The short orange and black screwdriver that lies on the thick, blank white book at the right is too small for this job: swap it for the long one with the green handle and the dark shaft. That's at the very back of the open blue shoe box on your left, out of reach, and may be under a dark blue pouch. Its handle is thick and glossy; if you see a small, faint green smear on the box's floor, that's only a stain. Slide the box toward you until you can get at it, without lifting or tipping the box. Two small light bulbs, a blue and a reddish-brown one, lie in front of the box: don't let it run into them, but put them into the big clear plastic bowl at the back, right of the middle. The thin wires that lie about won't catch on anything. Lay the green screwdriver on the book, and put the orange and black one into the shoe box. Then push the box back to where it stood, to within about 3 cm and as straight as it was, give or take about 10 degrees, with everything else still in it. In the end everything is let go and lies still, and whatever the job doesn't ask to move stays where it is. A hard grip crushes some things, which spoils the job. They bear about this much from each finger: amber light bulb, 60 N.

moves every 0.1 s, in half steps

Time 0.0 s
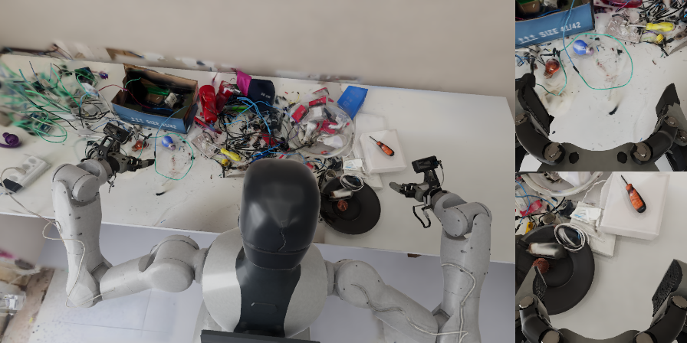C564 R633736365475560576595501530121e638730245 L409730381537558573590499456121e388745276

L502518518494488501495
L504536538486476499495
L510564561476462500486
L510582577470450501488
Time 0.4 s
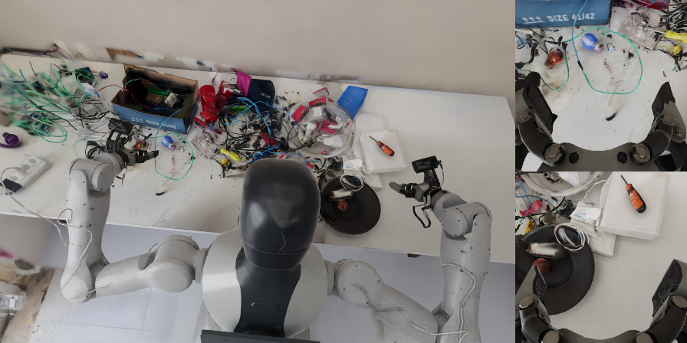C564 R633736365475560576595501530121e638730245 L409739391520565573598493480110e386738280

L517596585466448501482e468388562
L517600587466446501487e478358595
L513602585464446504482
L509602584462446504488
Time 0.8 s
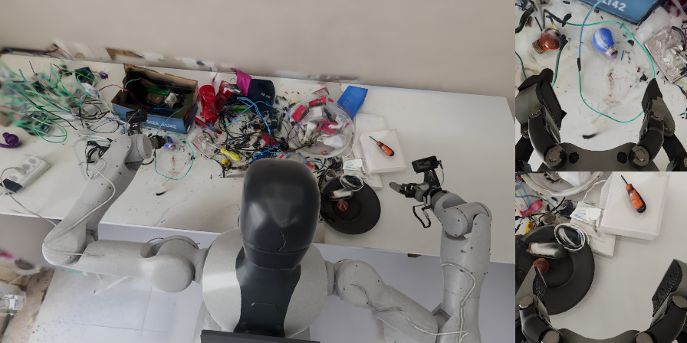C564 R633736365475560576595501530121e638730245 L412757409494581559597491523089e384713299

L504588576468452505485
L503576566472458505491
L503556548480470502491
L504536536488480501495e549478569
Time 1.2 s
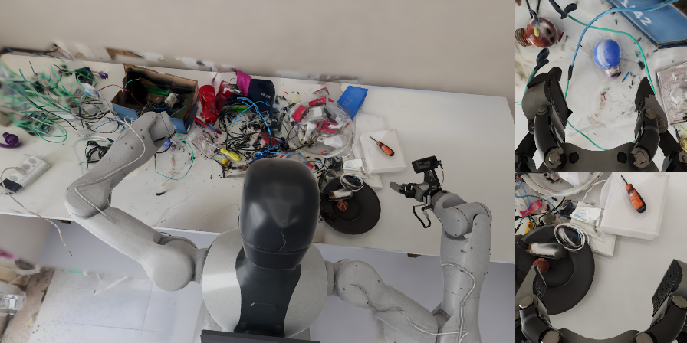C564 R633736365475560576595501530121e638730245 L412769420480589541588498547077e394699322

L500518518494490501500e528484533
L497506506
hold
hold
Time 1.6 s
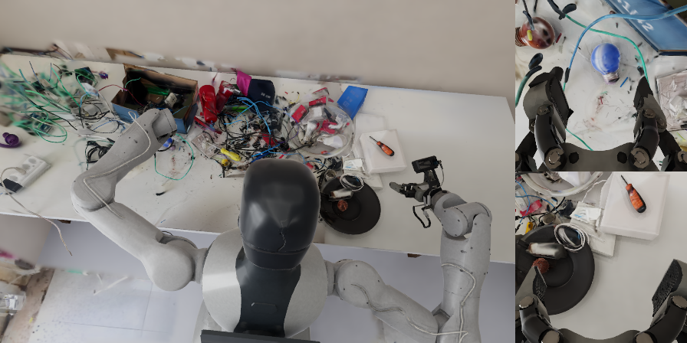C564 R633736365475560576595501530121e638730245 L412772422478590538586499551074e397697326

hold
L499520506
L499540512
L502560516498500500495
L502568518500500500495
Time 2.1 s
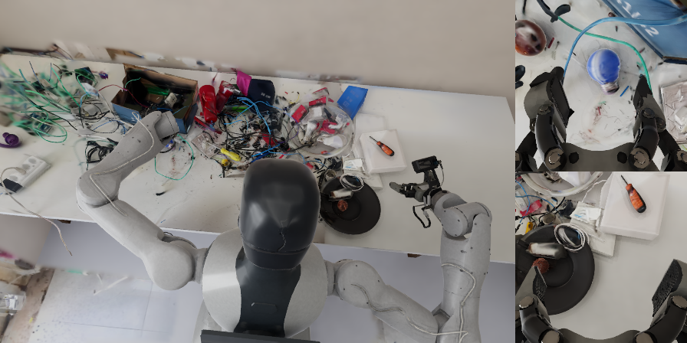C564 R633736365475560576595501530121e638730245 L412778424478590538586500551073e398699329

L499560514
L499550508e516508520
L499536510e516500518
L495532507
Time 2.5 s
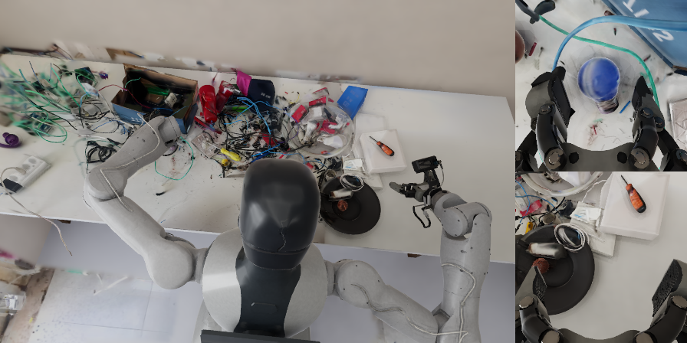C564 R633736365475560576595501530121e638730245 L412789427478590539586499551070e401702333

L494520503498498500462
L498510498498500500462
L500500500500500500474
L502502500500500500486
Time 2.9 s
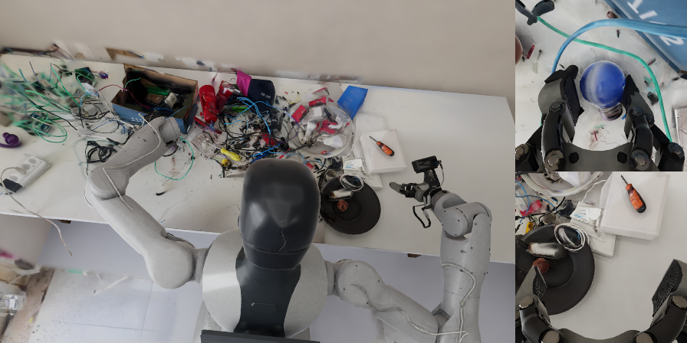C564 R633736365475560576595501530121e638730245 L411791427478590538586500551046e402703334

L502502500500500500487e506490503
L502502500500500500486e506490503
hold
hold
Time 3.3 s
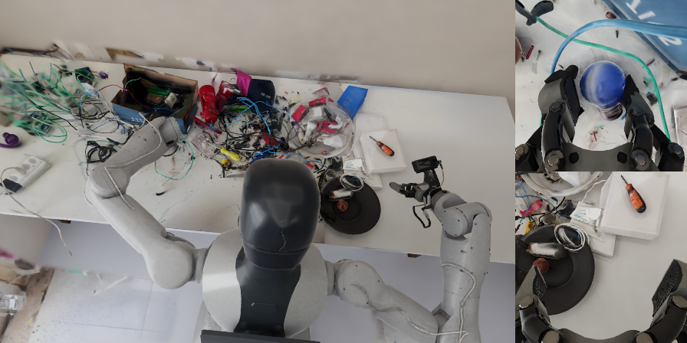C564 R633736365475560576595501530121e638730245 L412791428478590538586500551046e402701334

hold
L499474494
L499448488
L517408488504504500490
L541390484504510500490
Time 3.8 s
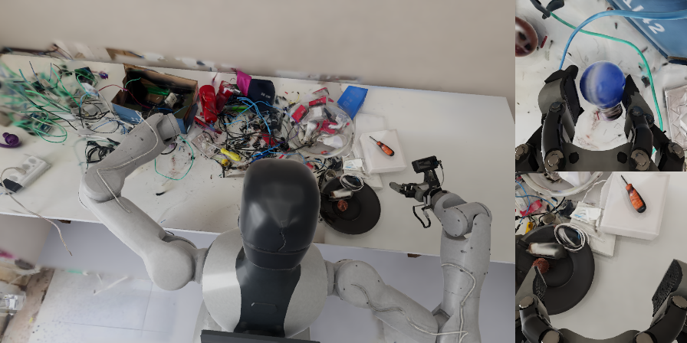C564 R633736365475560576595501530121e638730245 L414780424479590538587500549046e401697330

L575390482508520499490
L594402480510524501490
L614426472508526501490e516446482
L624436473508528501490e523448492
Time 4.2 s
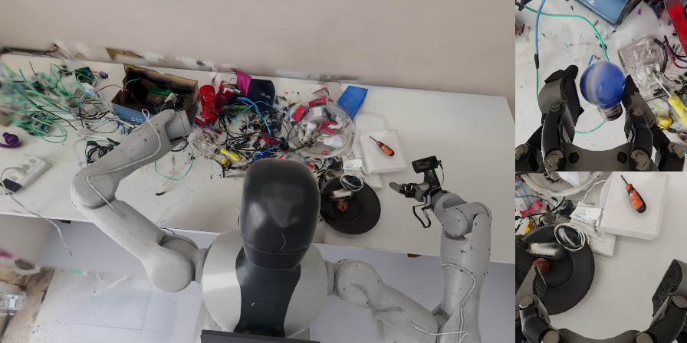C564 R633736365475560576595501530121e638730245 L434763419486588545594498534046e401688326

L626456469508526501490
L629470467508524501490
L635482466508526501490
L637490466508526499490e547468525
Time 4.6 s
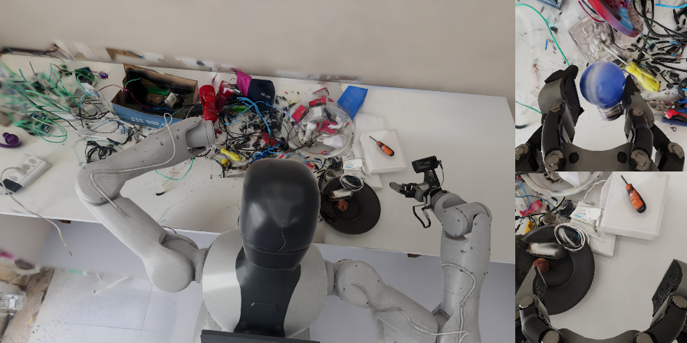C564 R633736365475560576595501530121e638730245 L457758413492586551598497520046e406684328

L638494472506526499490e559464530
L635492482508526503490
L637494498508526501490
L639502504506528501490
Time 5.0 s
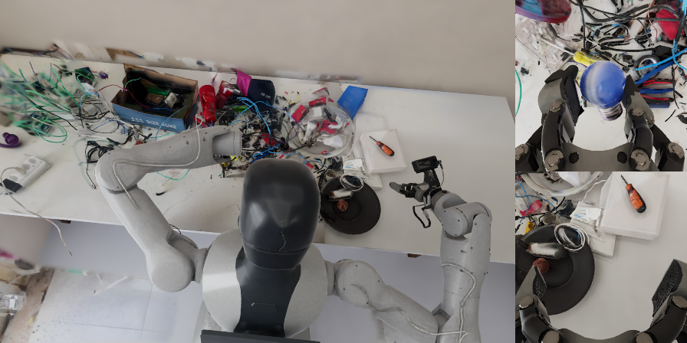C564 R633736365475560576595501530121e638730245 L488757409503583555600497499046e421679336

L639500522508526499490e606472537
L636502532508526499490e618470530
L624500552510524503490
L621502560508522503490
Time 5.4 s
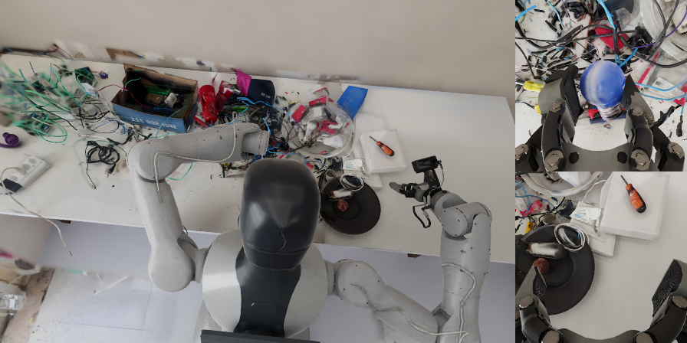C564 R633736365475560576595501530121e638730245 L515758416514580558598497481046e442676343

L623508560506522501490
L625504562508524499490
L623506564508524499490
L621510564508522501490
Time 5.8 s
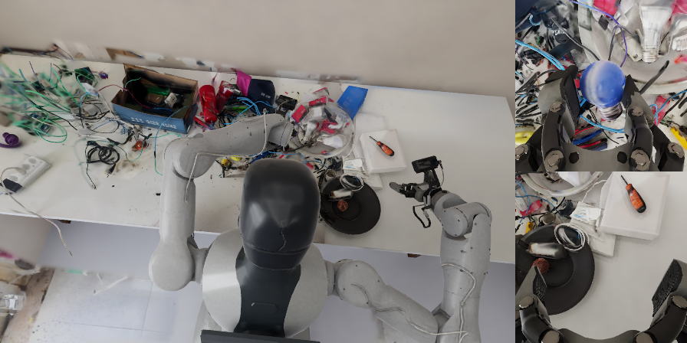C564 R633736365475560576595501530121e638730245 L540759428524578558593498463046e462684349

L600536554506516501490
L583560544504514502490
L545582528502508502490
L518588514
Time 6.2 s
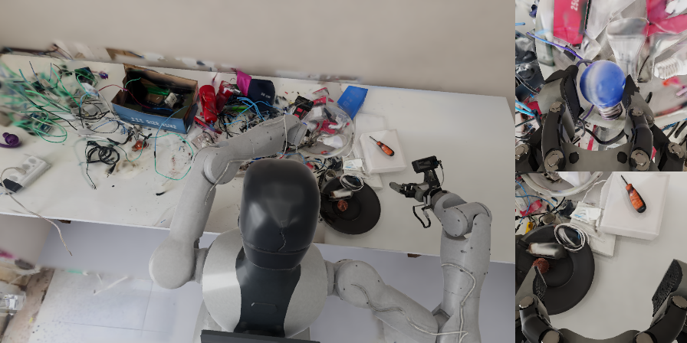C564 R633736365475560576595501530121e638730245 L554769435529577558590500456046e477696351

L503570506
L502548502
L502518504
L502504504e496510504
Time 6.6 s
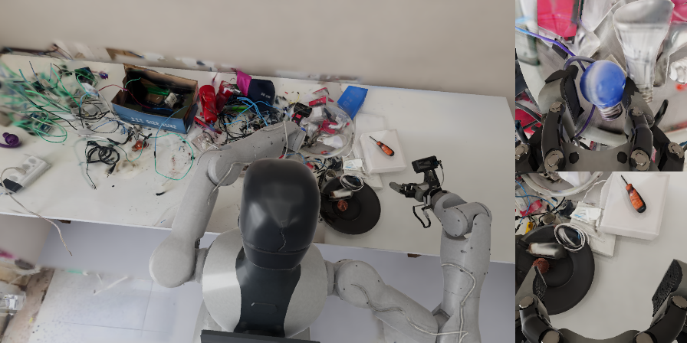C564 R633736365475560576595501530121e638730245 L554779436529576558590500456046e478703352

Le496508502
hold
hold
hold
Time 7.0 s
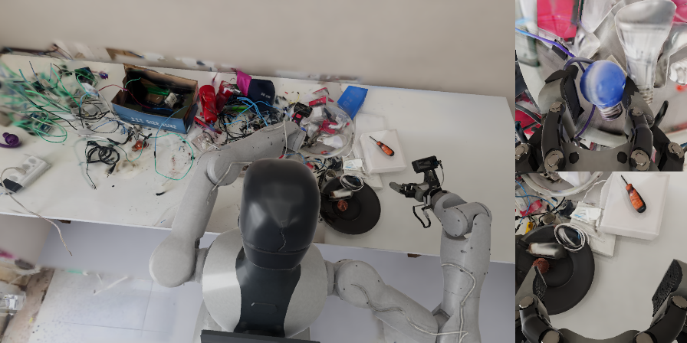C564 R633736365475560576595501530121e638730245 L555780436529576558590500456046e478704352

L500500500500500500514
L500500500500500500513
L500500500500500500510
hold
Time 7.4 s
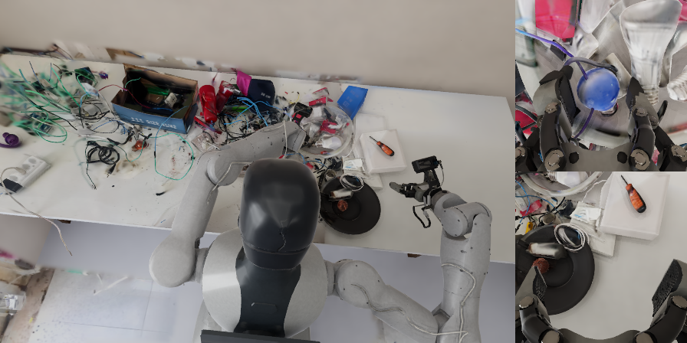C564 R633736365475560576595501530121e638730245 L555780436529576558590500456056e478703352

L496474496
L495448494
L481408488
L470384481
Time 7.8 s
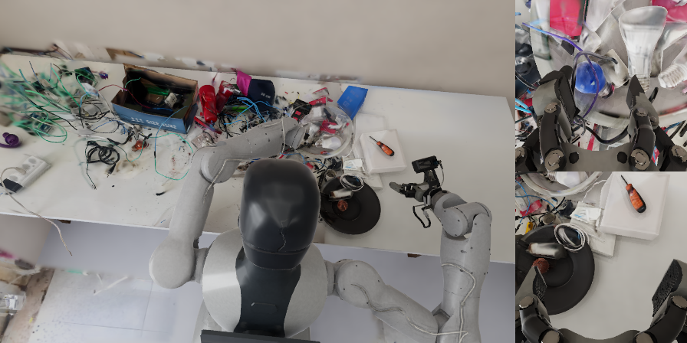C564 R633736365475560576595501530121e638730245 L552769433528577557590500456057e472696352

L430408467500500500500
L401446454e380434490
L382474448496502500500e366450488
L384478444496502500500
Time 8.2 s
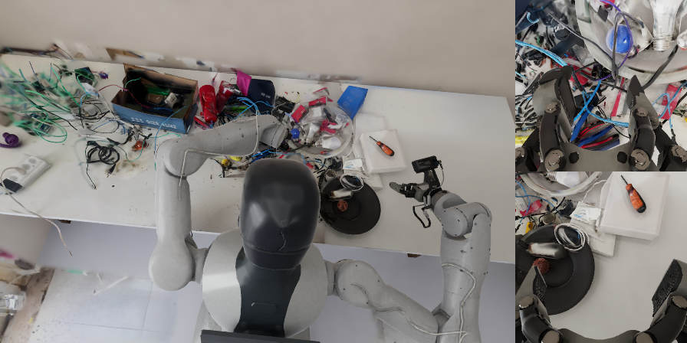C564 R633736365475560576595501530121e638730245 L531761424527579555590500456057e451683349

L382480446498502500505
L380484448498502502505
L377484452496502502500
L377484454
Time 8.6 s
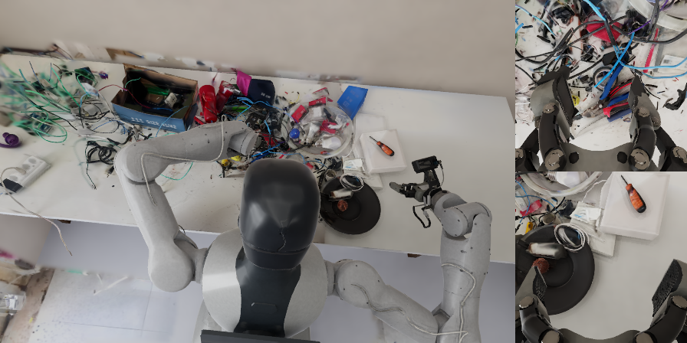C564 R633736365475560576595501530121e638730245 L507759413527581552589500454061e428677339

L372486463498500500500
L372488465496500500500
L369490477496500502500e398522428
L368490483e404534427
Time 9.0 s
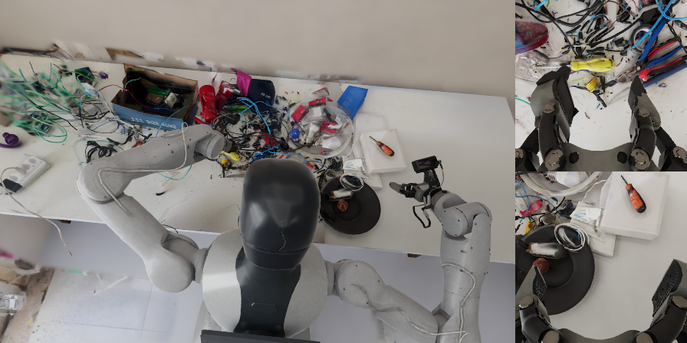C564 R633736365475560576595501530121e638730245 L480758406525583549588500453061e408679326

L367494494498500500505
L367494498496500500505
L364496508498498500505
L365496514498498500500
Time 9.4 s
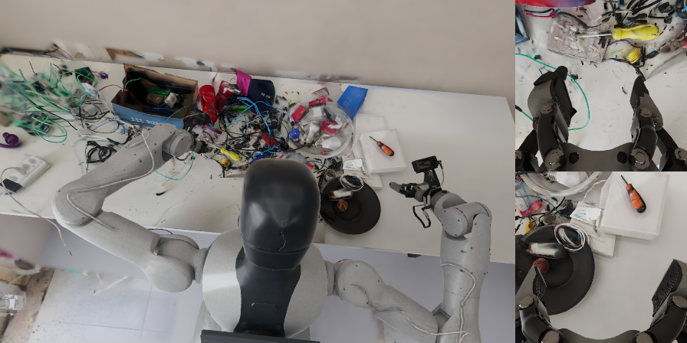C564 R633736365475560576595501530121e638730245 L454758405525586545588500452066e394687313

L365498514
L363496516498498500500e462558460
L365502516498498500500
L365504520498498500500
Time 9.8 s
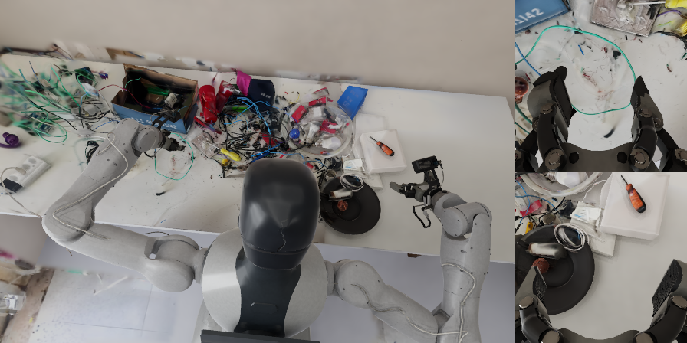C564 R633736365475560576595501530121e638730245 L427760407525587542587499451067e388696306

L366514522498498502500
L364520528498496502500
L370534529496498502505
L373540531496498502505
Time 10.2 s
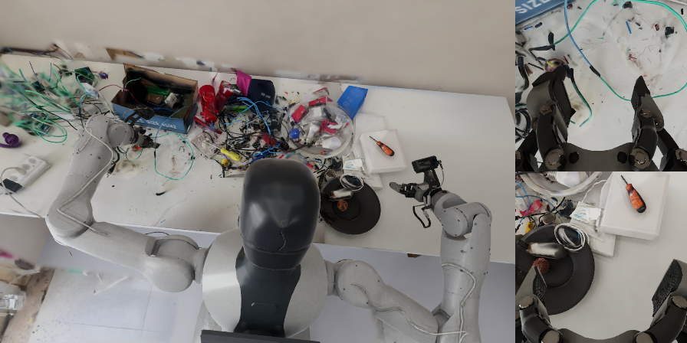C564 R633736365475560576595501530121e638730245 L404764411524588541587499450068e388698307

L388540530496498504505
L404536526496498504500
L434524523
L451518517
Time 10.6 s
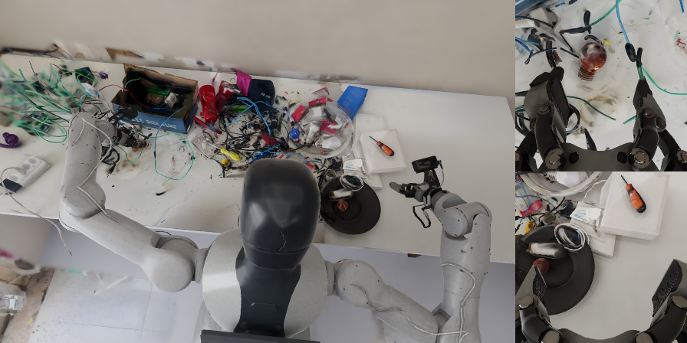C564 R633736365475560576595501530121e638730245 L385771416522590538587499451073e392697318

L477508510
L493500507
L503494506
L503492506
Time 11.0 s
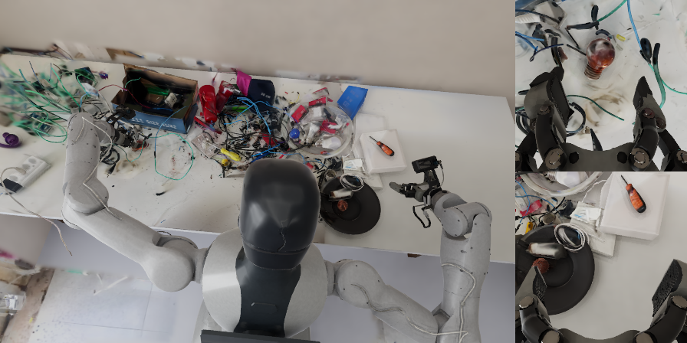C564 R633736365475560576595501530121e638730245 L382773416522590538587500451073e393698320

L503494506
L503494506
L502496504
hold
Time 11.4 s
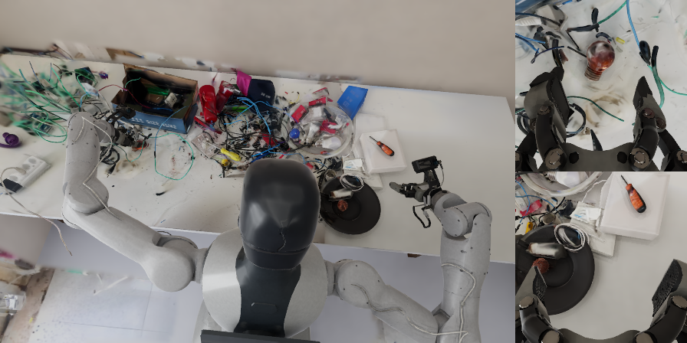C564 R633736365475560576595501530121e638730245 L382772417522590539587500451073e393698320

hold
L503518506
L505538512
L507562513496500500496
L506570516
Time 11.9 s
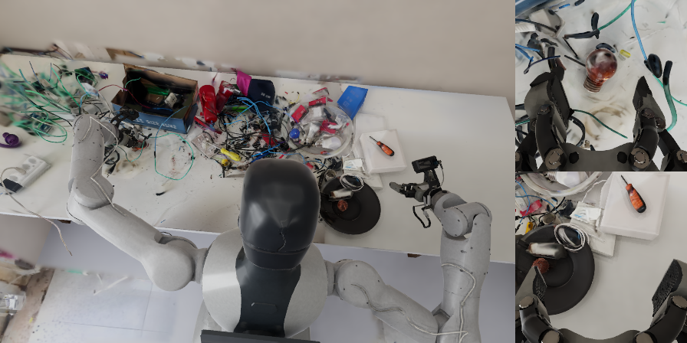C564 R633736365475560576595501530121e638730245 L384780420522589539587500451071e395700324

L505564512
L505552508
L505540506
L503534506
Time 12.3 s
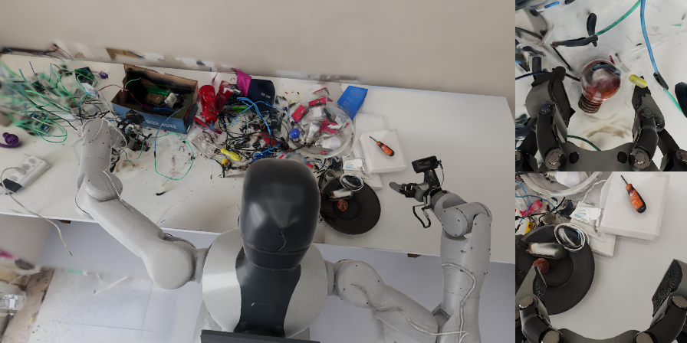C564 R633736365475560576595501530121e638730245 L385788422523590538587499451070e397704329

L498522502500498502462
L500510500500500502462e496510496
L500502498500500500474
L498502498500498498482
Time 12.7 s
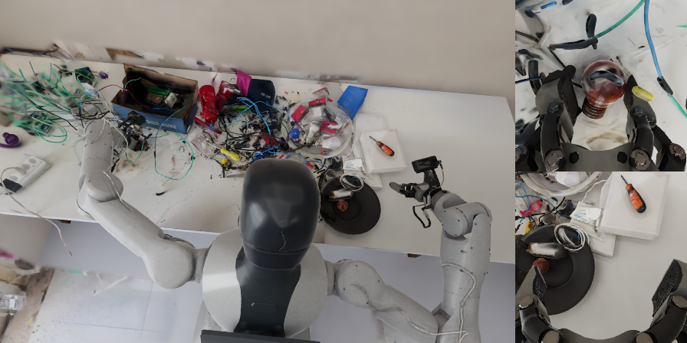C564 R633736365475560576595501530121e638730245 L385791423522590539587500451050e397706329

L496504496500498500482
L498502496498500500482
hold
hold
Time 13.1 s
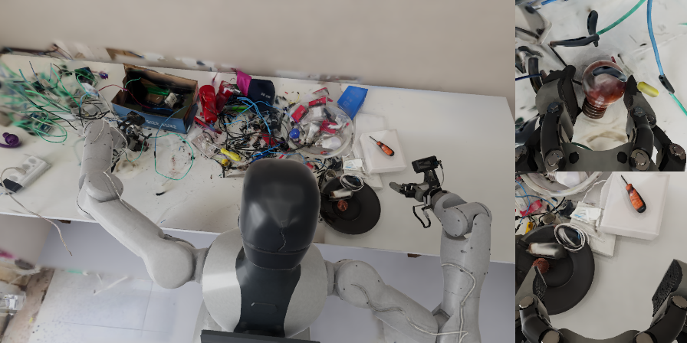C564 R633736365475560576595501530121e638730245 L385791422522590538587500451050e397706329

hold
hold
L500476496
L499450492
L519412488504500500490
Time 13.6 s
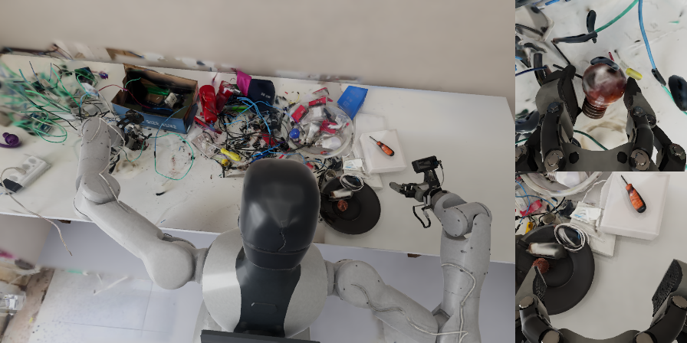C564 R633736365475560576595501530121e638730245 L385785420521590537587500451050e395703326

L536394480506500497490
L572392481510502495490
L595404482510502495490
L619422480509504493490
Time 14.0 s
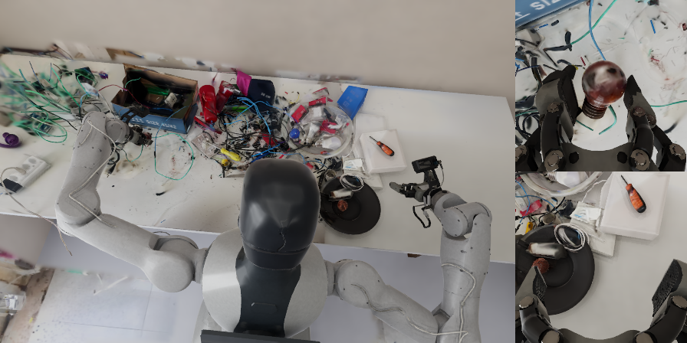C564 R633736365475560576595501530121e638730245 L399767416523588541587500452050e390698313

L623436479509504493490e479512454
L629456479510504495490e485514469
L633468482510504495490
L637482480508504495490
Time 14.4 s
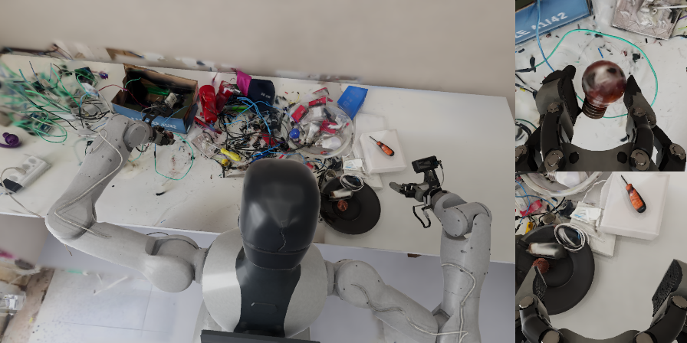C564 R633736365475560576595501530121e638730245 L425759412526585546587500451050e388698308

L637488482508504495490
L637492480508506495490
L637494480506506495490
L634498478506504497490
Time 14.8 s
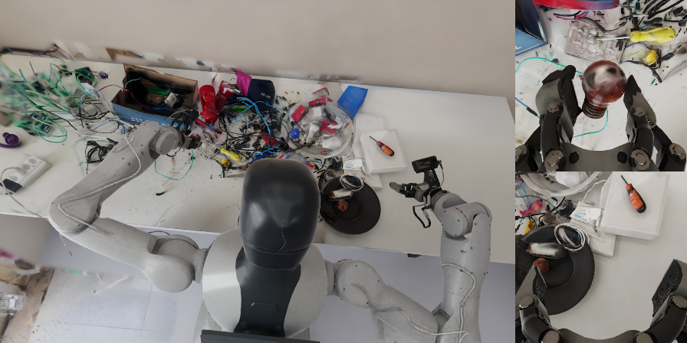C564 R633736365475560576595501530121e638730245 L451757409529582550587499450050e391694312

L635498480506504497490
L636498478506504497490
L635498480506504497490
L637498480506506497490e553478563
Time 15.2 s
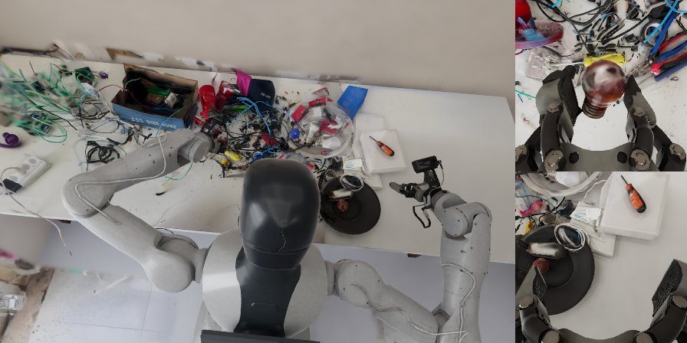C564 R633736365475560576595501530121e638730245 L478757406531579553586500450050e400686322

L635500482506504497490e559484568
L637502488506504495490
L638502494506506495490
L635502506508504495490
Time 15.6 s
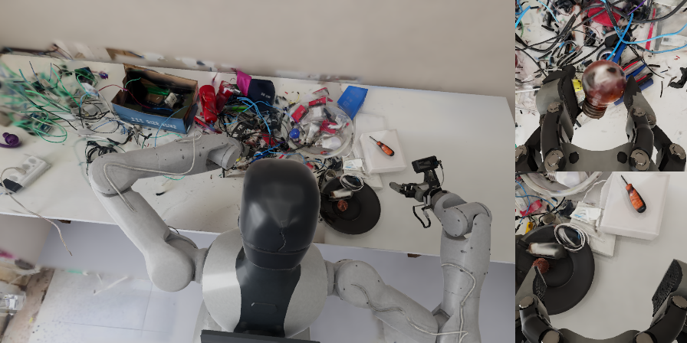C564 R633736365475560576595501530121e638730245 L505756405534575556586499448050e415684336

L636502514508502497490
L635506522506502497490
L634504531506504495490
L629506541506502495490
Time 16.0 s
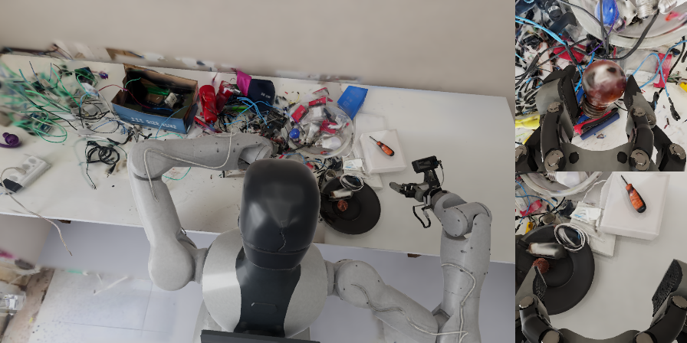C564 R633736365475560576595501530121e638730245 L531757410537572559585500447050e436686348

L625508547508502495490
L626508551508502495490
L624508552506500495490
L624510552506500495490
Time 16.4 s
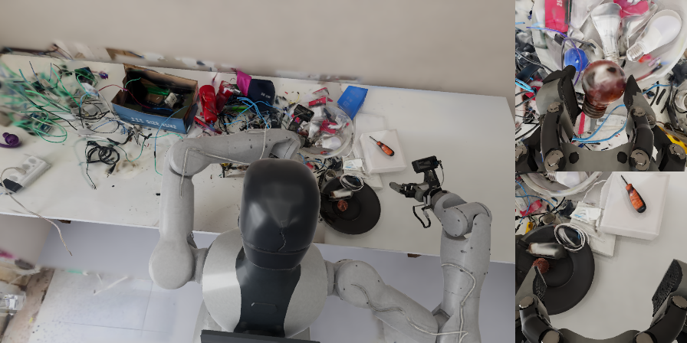C564 R633736365475560576595501530121e638730245 L553758419539568562585500447050e457691353

L624514552508502495490
L599540544506500497490e612558491
L574568535504500498490e595570486
L538584522
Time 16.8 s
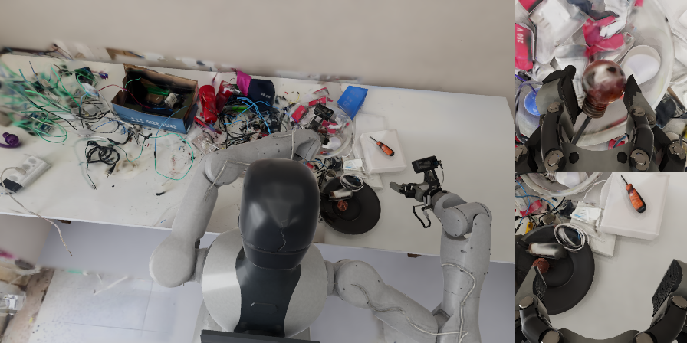C564 R633736365475560576595501530121e638730245 L575767428542564564584499445050e480704352

L513586511
L501568506
L500554500
L500534496
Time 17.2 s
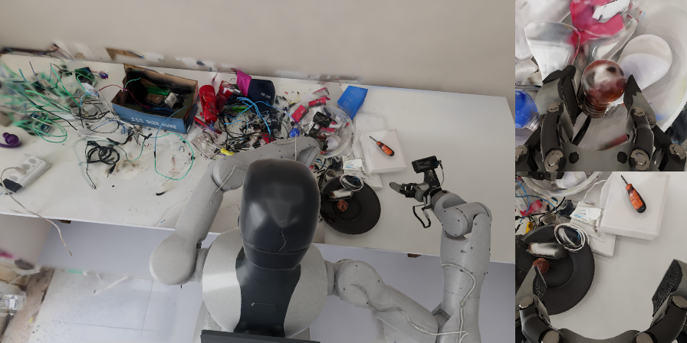C564 R633736365475560576595501530121e638730245 L576779429542564564584500446050e483712351

L500508500
L500508498
L500508498
L500508498
L498508498
L498508496
L498508496
L498508498498500502514
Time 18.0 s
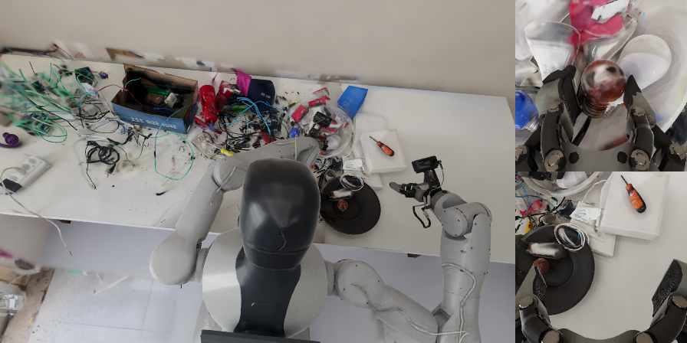C564 R633736365475560576595501530121e638730245 L576779429542564565584500446051e483712351

L500506498498500502513
L500506498498500502510
L500504498
L497476494
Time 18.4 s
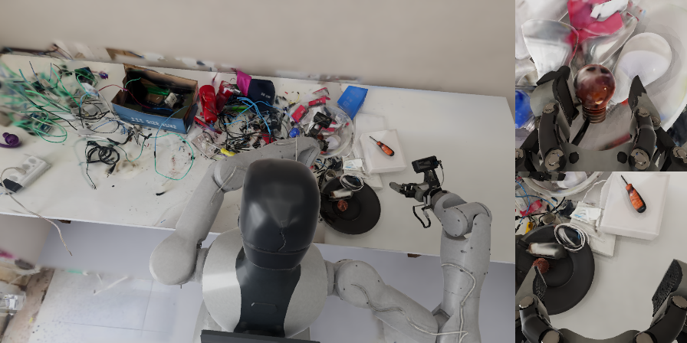C564 R633736365475560576595501530121e638730245 L576779429541565564584500446061e483711351

L495448492
L476404486
L458382480
L420406468500494500500
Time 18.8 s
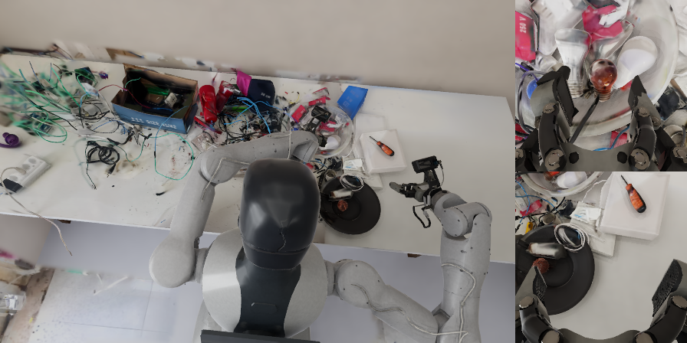C564 R633736365475560576595501530121e638730245 L569764425540566564585500447061e473699352

L391442457496492500500
L376466450494492501500
L375466453496492500500
L375468453494494503500e388442469
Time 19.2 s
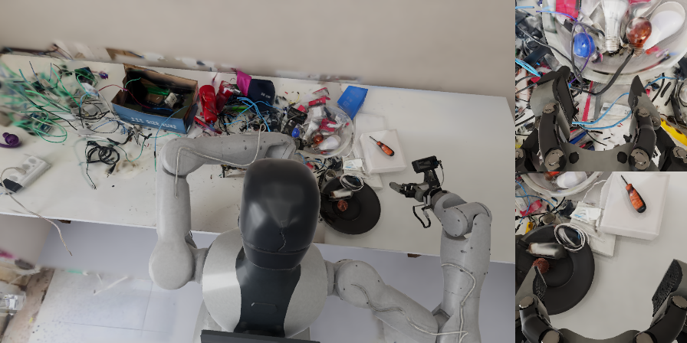C564 R633736365475560576595501530121e638730245 L544758414535569563588499452061e450688351

L375468455494494503500e393442459
R503506510498498498495 L368468467498492502496
R504510522496496496495 L365474474496490502500
R508518535492492497489 L360478490494490503495
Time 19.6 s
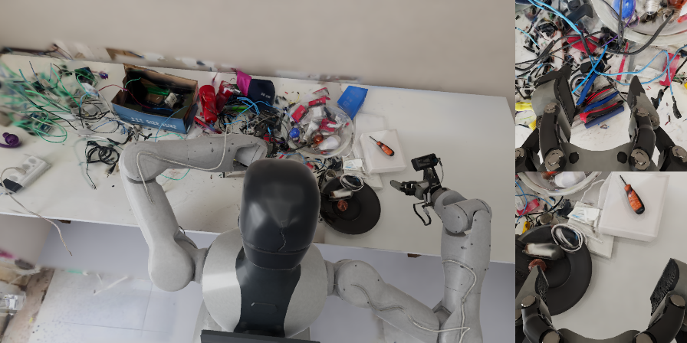C564 R633737368475561575595500532116e640729249 L518754407531573561590498457058e428681342

R509524545487490495492 L361478502496490502500
R512530557485488493484 L359480520496490502500
R511532565485484491488 L364484530494490503500e427496439
R513536571483484492482 L364486550496488502500
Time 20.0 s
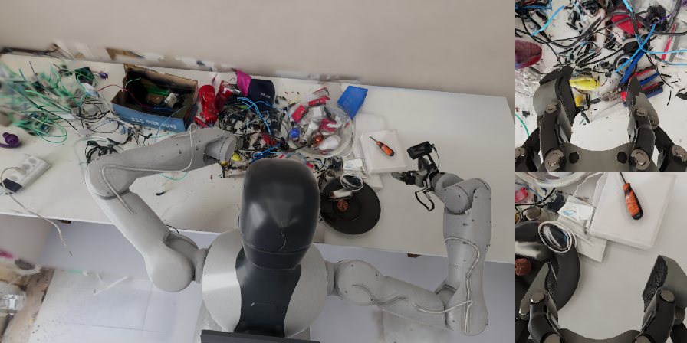C564 R636742378472569566591498540097e644725263 L491752411526576559592498461056e412680331

R514536573481486492488 L367486560496488502500
R512536573481486492481 L366490566496488502500
R512536573483484492487 L368490568496488502500
R511534571485484493482 L371494572496488502495
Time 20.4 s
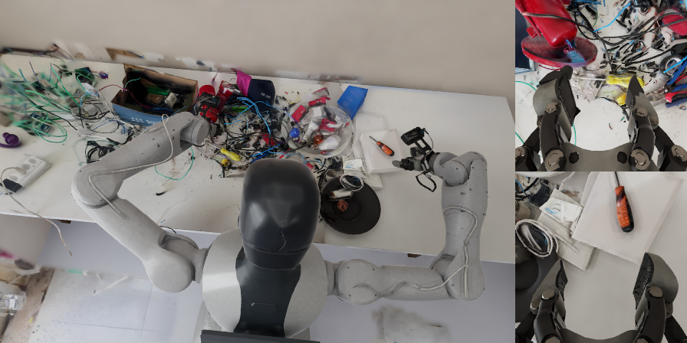C564 R640749392470578555587498550075e646722283 L466751423521579557594499467055e405682326

R511534567485486493488 L373496575496488502495
R510530559485488493486 L380508585496488502495
R507526554487490493491 L389520594494488503500
R505520546489492495490 L410526588494490505500
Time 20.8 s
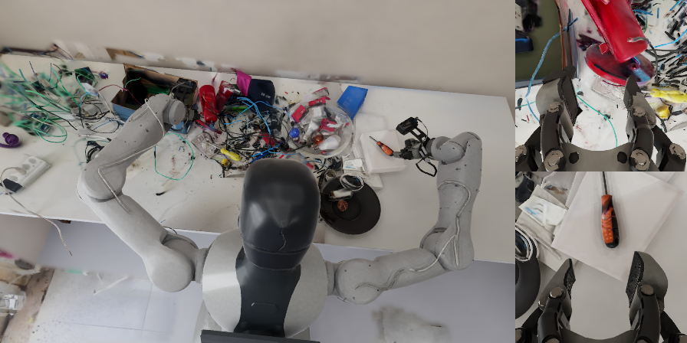C564 R643754403470584545582499557059e642720301 L443753439517581556596499473050e407686331

R504518538491494495494 L428528580496492504500
R503512528494494497494 L454520559498494502500
R502510520494496499500e483478534 L466512544
R501504512e492480517 L486502524
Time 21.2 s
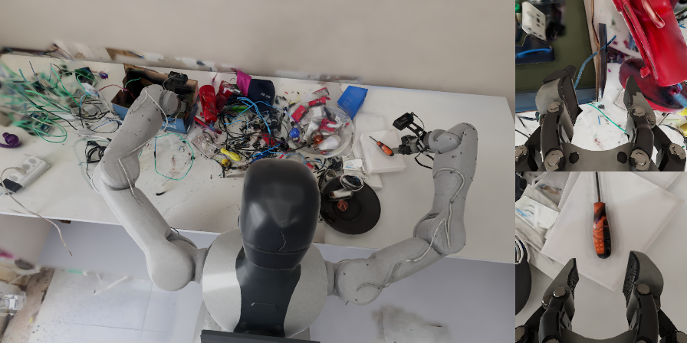C564 R643757408470587540580501560052e638717309 L434758450514583555597500476050e412690338

R504498504 L495498509
R500496502 L502494502
L502494504
L500494504
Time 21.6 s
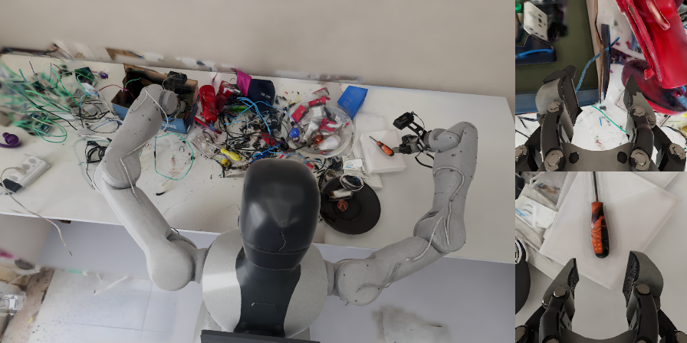C564 R643757408470587539580500560052e638716310 L434758450513583555597500476050e413690339

L500494504
L500496502
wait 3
R495526507 L505516510
R487554513502502500500 L508534519
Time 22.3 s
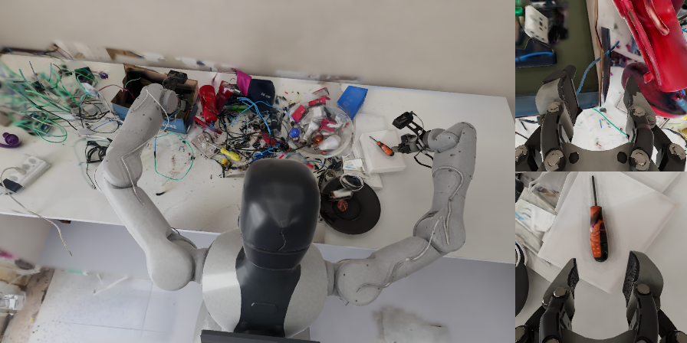C564 R642759410470586541580500559052e638717310 L435759452514582555597500476050e414691340

R487570509 L510554523498500500495
R489568507 L508560523498498500495
R493556507 L506558517
R492550505 L503556512
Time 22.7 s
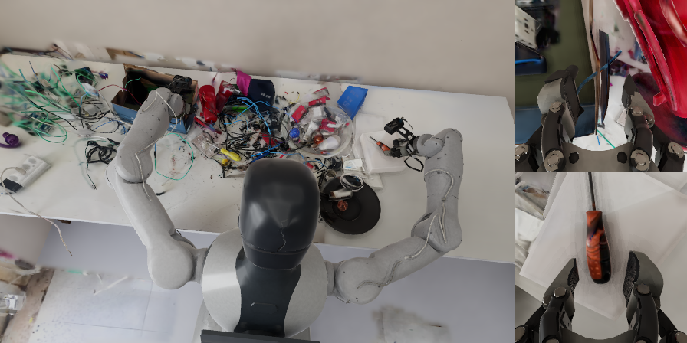C564 R640769412470586541581499559052e638720310 L436769456513583555597500477046e418696345

R496528500498502500460 L501546508
R500514498498502498460 L500538504
R500506498498500498461 L500520502500500500460
R502506498498500500474 L500508502500500500460
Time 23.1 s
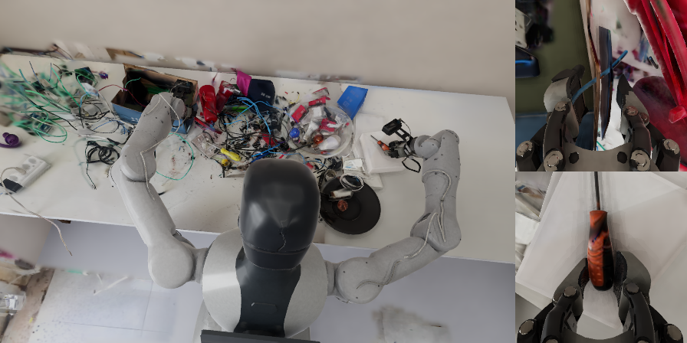C564 R640772413471586541581500559028e638721311 L436776457513583554597500477026e419700347

R502506498498500500474 L500502502500500500468
R502506498498500500474 L500502500500500500483
R502506498 L500500500500500500483
R500504498 L500500500500500500483
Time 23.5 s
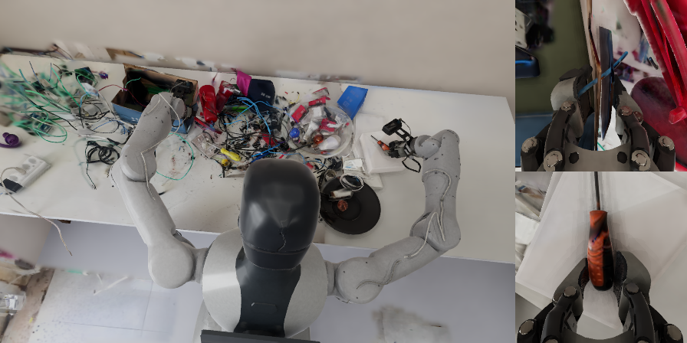C564 R640772413470586541581500559028e638721311 L436776457513583554597499477019e419700347

R500504498
R502504498
R502504498
R500504498
R500504498
R502504498
R499480494 L499500488
R499454490 L499498474
R477416488506496499490 L497498452
R456392486510494499490 L495498436
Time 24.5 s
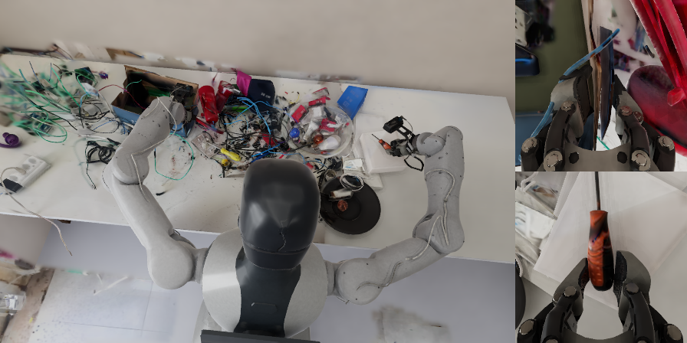C564 R637763410471587540580500560028e639719308 L437776450513583554597499477019e413697342

R416412482518482496490 L492498418500496500490
R388442481525474493490 L493498408
R371468475525470493490 L494498400
R371474475523472494490 L498498400500498500490
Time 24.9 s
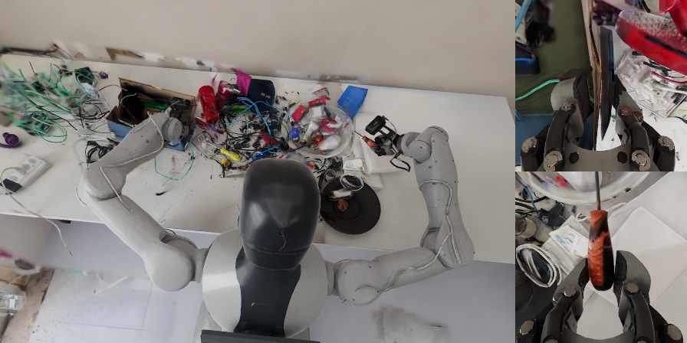C564 R615753406468582547569486571028e642719300 L436776432512583555598500479019e401693329

R369478475523472494490 L498498400
R367480475523472494490 L498498400500496500490
R369482475523472494490 L498498398e439538412
R367480475523472494490 L498498400e440558408
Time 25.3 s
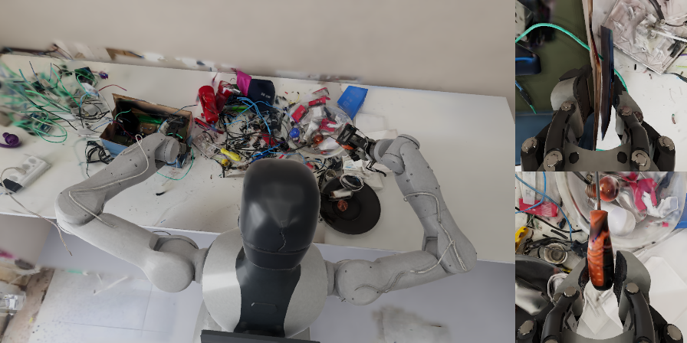C564 R589750401463576554554471579028e643719297 L435776411510583555598501481019e390699312

R367480475521472494490 L500498401502496496490
R365480476521470494490 L502498399
R365480476523472494490 L504498403
R365482476521472494490 L509498409500498496490
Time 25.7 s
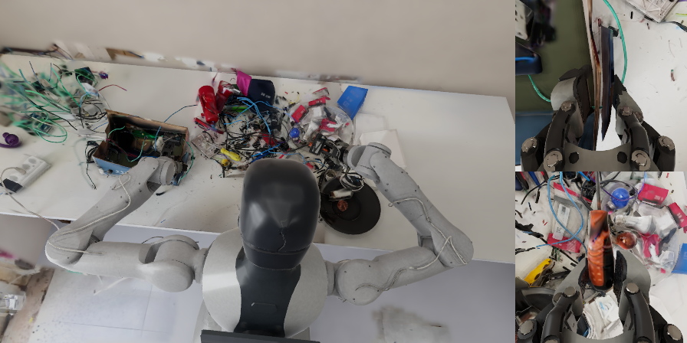C564 R567748398457570557540458581027e642719301 L433776394508583555598502482019e382719294

R381484476519474494490 L509498429499496494490
R397484480516478496490 L505498447
R426488485512484497490 L502500476
R445490490510488497490 L501500494
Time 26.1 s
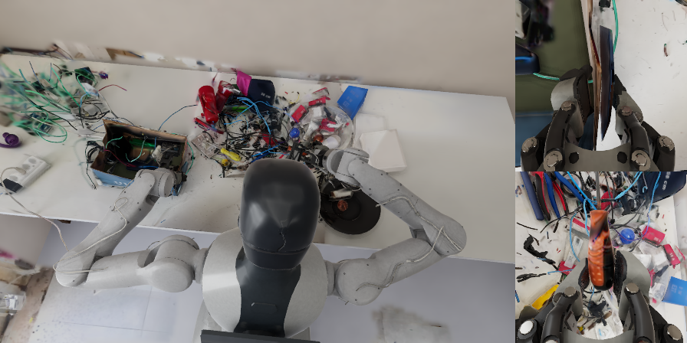C564 R546746394451565558525447581027e639718309 L434776383510583555599500483018e384736284

R471492495504494500490
R488494497
R498494500
R498494502
R498494502
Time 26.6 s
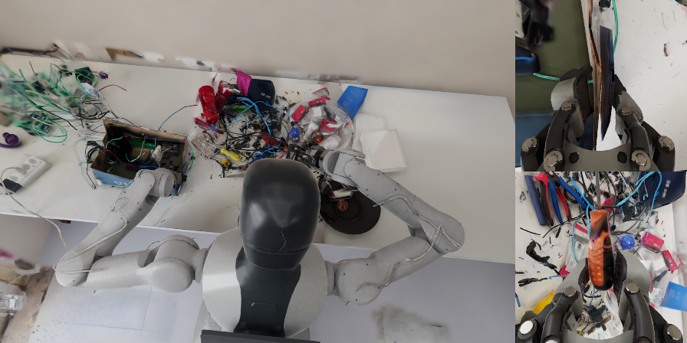C564 R544745393450565558524446581027e638717310 L434776383510583555599500483018e384736284

R498494500
hold
hold
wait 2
R484500502504496500490 L500498500500500500527
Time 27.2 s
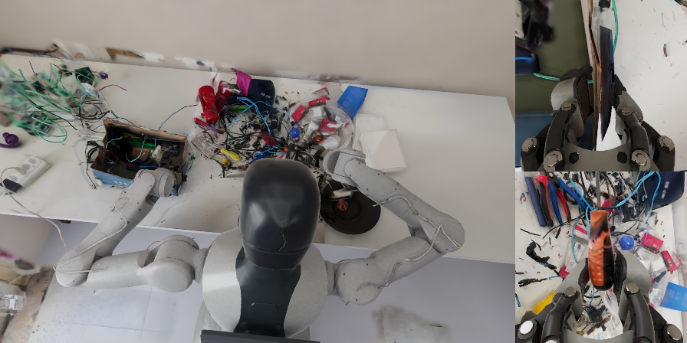C564 R543744393450564558523445580027e637717311 L434776383510583555599499484020e384736284

R468500503508492499490 L500498500500500500527
R446502504510486497490 L500498500500500500522
R432506503512484497490 L500500500500500500506
R418506504516480496490 L500474498
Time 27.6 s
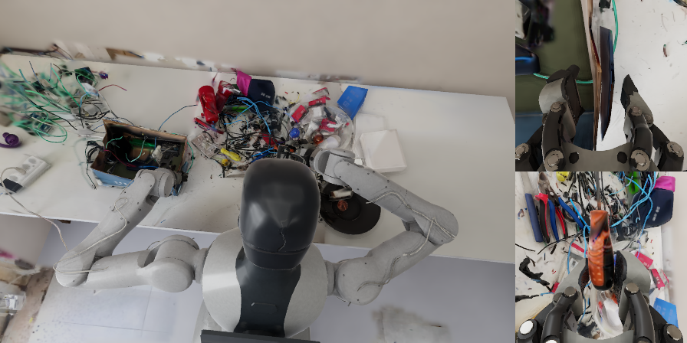C564 R532743395445559559515437577027e634717317 L434775383510583555599499484044e384735284

R408508503518478496490 L500448496
R404508504518476496490 L508408499502504502500
R402510504517476494490 L516384502502510502500e488440535
R404508504517476494490 L542374514500534504500e489408549
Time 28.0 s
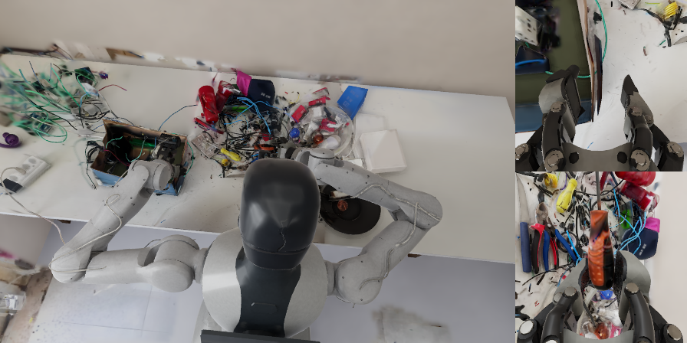C564 R514743396437552558501427568027e625717328 L438757382514584553597499476044e383727289

R402508502518476496490 L559382522499556506500
R404508504518478496490 L565386529499562506500
R404510504516478494490 L570390531496560504500
R412508503516480496490 L574402531497560506506
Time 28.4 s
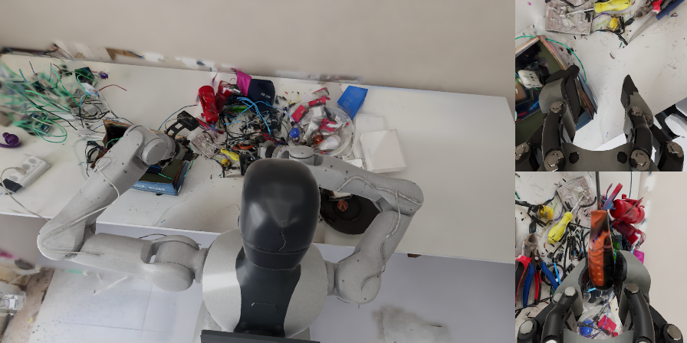C564 R495743398430547554489418556027e614717337 L453735386534585540576500436045e385702301

R420506504514482497490 L578410532497560506506
R434508503512484497490 L565462528494556505506
R444506502510486497490 L551506525496552504500
R462510502506492497490 L532536517494536505500
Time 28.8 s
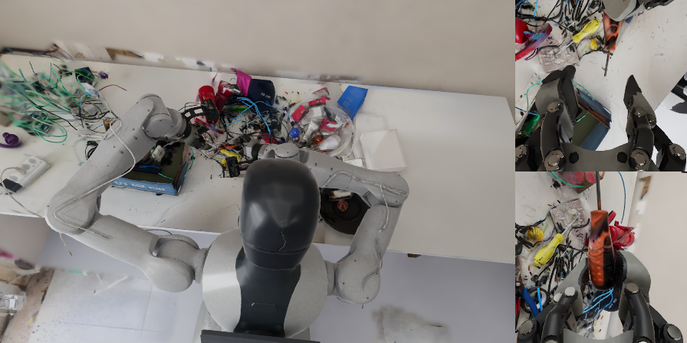C564 R483743398425543550483414548027e606717342 L465728390543587524548501412051e394686311

R472508501504494498490 L521538512496522502500
R486506501 L509524505498510500500
R496506500 L502510502
R500506502
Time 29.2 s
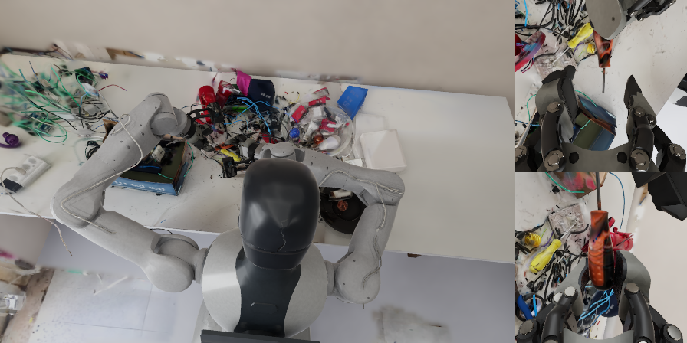C564 R480743398424543549481413546027e603717343 L468733391544588519539499408051e396685315

R500506500
R500506500
R502506500
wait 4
L510520503
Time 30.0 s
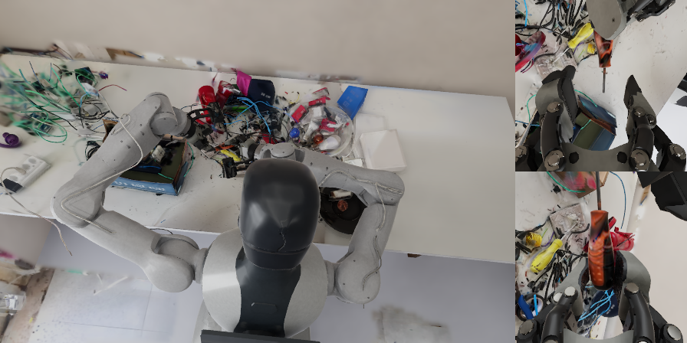C564 R480744398424543549480414546027e603717343 L468733392545587519539500408051e396685315

L519540506
L524554504498498500500
L522556504
L518546502
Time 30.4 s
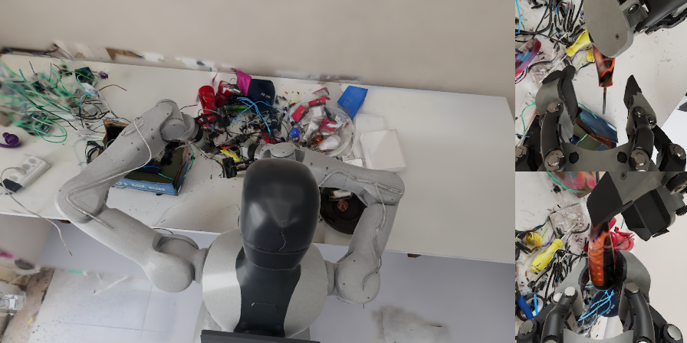C564 R480744398424543549480414546027e603717343 L472742394545587519540500408051e397686318

L514538503
L508520501500498502460
L502510498498498502460
L500504498500500500461
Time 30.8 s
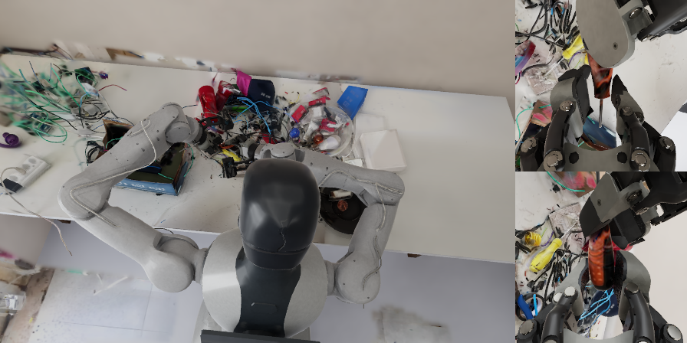C564 R480744399425543549481413546027e603717343 L474746394544588519540500408021e398686319

L496502500500500500480
L496502500500500500481
L496502500500498500481
L496502500500498500481
hold
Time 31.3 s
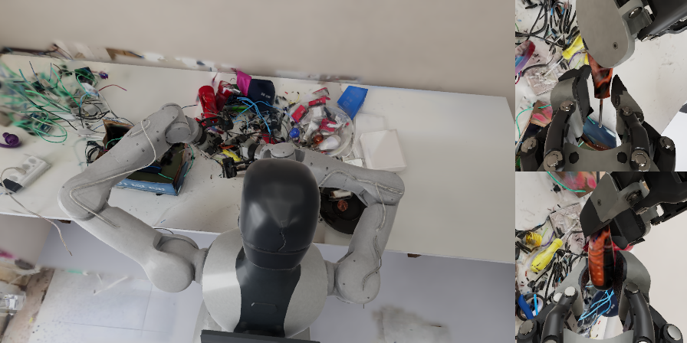C564 R480744398425543549480414546027e603717343 L474746393545587519540500408020e398686319

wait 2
R500498500500500500522
R500498500500500500522
R500498500502500500519
R500496502
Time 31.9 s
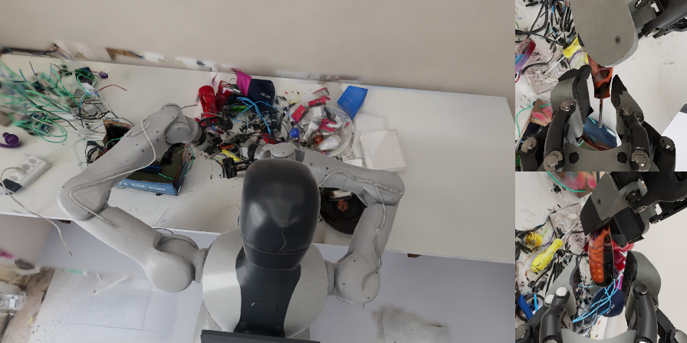C564 R480744398424543549480413546048e604717343 L474746394544588520541500409020e398686319

R511490493
R525484485
R544474477 L489478495498494500490
R560468474 L477460490498488502490
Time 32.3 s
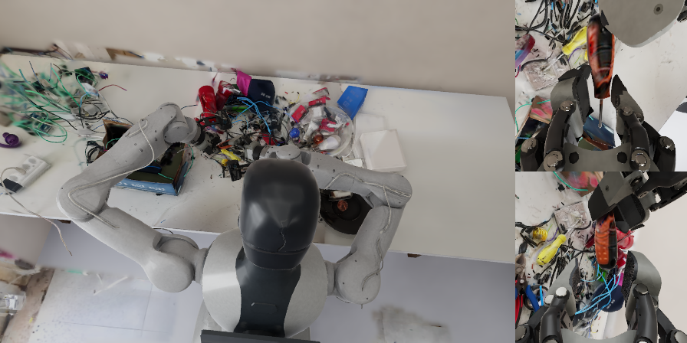C564 R486741394424544549480414546048e609716340 L472744393543588520544499410020e397687317

R564468477486508503500 L438466488498478504490
R563474484471516507500 L408484481496472504490
R556476492463522510500 L390514481494468503490
R552480499457526510500 L386534484496470502490
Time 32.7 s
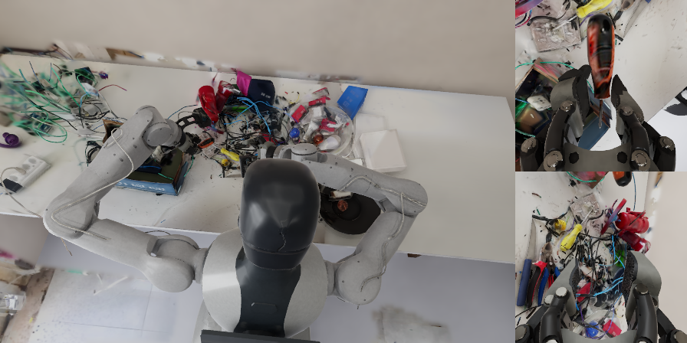C564 R496738391427550546488424564048e616715335 L456742391536590525559499419020e390692309

R550482501455526509500 L386546484494470505490
R553482505453526511500 L388546485494470505490
R553482507453526511500 L396560489496470502490
R553484509455526511500 L405574492496468502490
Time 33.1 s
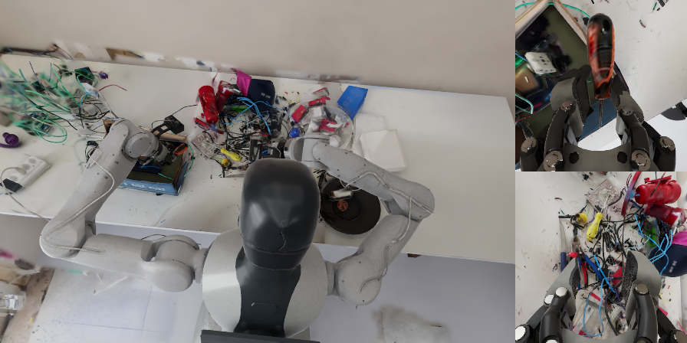C564 R506736389431561539506452587048e620713332 L432752388526592530575500434020e383707299

R553484507455526511500 L427596495494468503490
R553486507453528509500 L446610500494470505490
R549486507457526508500 L466612497494480503490
R545486505461522508500 L478602496494490501490
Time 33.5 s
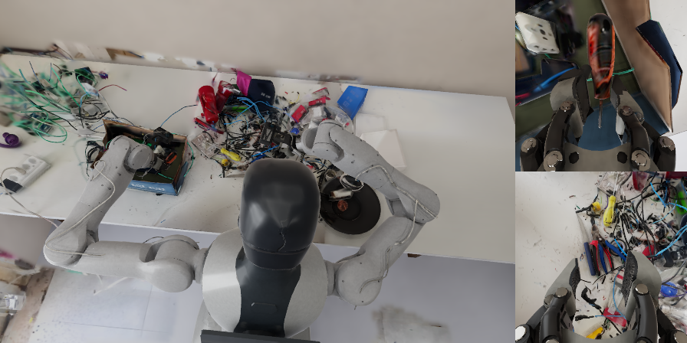C564 R516734389433569527527489596048e622711330 L419774389518593532587500451020e382717295

R539490506469518507500 L485590495
R533490507475516507500 L487584495
R524494504480512504500 L496562496
R519494504486510503500 L497546494
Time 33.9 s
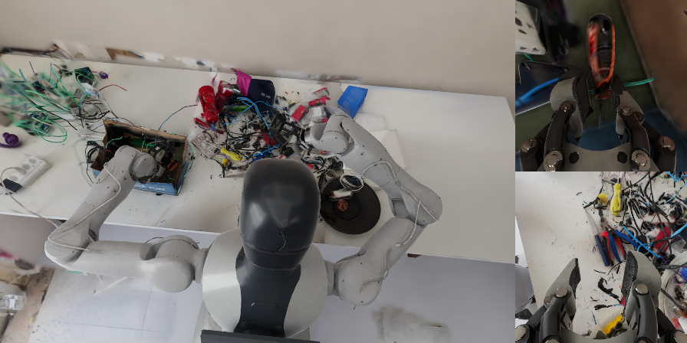C564 R522733390432570521536507593048e623711329 L418788389517594531588499453020e382717295

R510496503494504501500 L500522498
R504496504 L498510498
R500496502 L500502500
hold
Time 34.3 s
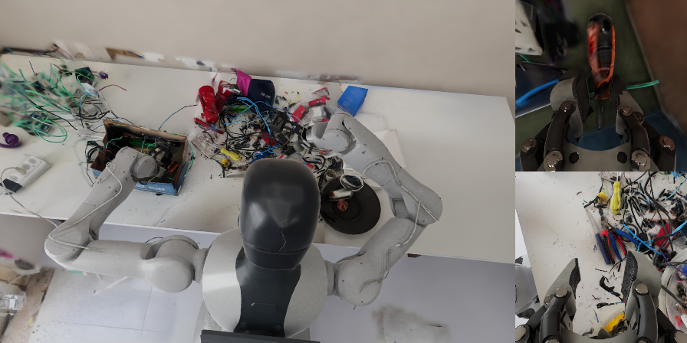C564 R523732390432571521537508592048e623711329 L417789389517594531588499453020e382717295

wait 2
L502502500500500500514
L500500500500500500514
L500500500500500500512
hold
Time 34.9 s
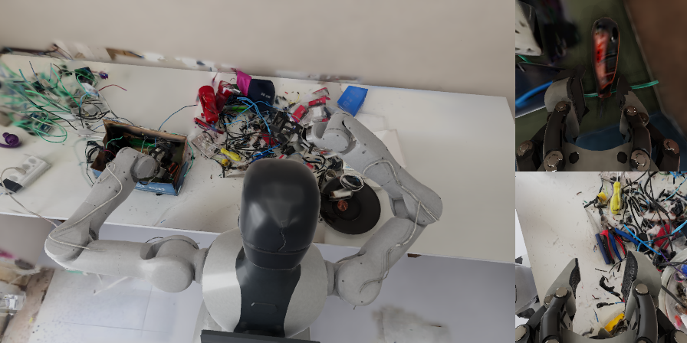C564 R523732390432571521537508592048e623711329 L417790389517594531588499453032e382717295

L498474500
L498448500
L484430522509518505500
L468430537515536511500
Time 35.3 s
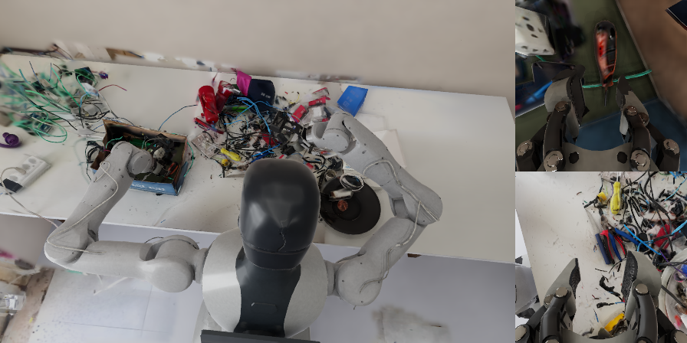C564 R523732390432571521537508592048e623711329 L416781390518593531583503444033e382717295

L441450554520550518500
L430468563524562522500
L424482564523564524500
L424490560521564524500
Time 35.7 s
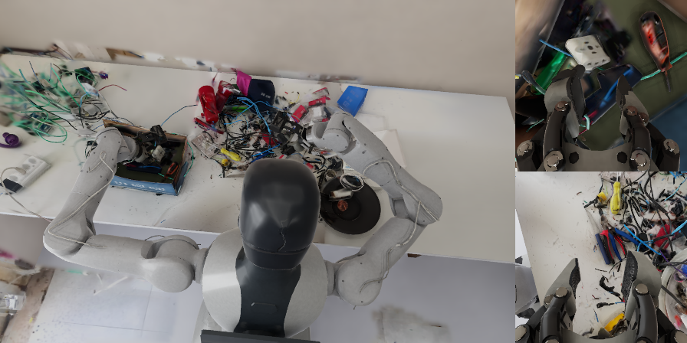C564 R523732390432571521537508592048e623711329 L403774402520590539547526416033e383710300

L424492560521562524500
L424490560521564524500
L427492554519564524500e533446567
L426494548517568524500e540448578
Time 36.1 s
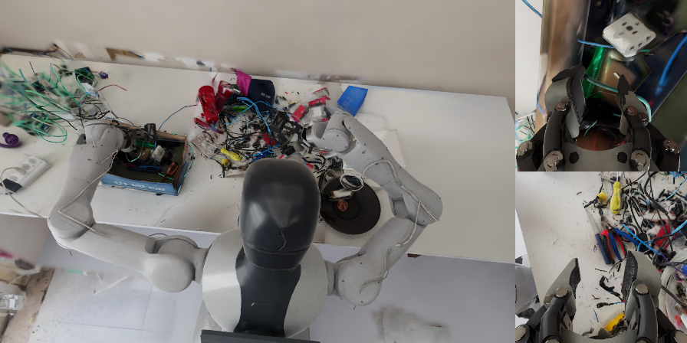C564 R523732390432571521537508592048e623711329 L392772414523586545515542411033e387703308

L437496537512560523500e540456574
L448500523506552519500e539468566
L465502508499530514500e525484544
L482506498497506506500
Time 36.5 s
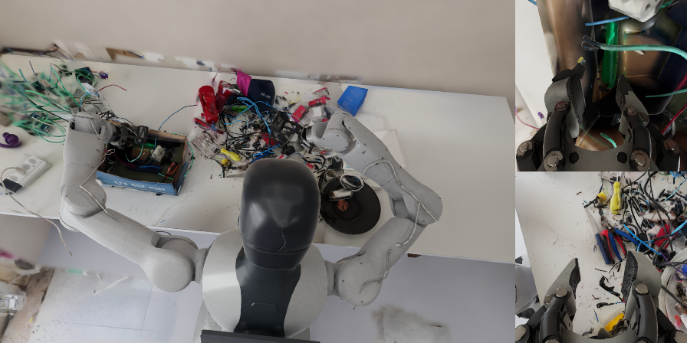C564 R523732390432571521537508592048e623711329 L385771418526587542487547413033e392697318

L498502498
hold
hold
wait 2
L501524506498502500500
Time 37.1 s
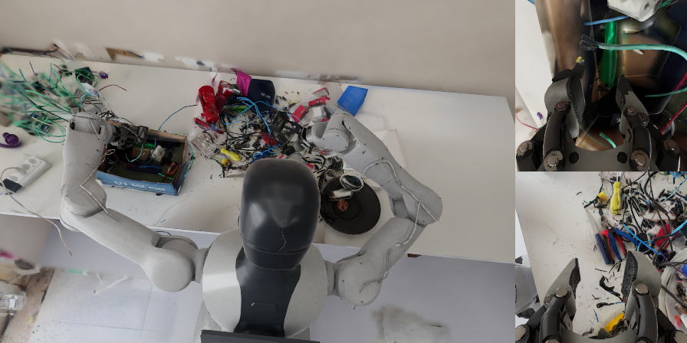C564 R523732390432571521537508592048e623711329 L385771418526587542487547412033e392698318

L503546514494506501500
L508562517492510503500
L508564519490510503500
L508556515494506501500
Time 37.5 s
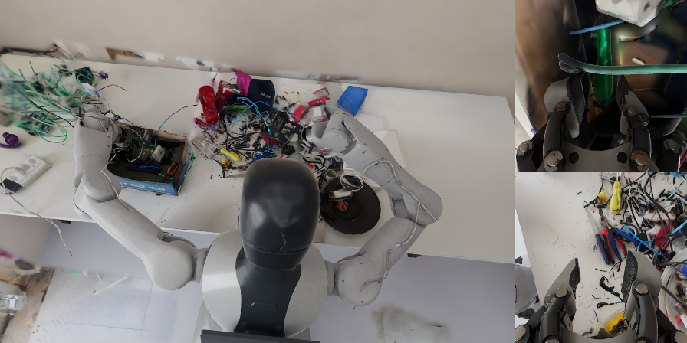C564 R523732390432571521537508592048e623711329 L386783421528589536481542411033e398702329

L505544514
L507536509
L507530511
L505520508500500502490
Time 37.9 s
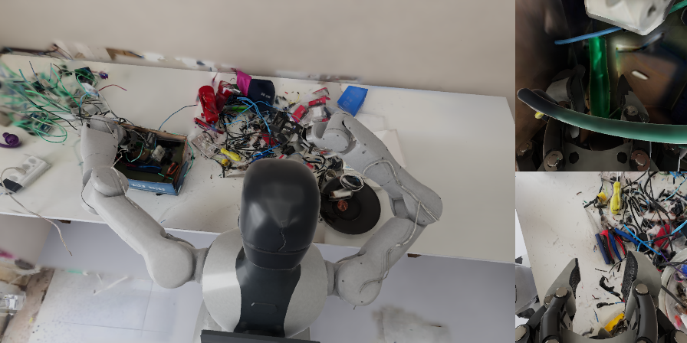C564 R523732390432571521537508592048e623711329 L387790423528589535481541411031e400706333

L503510506500500502490
L504508504500500500470
L504510500500500500475
L502510498498502500478
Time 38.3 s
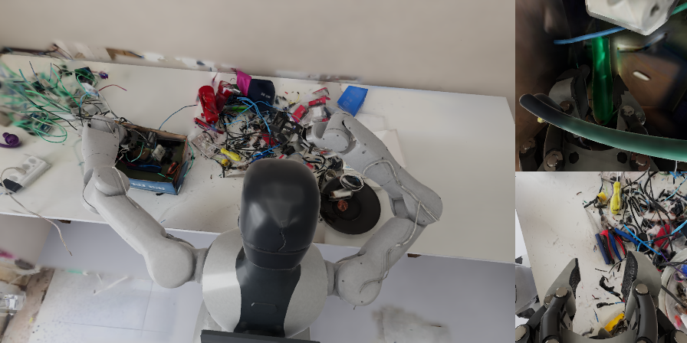C564 R523732390432571521537508592048e623711329 L387790424527589536481542411024e400706333

L504510496498502500478
L502510496498500500478
L504510496
L504510496
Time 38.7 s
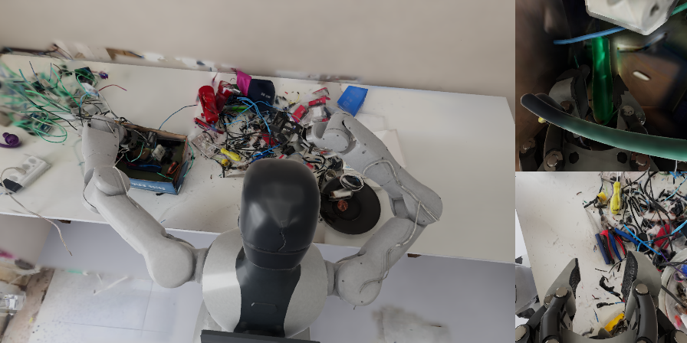C564 R523732390432571521537508592048e623711329 L387790424528589536481542411024e400706334

L501510494
L501510494
L503510494
L503510494
L503510494
L502504502498492500490
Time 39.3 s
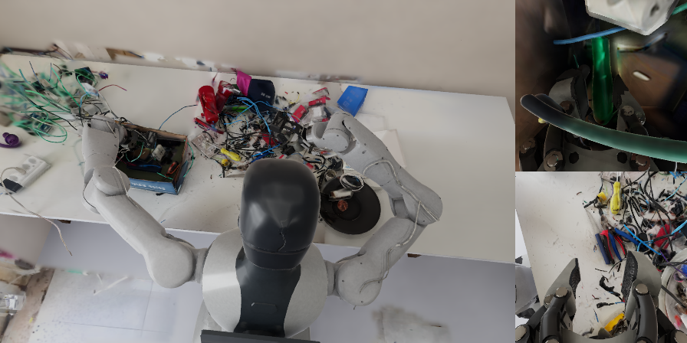C564 R523732390432571521537508592048e623711329 L387790425527589537482542411024e400706333

L501498508498484500490
L501490506498486500490
L500484504500490500490
R492500501498500500500 L500452498
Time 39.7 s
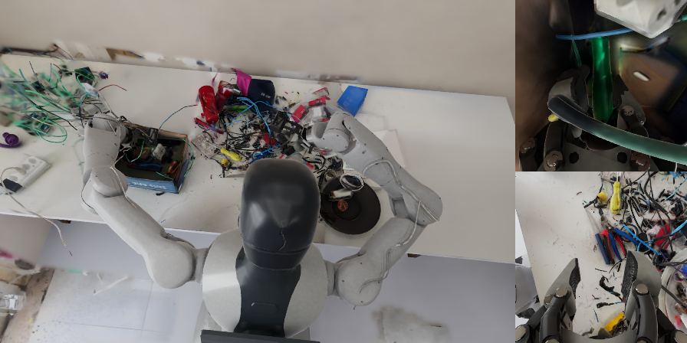C564 R523732390432571521537508592048e623711329 L387788425523590537489540409024e399704332

R482498502 L501424492
R470496499496500502500 L498396480504502498490
R462494500 L501384466
R450492501494500503500 L519376468510506497490
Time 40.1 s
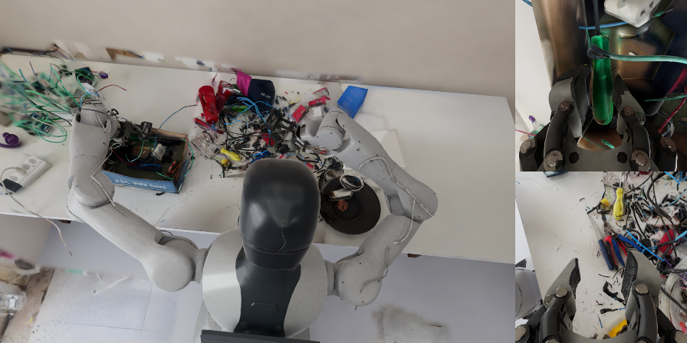C564 R517731390432570520538511592048e619710332 L387769419524590537489540409024e395696322

R444490500494500503500 L542374476516512496490e483444429
R438490500494498503500 L576398476517512494490e483456427
R434490501494498503500 L596422474518512496490
R430492501494500503500 L619454468517512494490
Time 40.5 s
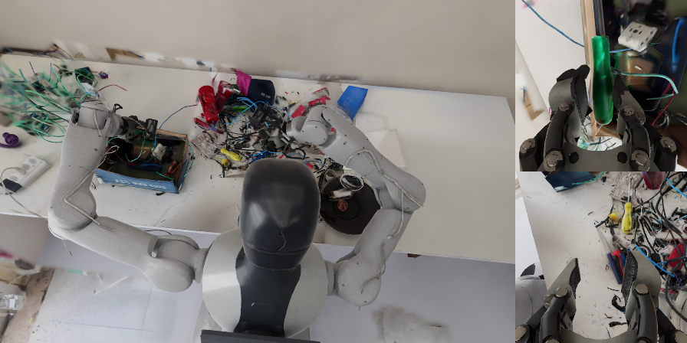C564 R506729391431570517538515591048e612708337 L399753414528586543484548414024e392689309

R430494501494500503500 L627468469517512494490
R432500501494498503500 L633478466516514494490e487502453
R434504501494498503500 L631478468516514494490e499486466
R440512502492500503500 L623482465514512497490
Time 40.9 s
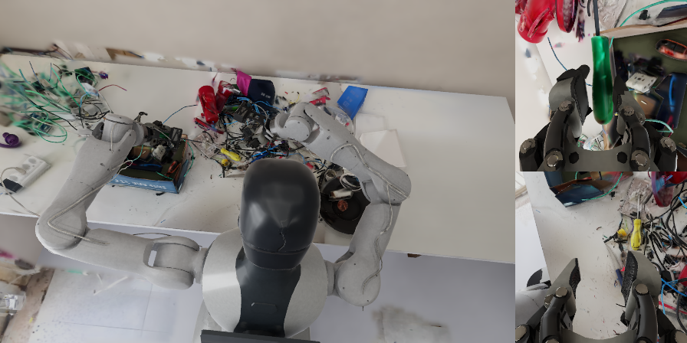C564 R492728392429569514537519591048e601707342 L428748407535579550479559422024e388691299

R446518502492500503500 L625482465514512497490
R456524502492500503500 L625482467516512496490e507480487
R462526502494498503500 L625482467516512496490e512470495
R472526501494500501500 L603488467512510499490
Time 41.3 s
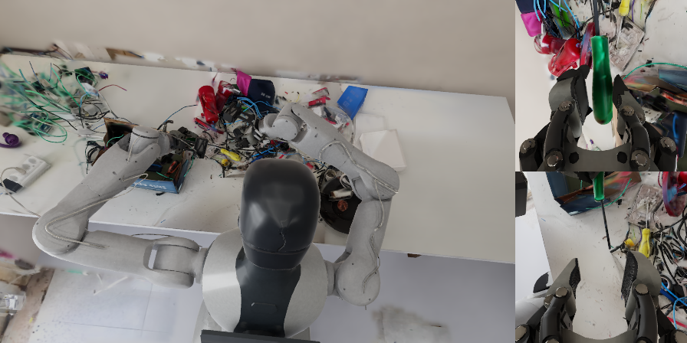C564 R484731392428568512537523590048e595708345 L449745402540573555476566429024e388689297

R478524500 L592490473510508497490
R484518502 L564492481506506497490
R488516501498500500500 L547494485504506500490
R492512501 L522494496
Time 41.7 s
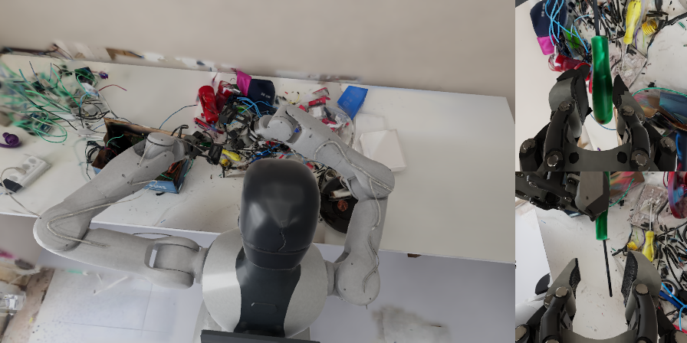C564 R481734392428569510537525590048e592709346 L463744397544570556473570434024e390686298

R496508500 L510498499
R500506502
R500504502 L502496502
R500504502 L502496502
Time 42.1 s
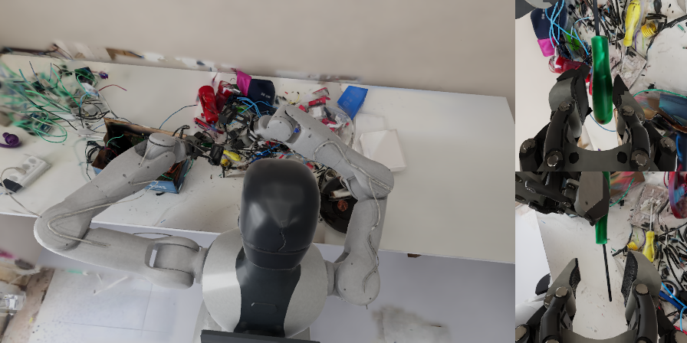C564 R481735393428569510537525589048e591709346 L464744397544570556473570434024e390685299

L500496502
hold
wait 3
R482516502498500498500
R464532504498502496500
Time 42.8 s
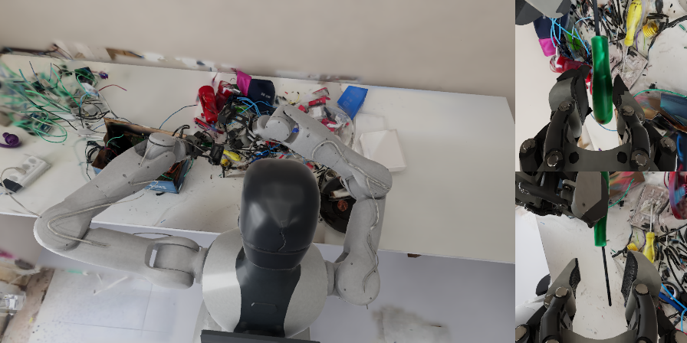C564 R478737393428569510538526589048e589709346 L464744397544570556473570434024e390685299

R454542503497502494500
R454542503497502494500
R462534502
R470528501
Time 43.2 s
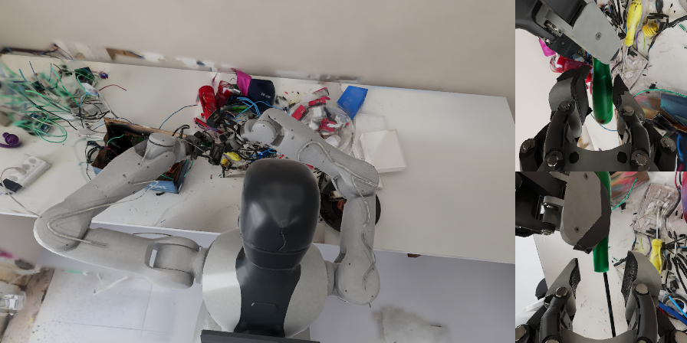C564 R470744394430571510539526588048e582711348 L464744398544570556473570434024e390685299

R484514502500500500460
R494506501500500500460
R500500500500500500464
R502502500500500500483
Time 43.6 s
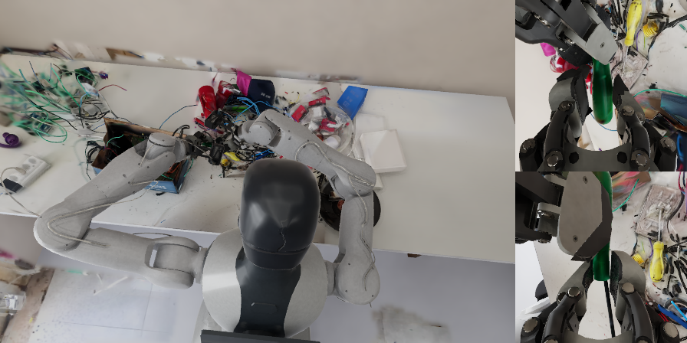C564 R469745394430571510539526588018e580712348 L464744398544570557473570434024e390685299

R502502500500500500483
R500500500500500500483
R500500502
hold
L500500500500500500522
L500498500500500500522
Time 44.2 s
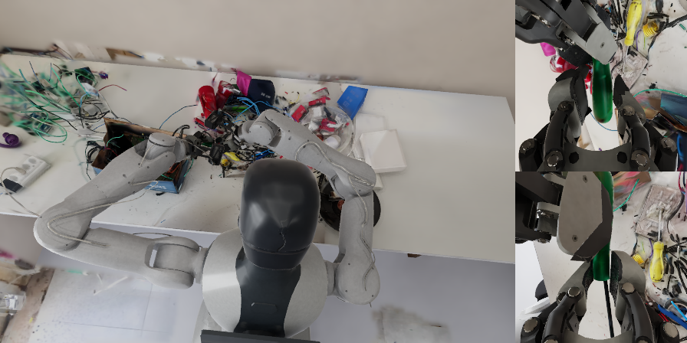C564 R469745394430571510539526588018e580712348 L464744398544570557473570434033e390686298

L500498500500500500519
L500500500500500500505
L488482485
L477466470
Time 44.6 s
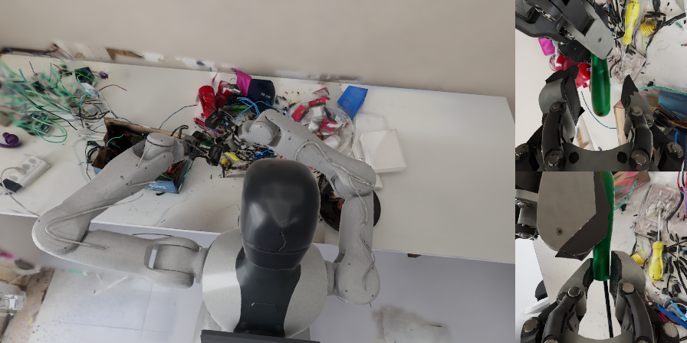C564 R469745394431571510539526588018e582712348 L462742395544570556473570434044e389687296

R525496493500502500490 L464462459497488492500
R549492487502506498490 L451470455495476486500
R587484485504510498490 L458488464488458477500e507482427
R611476483506510499490 L464504478481440470500e524446439
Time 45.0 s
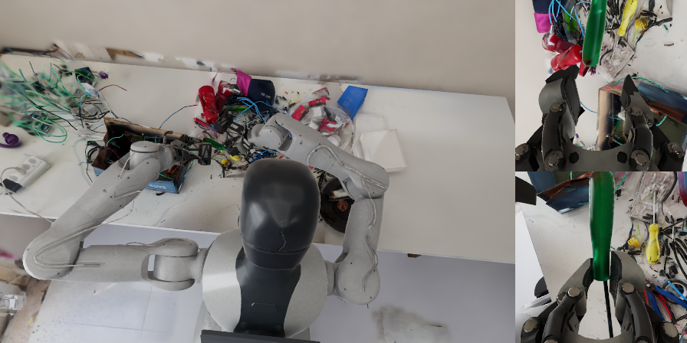C564 R481745391432572514544524587018e592711346 L455737388540568561500567426044e387691284

R630476495506512499490 L458530480475436470500
R637482504506514499490 L460540480475436470500
R638488516506514497490 L460542480475436470500
R637492524506514497490 L462542480475438468500
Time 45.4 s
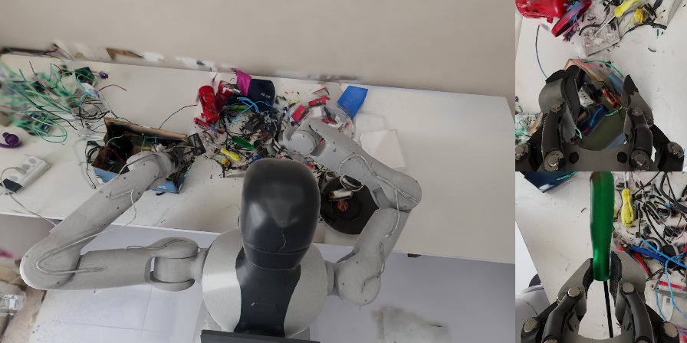C564 R507743392435573522551520584018e613711337 L447744385527572565550547427044e391684277

R636492528508514497490 L462542480477438468500
R636494528506514497490 L462542480477436468500
R636496528506514497490 L464542480475438468500
R638496530506514499490 L466540481475440468500
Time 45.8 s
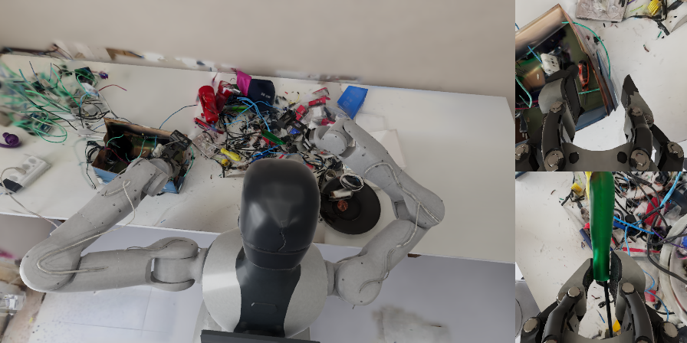C564 R533742397439573530558516580018e627713325 L439751382515577562586520454044e391683276

R638498528506514497490 L472536485479448472500
R638498530506516497490 L474532487481454476500
R636496530506516497490 L481524490486466481500
R638498530506516497490 L487516493491476487500
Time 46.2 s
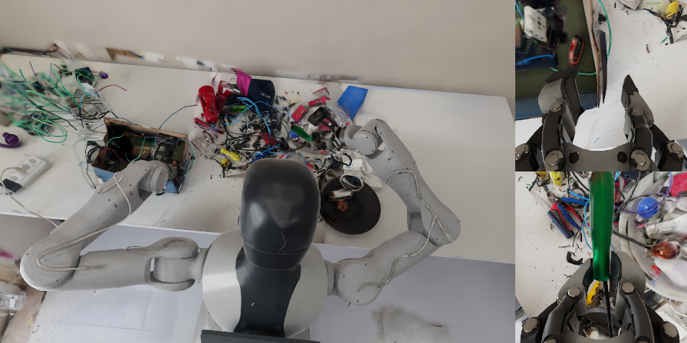C564 R559742403443573538565511575018e635715314 L434757380510582556598502481044e390685277

R638498528504514498490 L494508497495488494500
R638500528504514500490 L498504498
R636504528506516499490
R635512526506516497490
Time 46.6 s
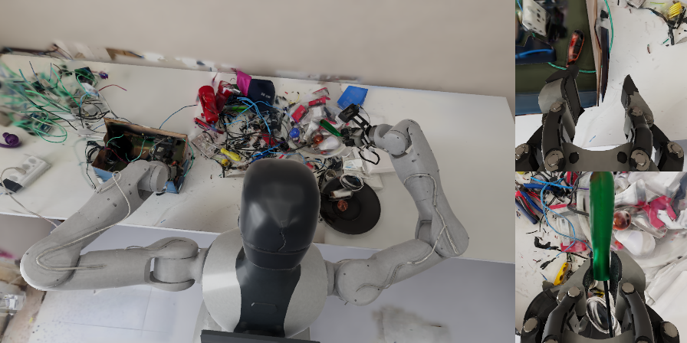C564 R583742408448573545571508570018e639717307 L434757380509583555599500484044e390685278

R635522522504514498490
R635526522504514498490
R633534521504516498490
R628540517504518500490
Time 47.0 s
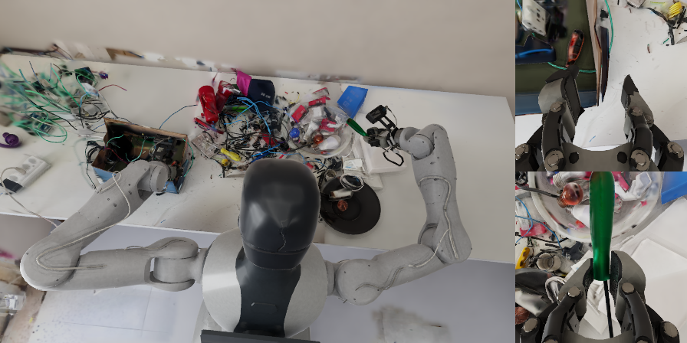C564 R612748413454572552578503563018e641719303 L434758380509583555599500484044e390685278

R624548515504516500490
R624552513504514498490
R604554511504512498490
R585552509502510500490
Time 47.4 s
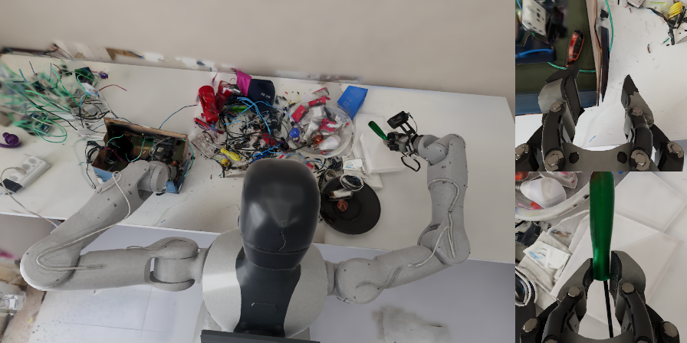C564 R634758416460571558583500556018e642721302 L434758380509583555599500484044e390685278

R549548503500506500490
R522542502
R502524500
R502508500
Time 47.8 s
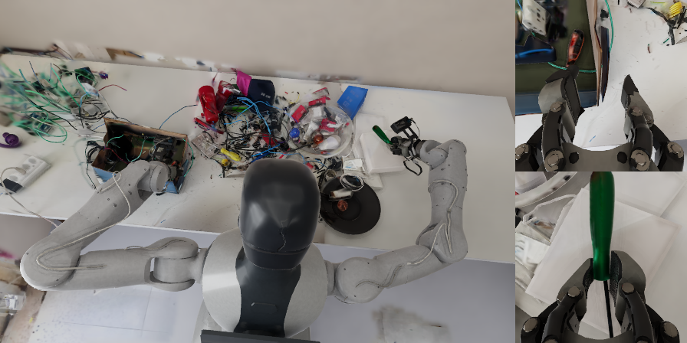C564 R639765416462571559584500554018e641723303 L434758380509583555599500484044e390685278

hold
hold
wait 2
R500506498 L501518510
R502514496 L504536520
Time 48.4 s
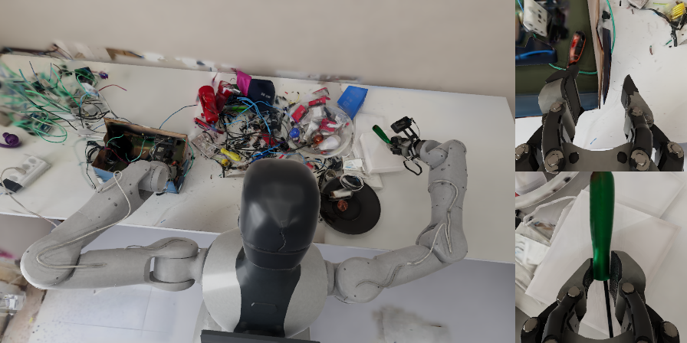C564 R639765416461571559584500554018e641723303 L434760381509583556599501484044e389686279

R505522491 L508552523
R505524491 L508556523500502498500
R505524491 L506556516
R503524492 L505552510
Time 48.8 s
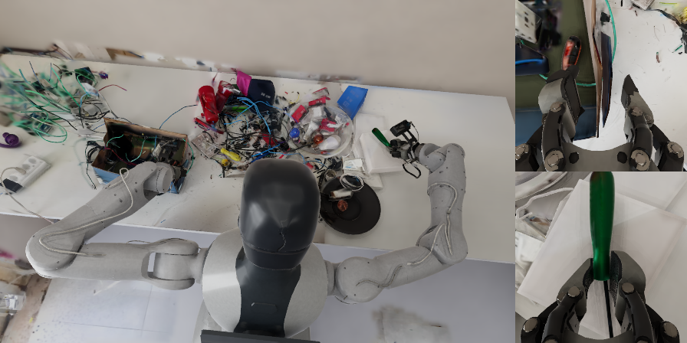C564 R640769415461571559584500554018e642724302 L435770385509582556599500483044e386692287

R503522492 L502544504
R503520494 L502538502
R504514496 L500522502498500498460
R502508496 L502510500498500498460
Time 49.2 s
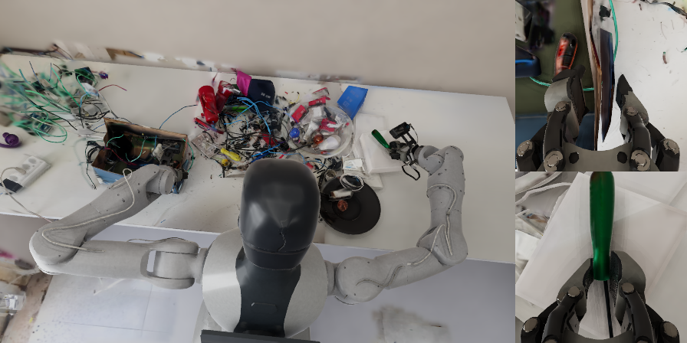C564 R640771415461570560584500554018e642725301 L435776386510583556599500483026e385696290

R504508496 L500502500498500500468
R504508496 L500502500500500500483
R504508496 L502502500500502500483
R504508496 L502502500500502500483
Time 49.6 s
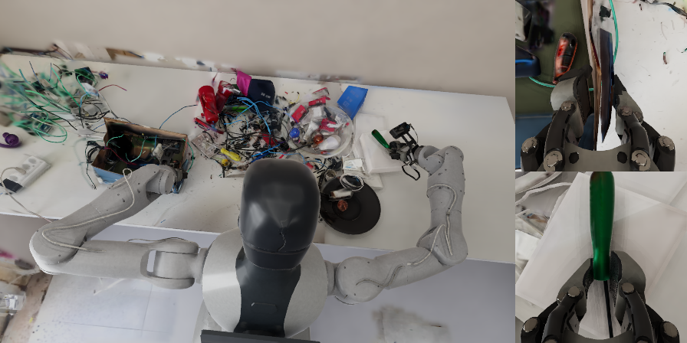C564 R640771414461570560584500554018e642725301 L435776386510583556599500483019e385696290

R502508496
R502508496
R502508496
R502508496
R502508496
R502508496
R502508496498500498516
R502508496498500498516
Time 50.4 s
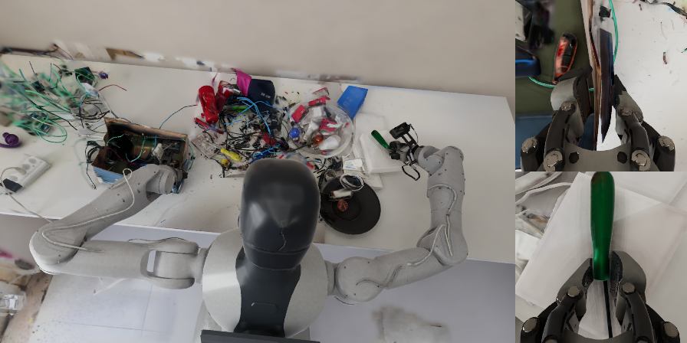C564 R640771414461570560584500555024e642725301 L435776386510583556599500483019e385697290

R504506498498500498513 L501500512
R504506498 L500498524
R507486493 L501498544
R509464489 L500498560
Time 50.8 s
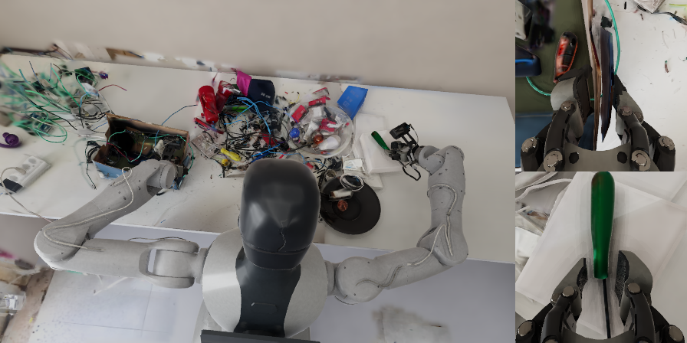C564 R641770413462572558584500554032e642724300 L435776392509583555598501482019e384707295

R509422485 L502498580502500498490
R504390483 L505498592
R498380464506500501513 L513498603501500492490e547626586
R492386443506500501513 L513496603
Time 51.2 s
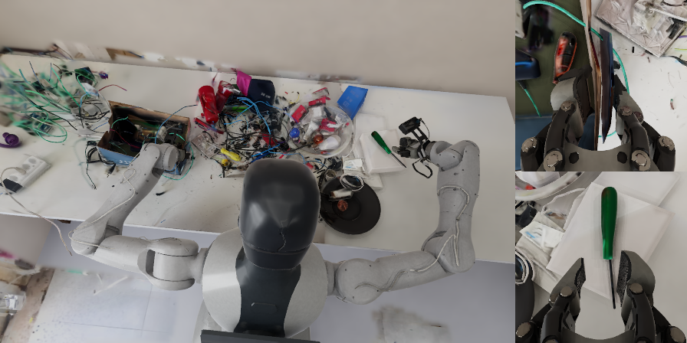C564 R641753406462572557584501554039e644721295 L435776409510583555598500481019e388739308

R486398427506500501521 L508496600502502498490
R484406421506500501515 L506496600502504498490
R485422431506500499517 L504496598
R488432441506500499511 L504496600
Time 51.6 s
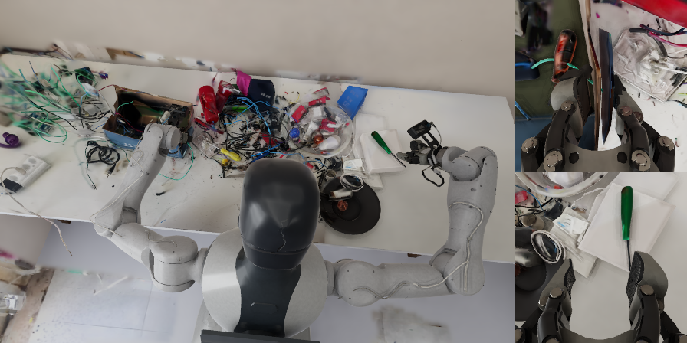C564 R638739393462572558584501554060e646721284 L435776426512583555598500479019e397745322

R490450457504500500510 L506494600500502500490
R493460471504500500505 L506494598e556478577
R495476486 L506494596e555470571
R498484496 L501494592502502500490
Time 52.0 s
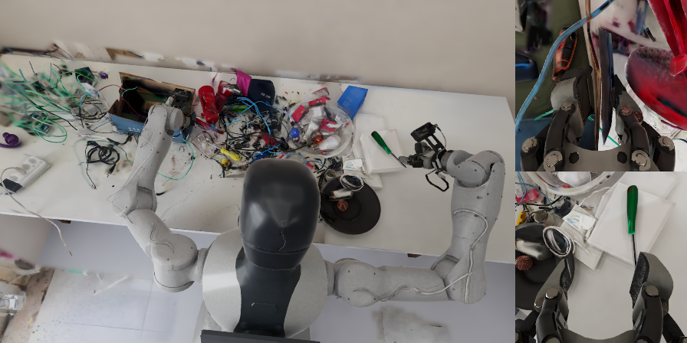C564 R637733387462571559584500554069e646721280 L436776448513583554597500478019e410742338

R498490500 L503494572
R498490500 L503494552
R498492500 L503494528
R498492500 L503494512
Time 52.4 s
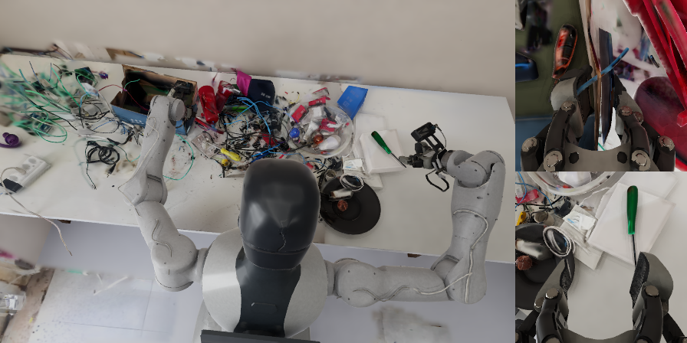C564 R637733387462571559584500554069e646721280 L436777456513583554597499477018e417738345

R498494500 L500494504
R498494500 L502494504
L502494504
L502494504
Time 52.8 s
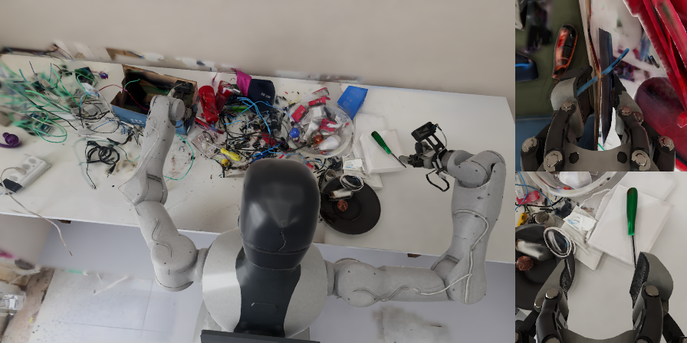C564 R637732387462571560584500554069e646721280 L436776456513583554597500477018e417738345

L502494504
L502496504
L500496502
L500496502
L500496502
L500496502500500500525
L500496500500500500525
L500500498500500500520
L497510494498500500505
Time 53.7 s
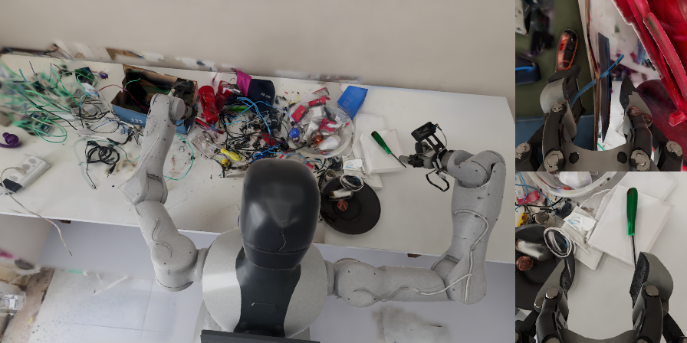C564 R637732387462571560584500554069e646721280 L437775457513582555597500476041e417737345

L495486492
L497458492
L496418476
L494396460
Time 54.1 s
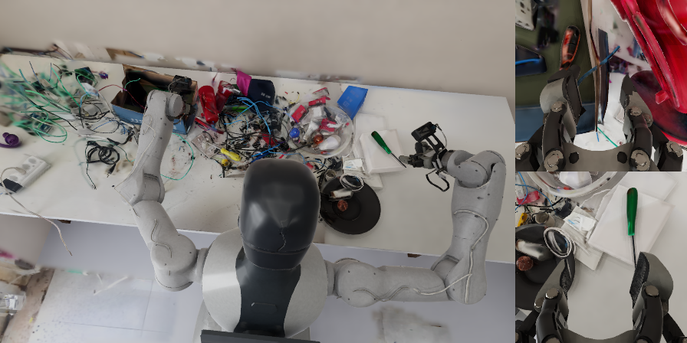C564 R637732387462571560584500554069e646721280 L436765453513583554597500477042e414735344

L487400433502500500512
L489414409502500500512e424474445
L483432395500500502516e419470434
L481438393498502504510
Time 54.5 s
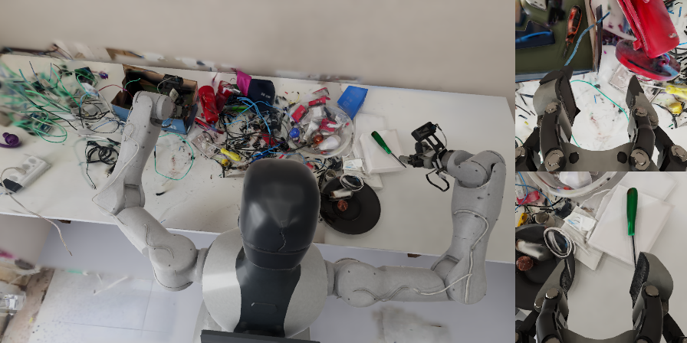C564 R637732387462571560584500554069e646721280 L434748435514583555597499477058e401730334

L487446409500502502512
L488454423500500502507
L492470443498500502507e465468457
L494476458
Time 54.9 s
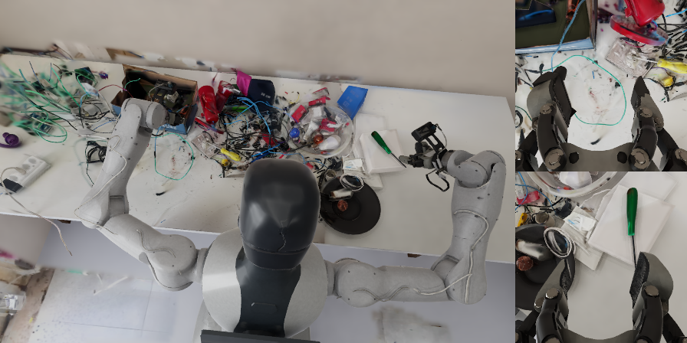C564 R637732387462571560584500554069e646721280 L432739421514583554597499477068e393725325

L496490478
L499498492
hold
hold
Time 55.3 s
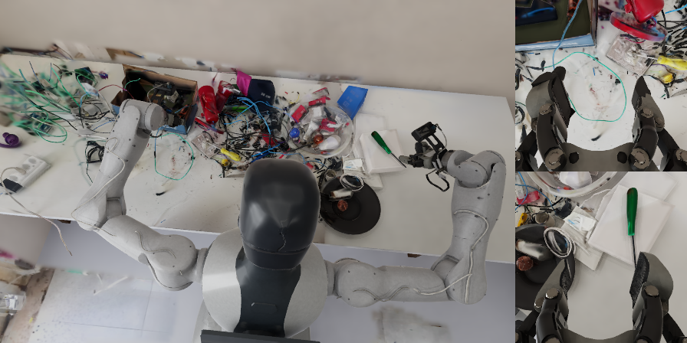C564 R637732387462571560584500554069e646721280 L432738420513583555597500477069e392724324

hold
hold
hold
hold
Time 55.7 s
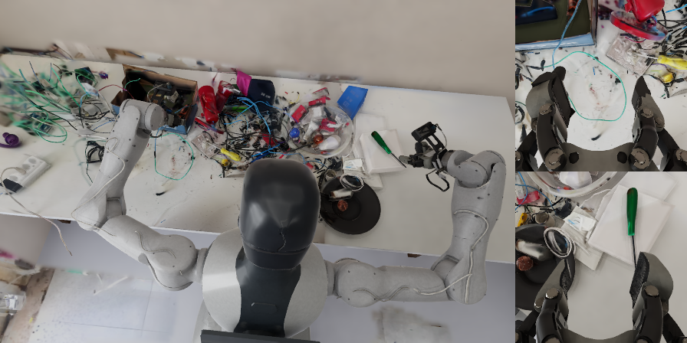C564 R637732387462571560584500554069e646721280 L431738420513583554597500477069e392724324

hold
hold
hold
hold
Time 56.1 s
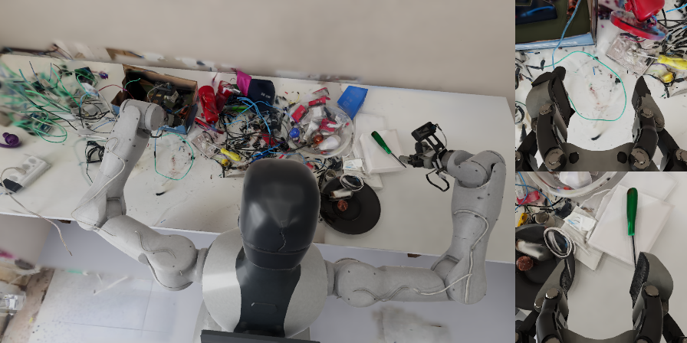C564 R637732387462571560584500554069e646721280 L431738420513583554597500477069e392724324

hold
hold
hold
hold
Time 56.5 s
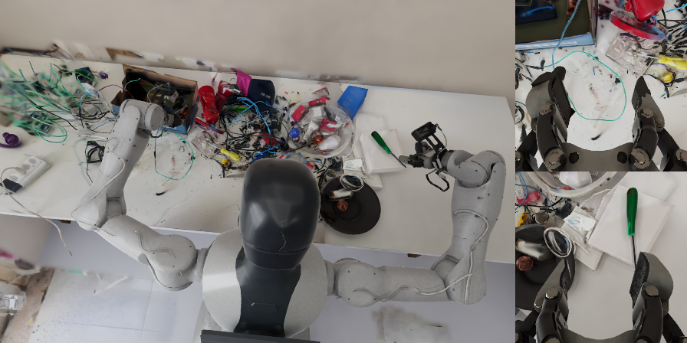C564 R637732387462571560584500554069e646721280 L431738420513583554597500477069e392724324

done
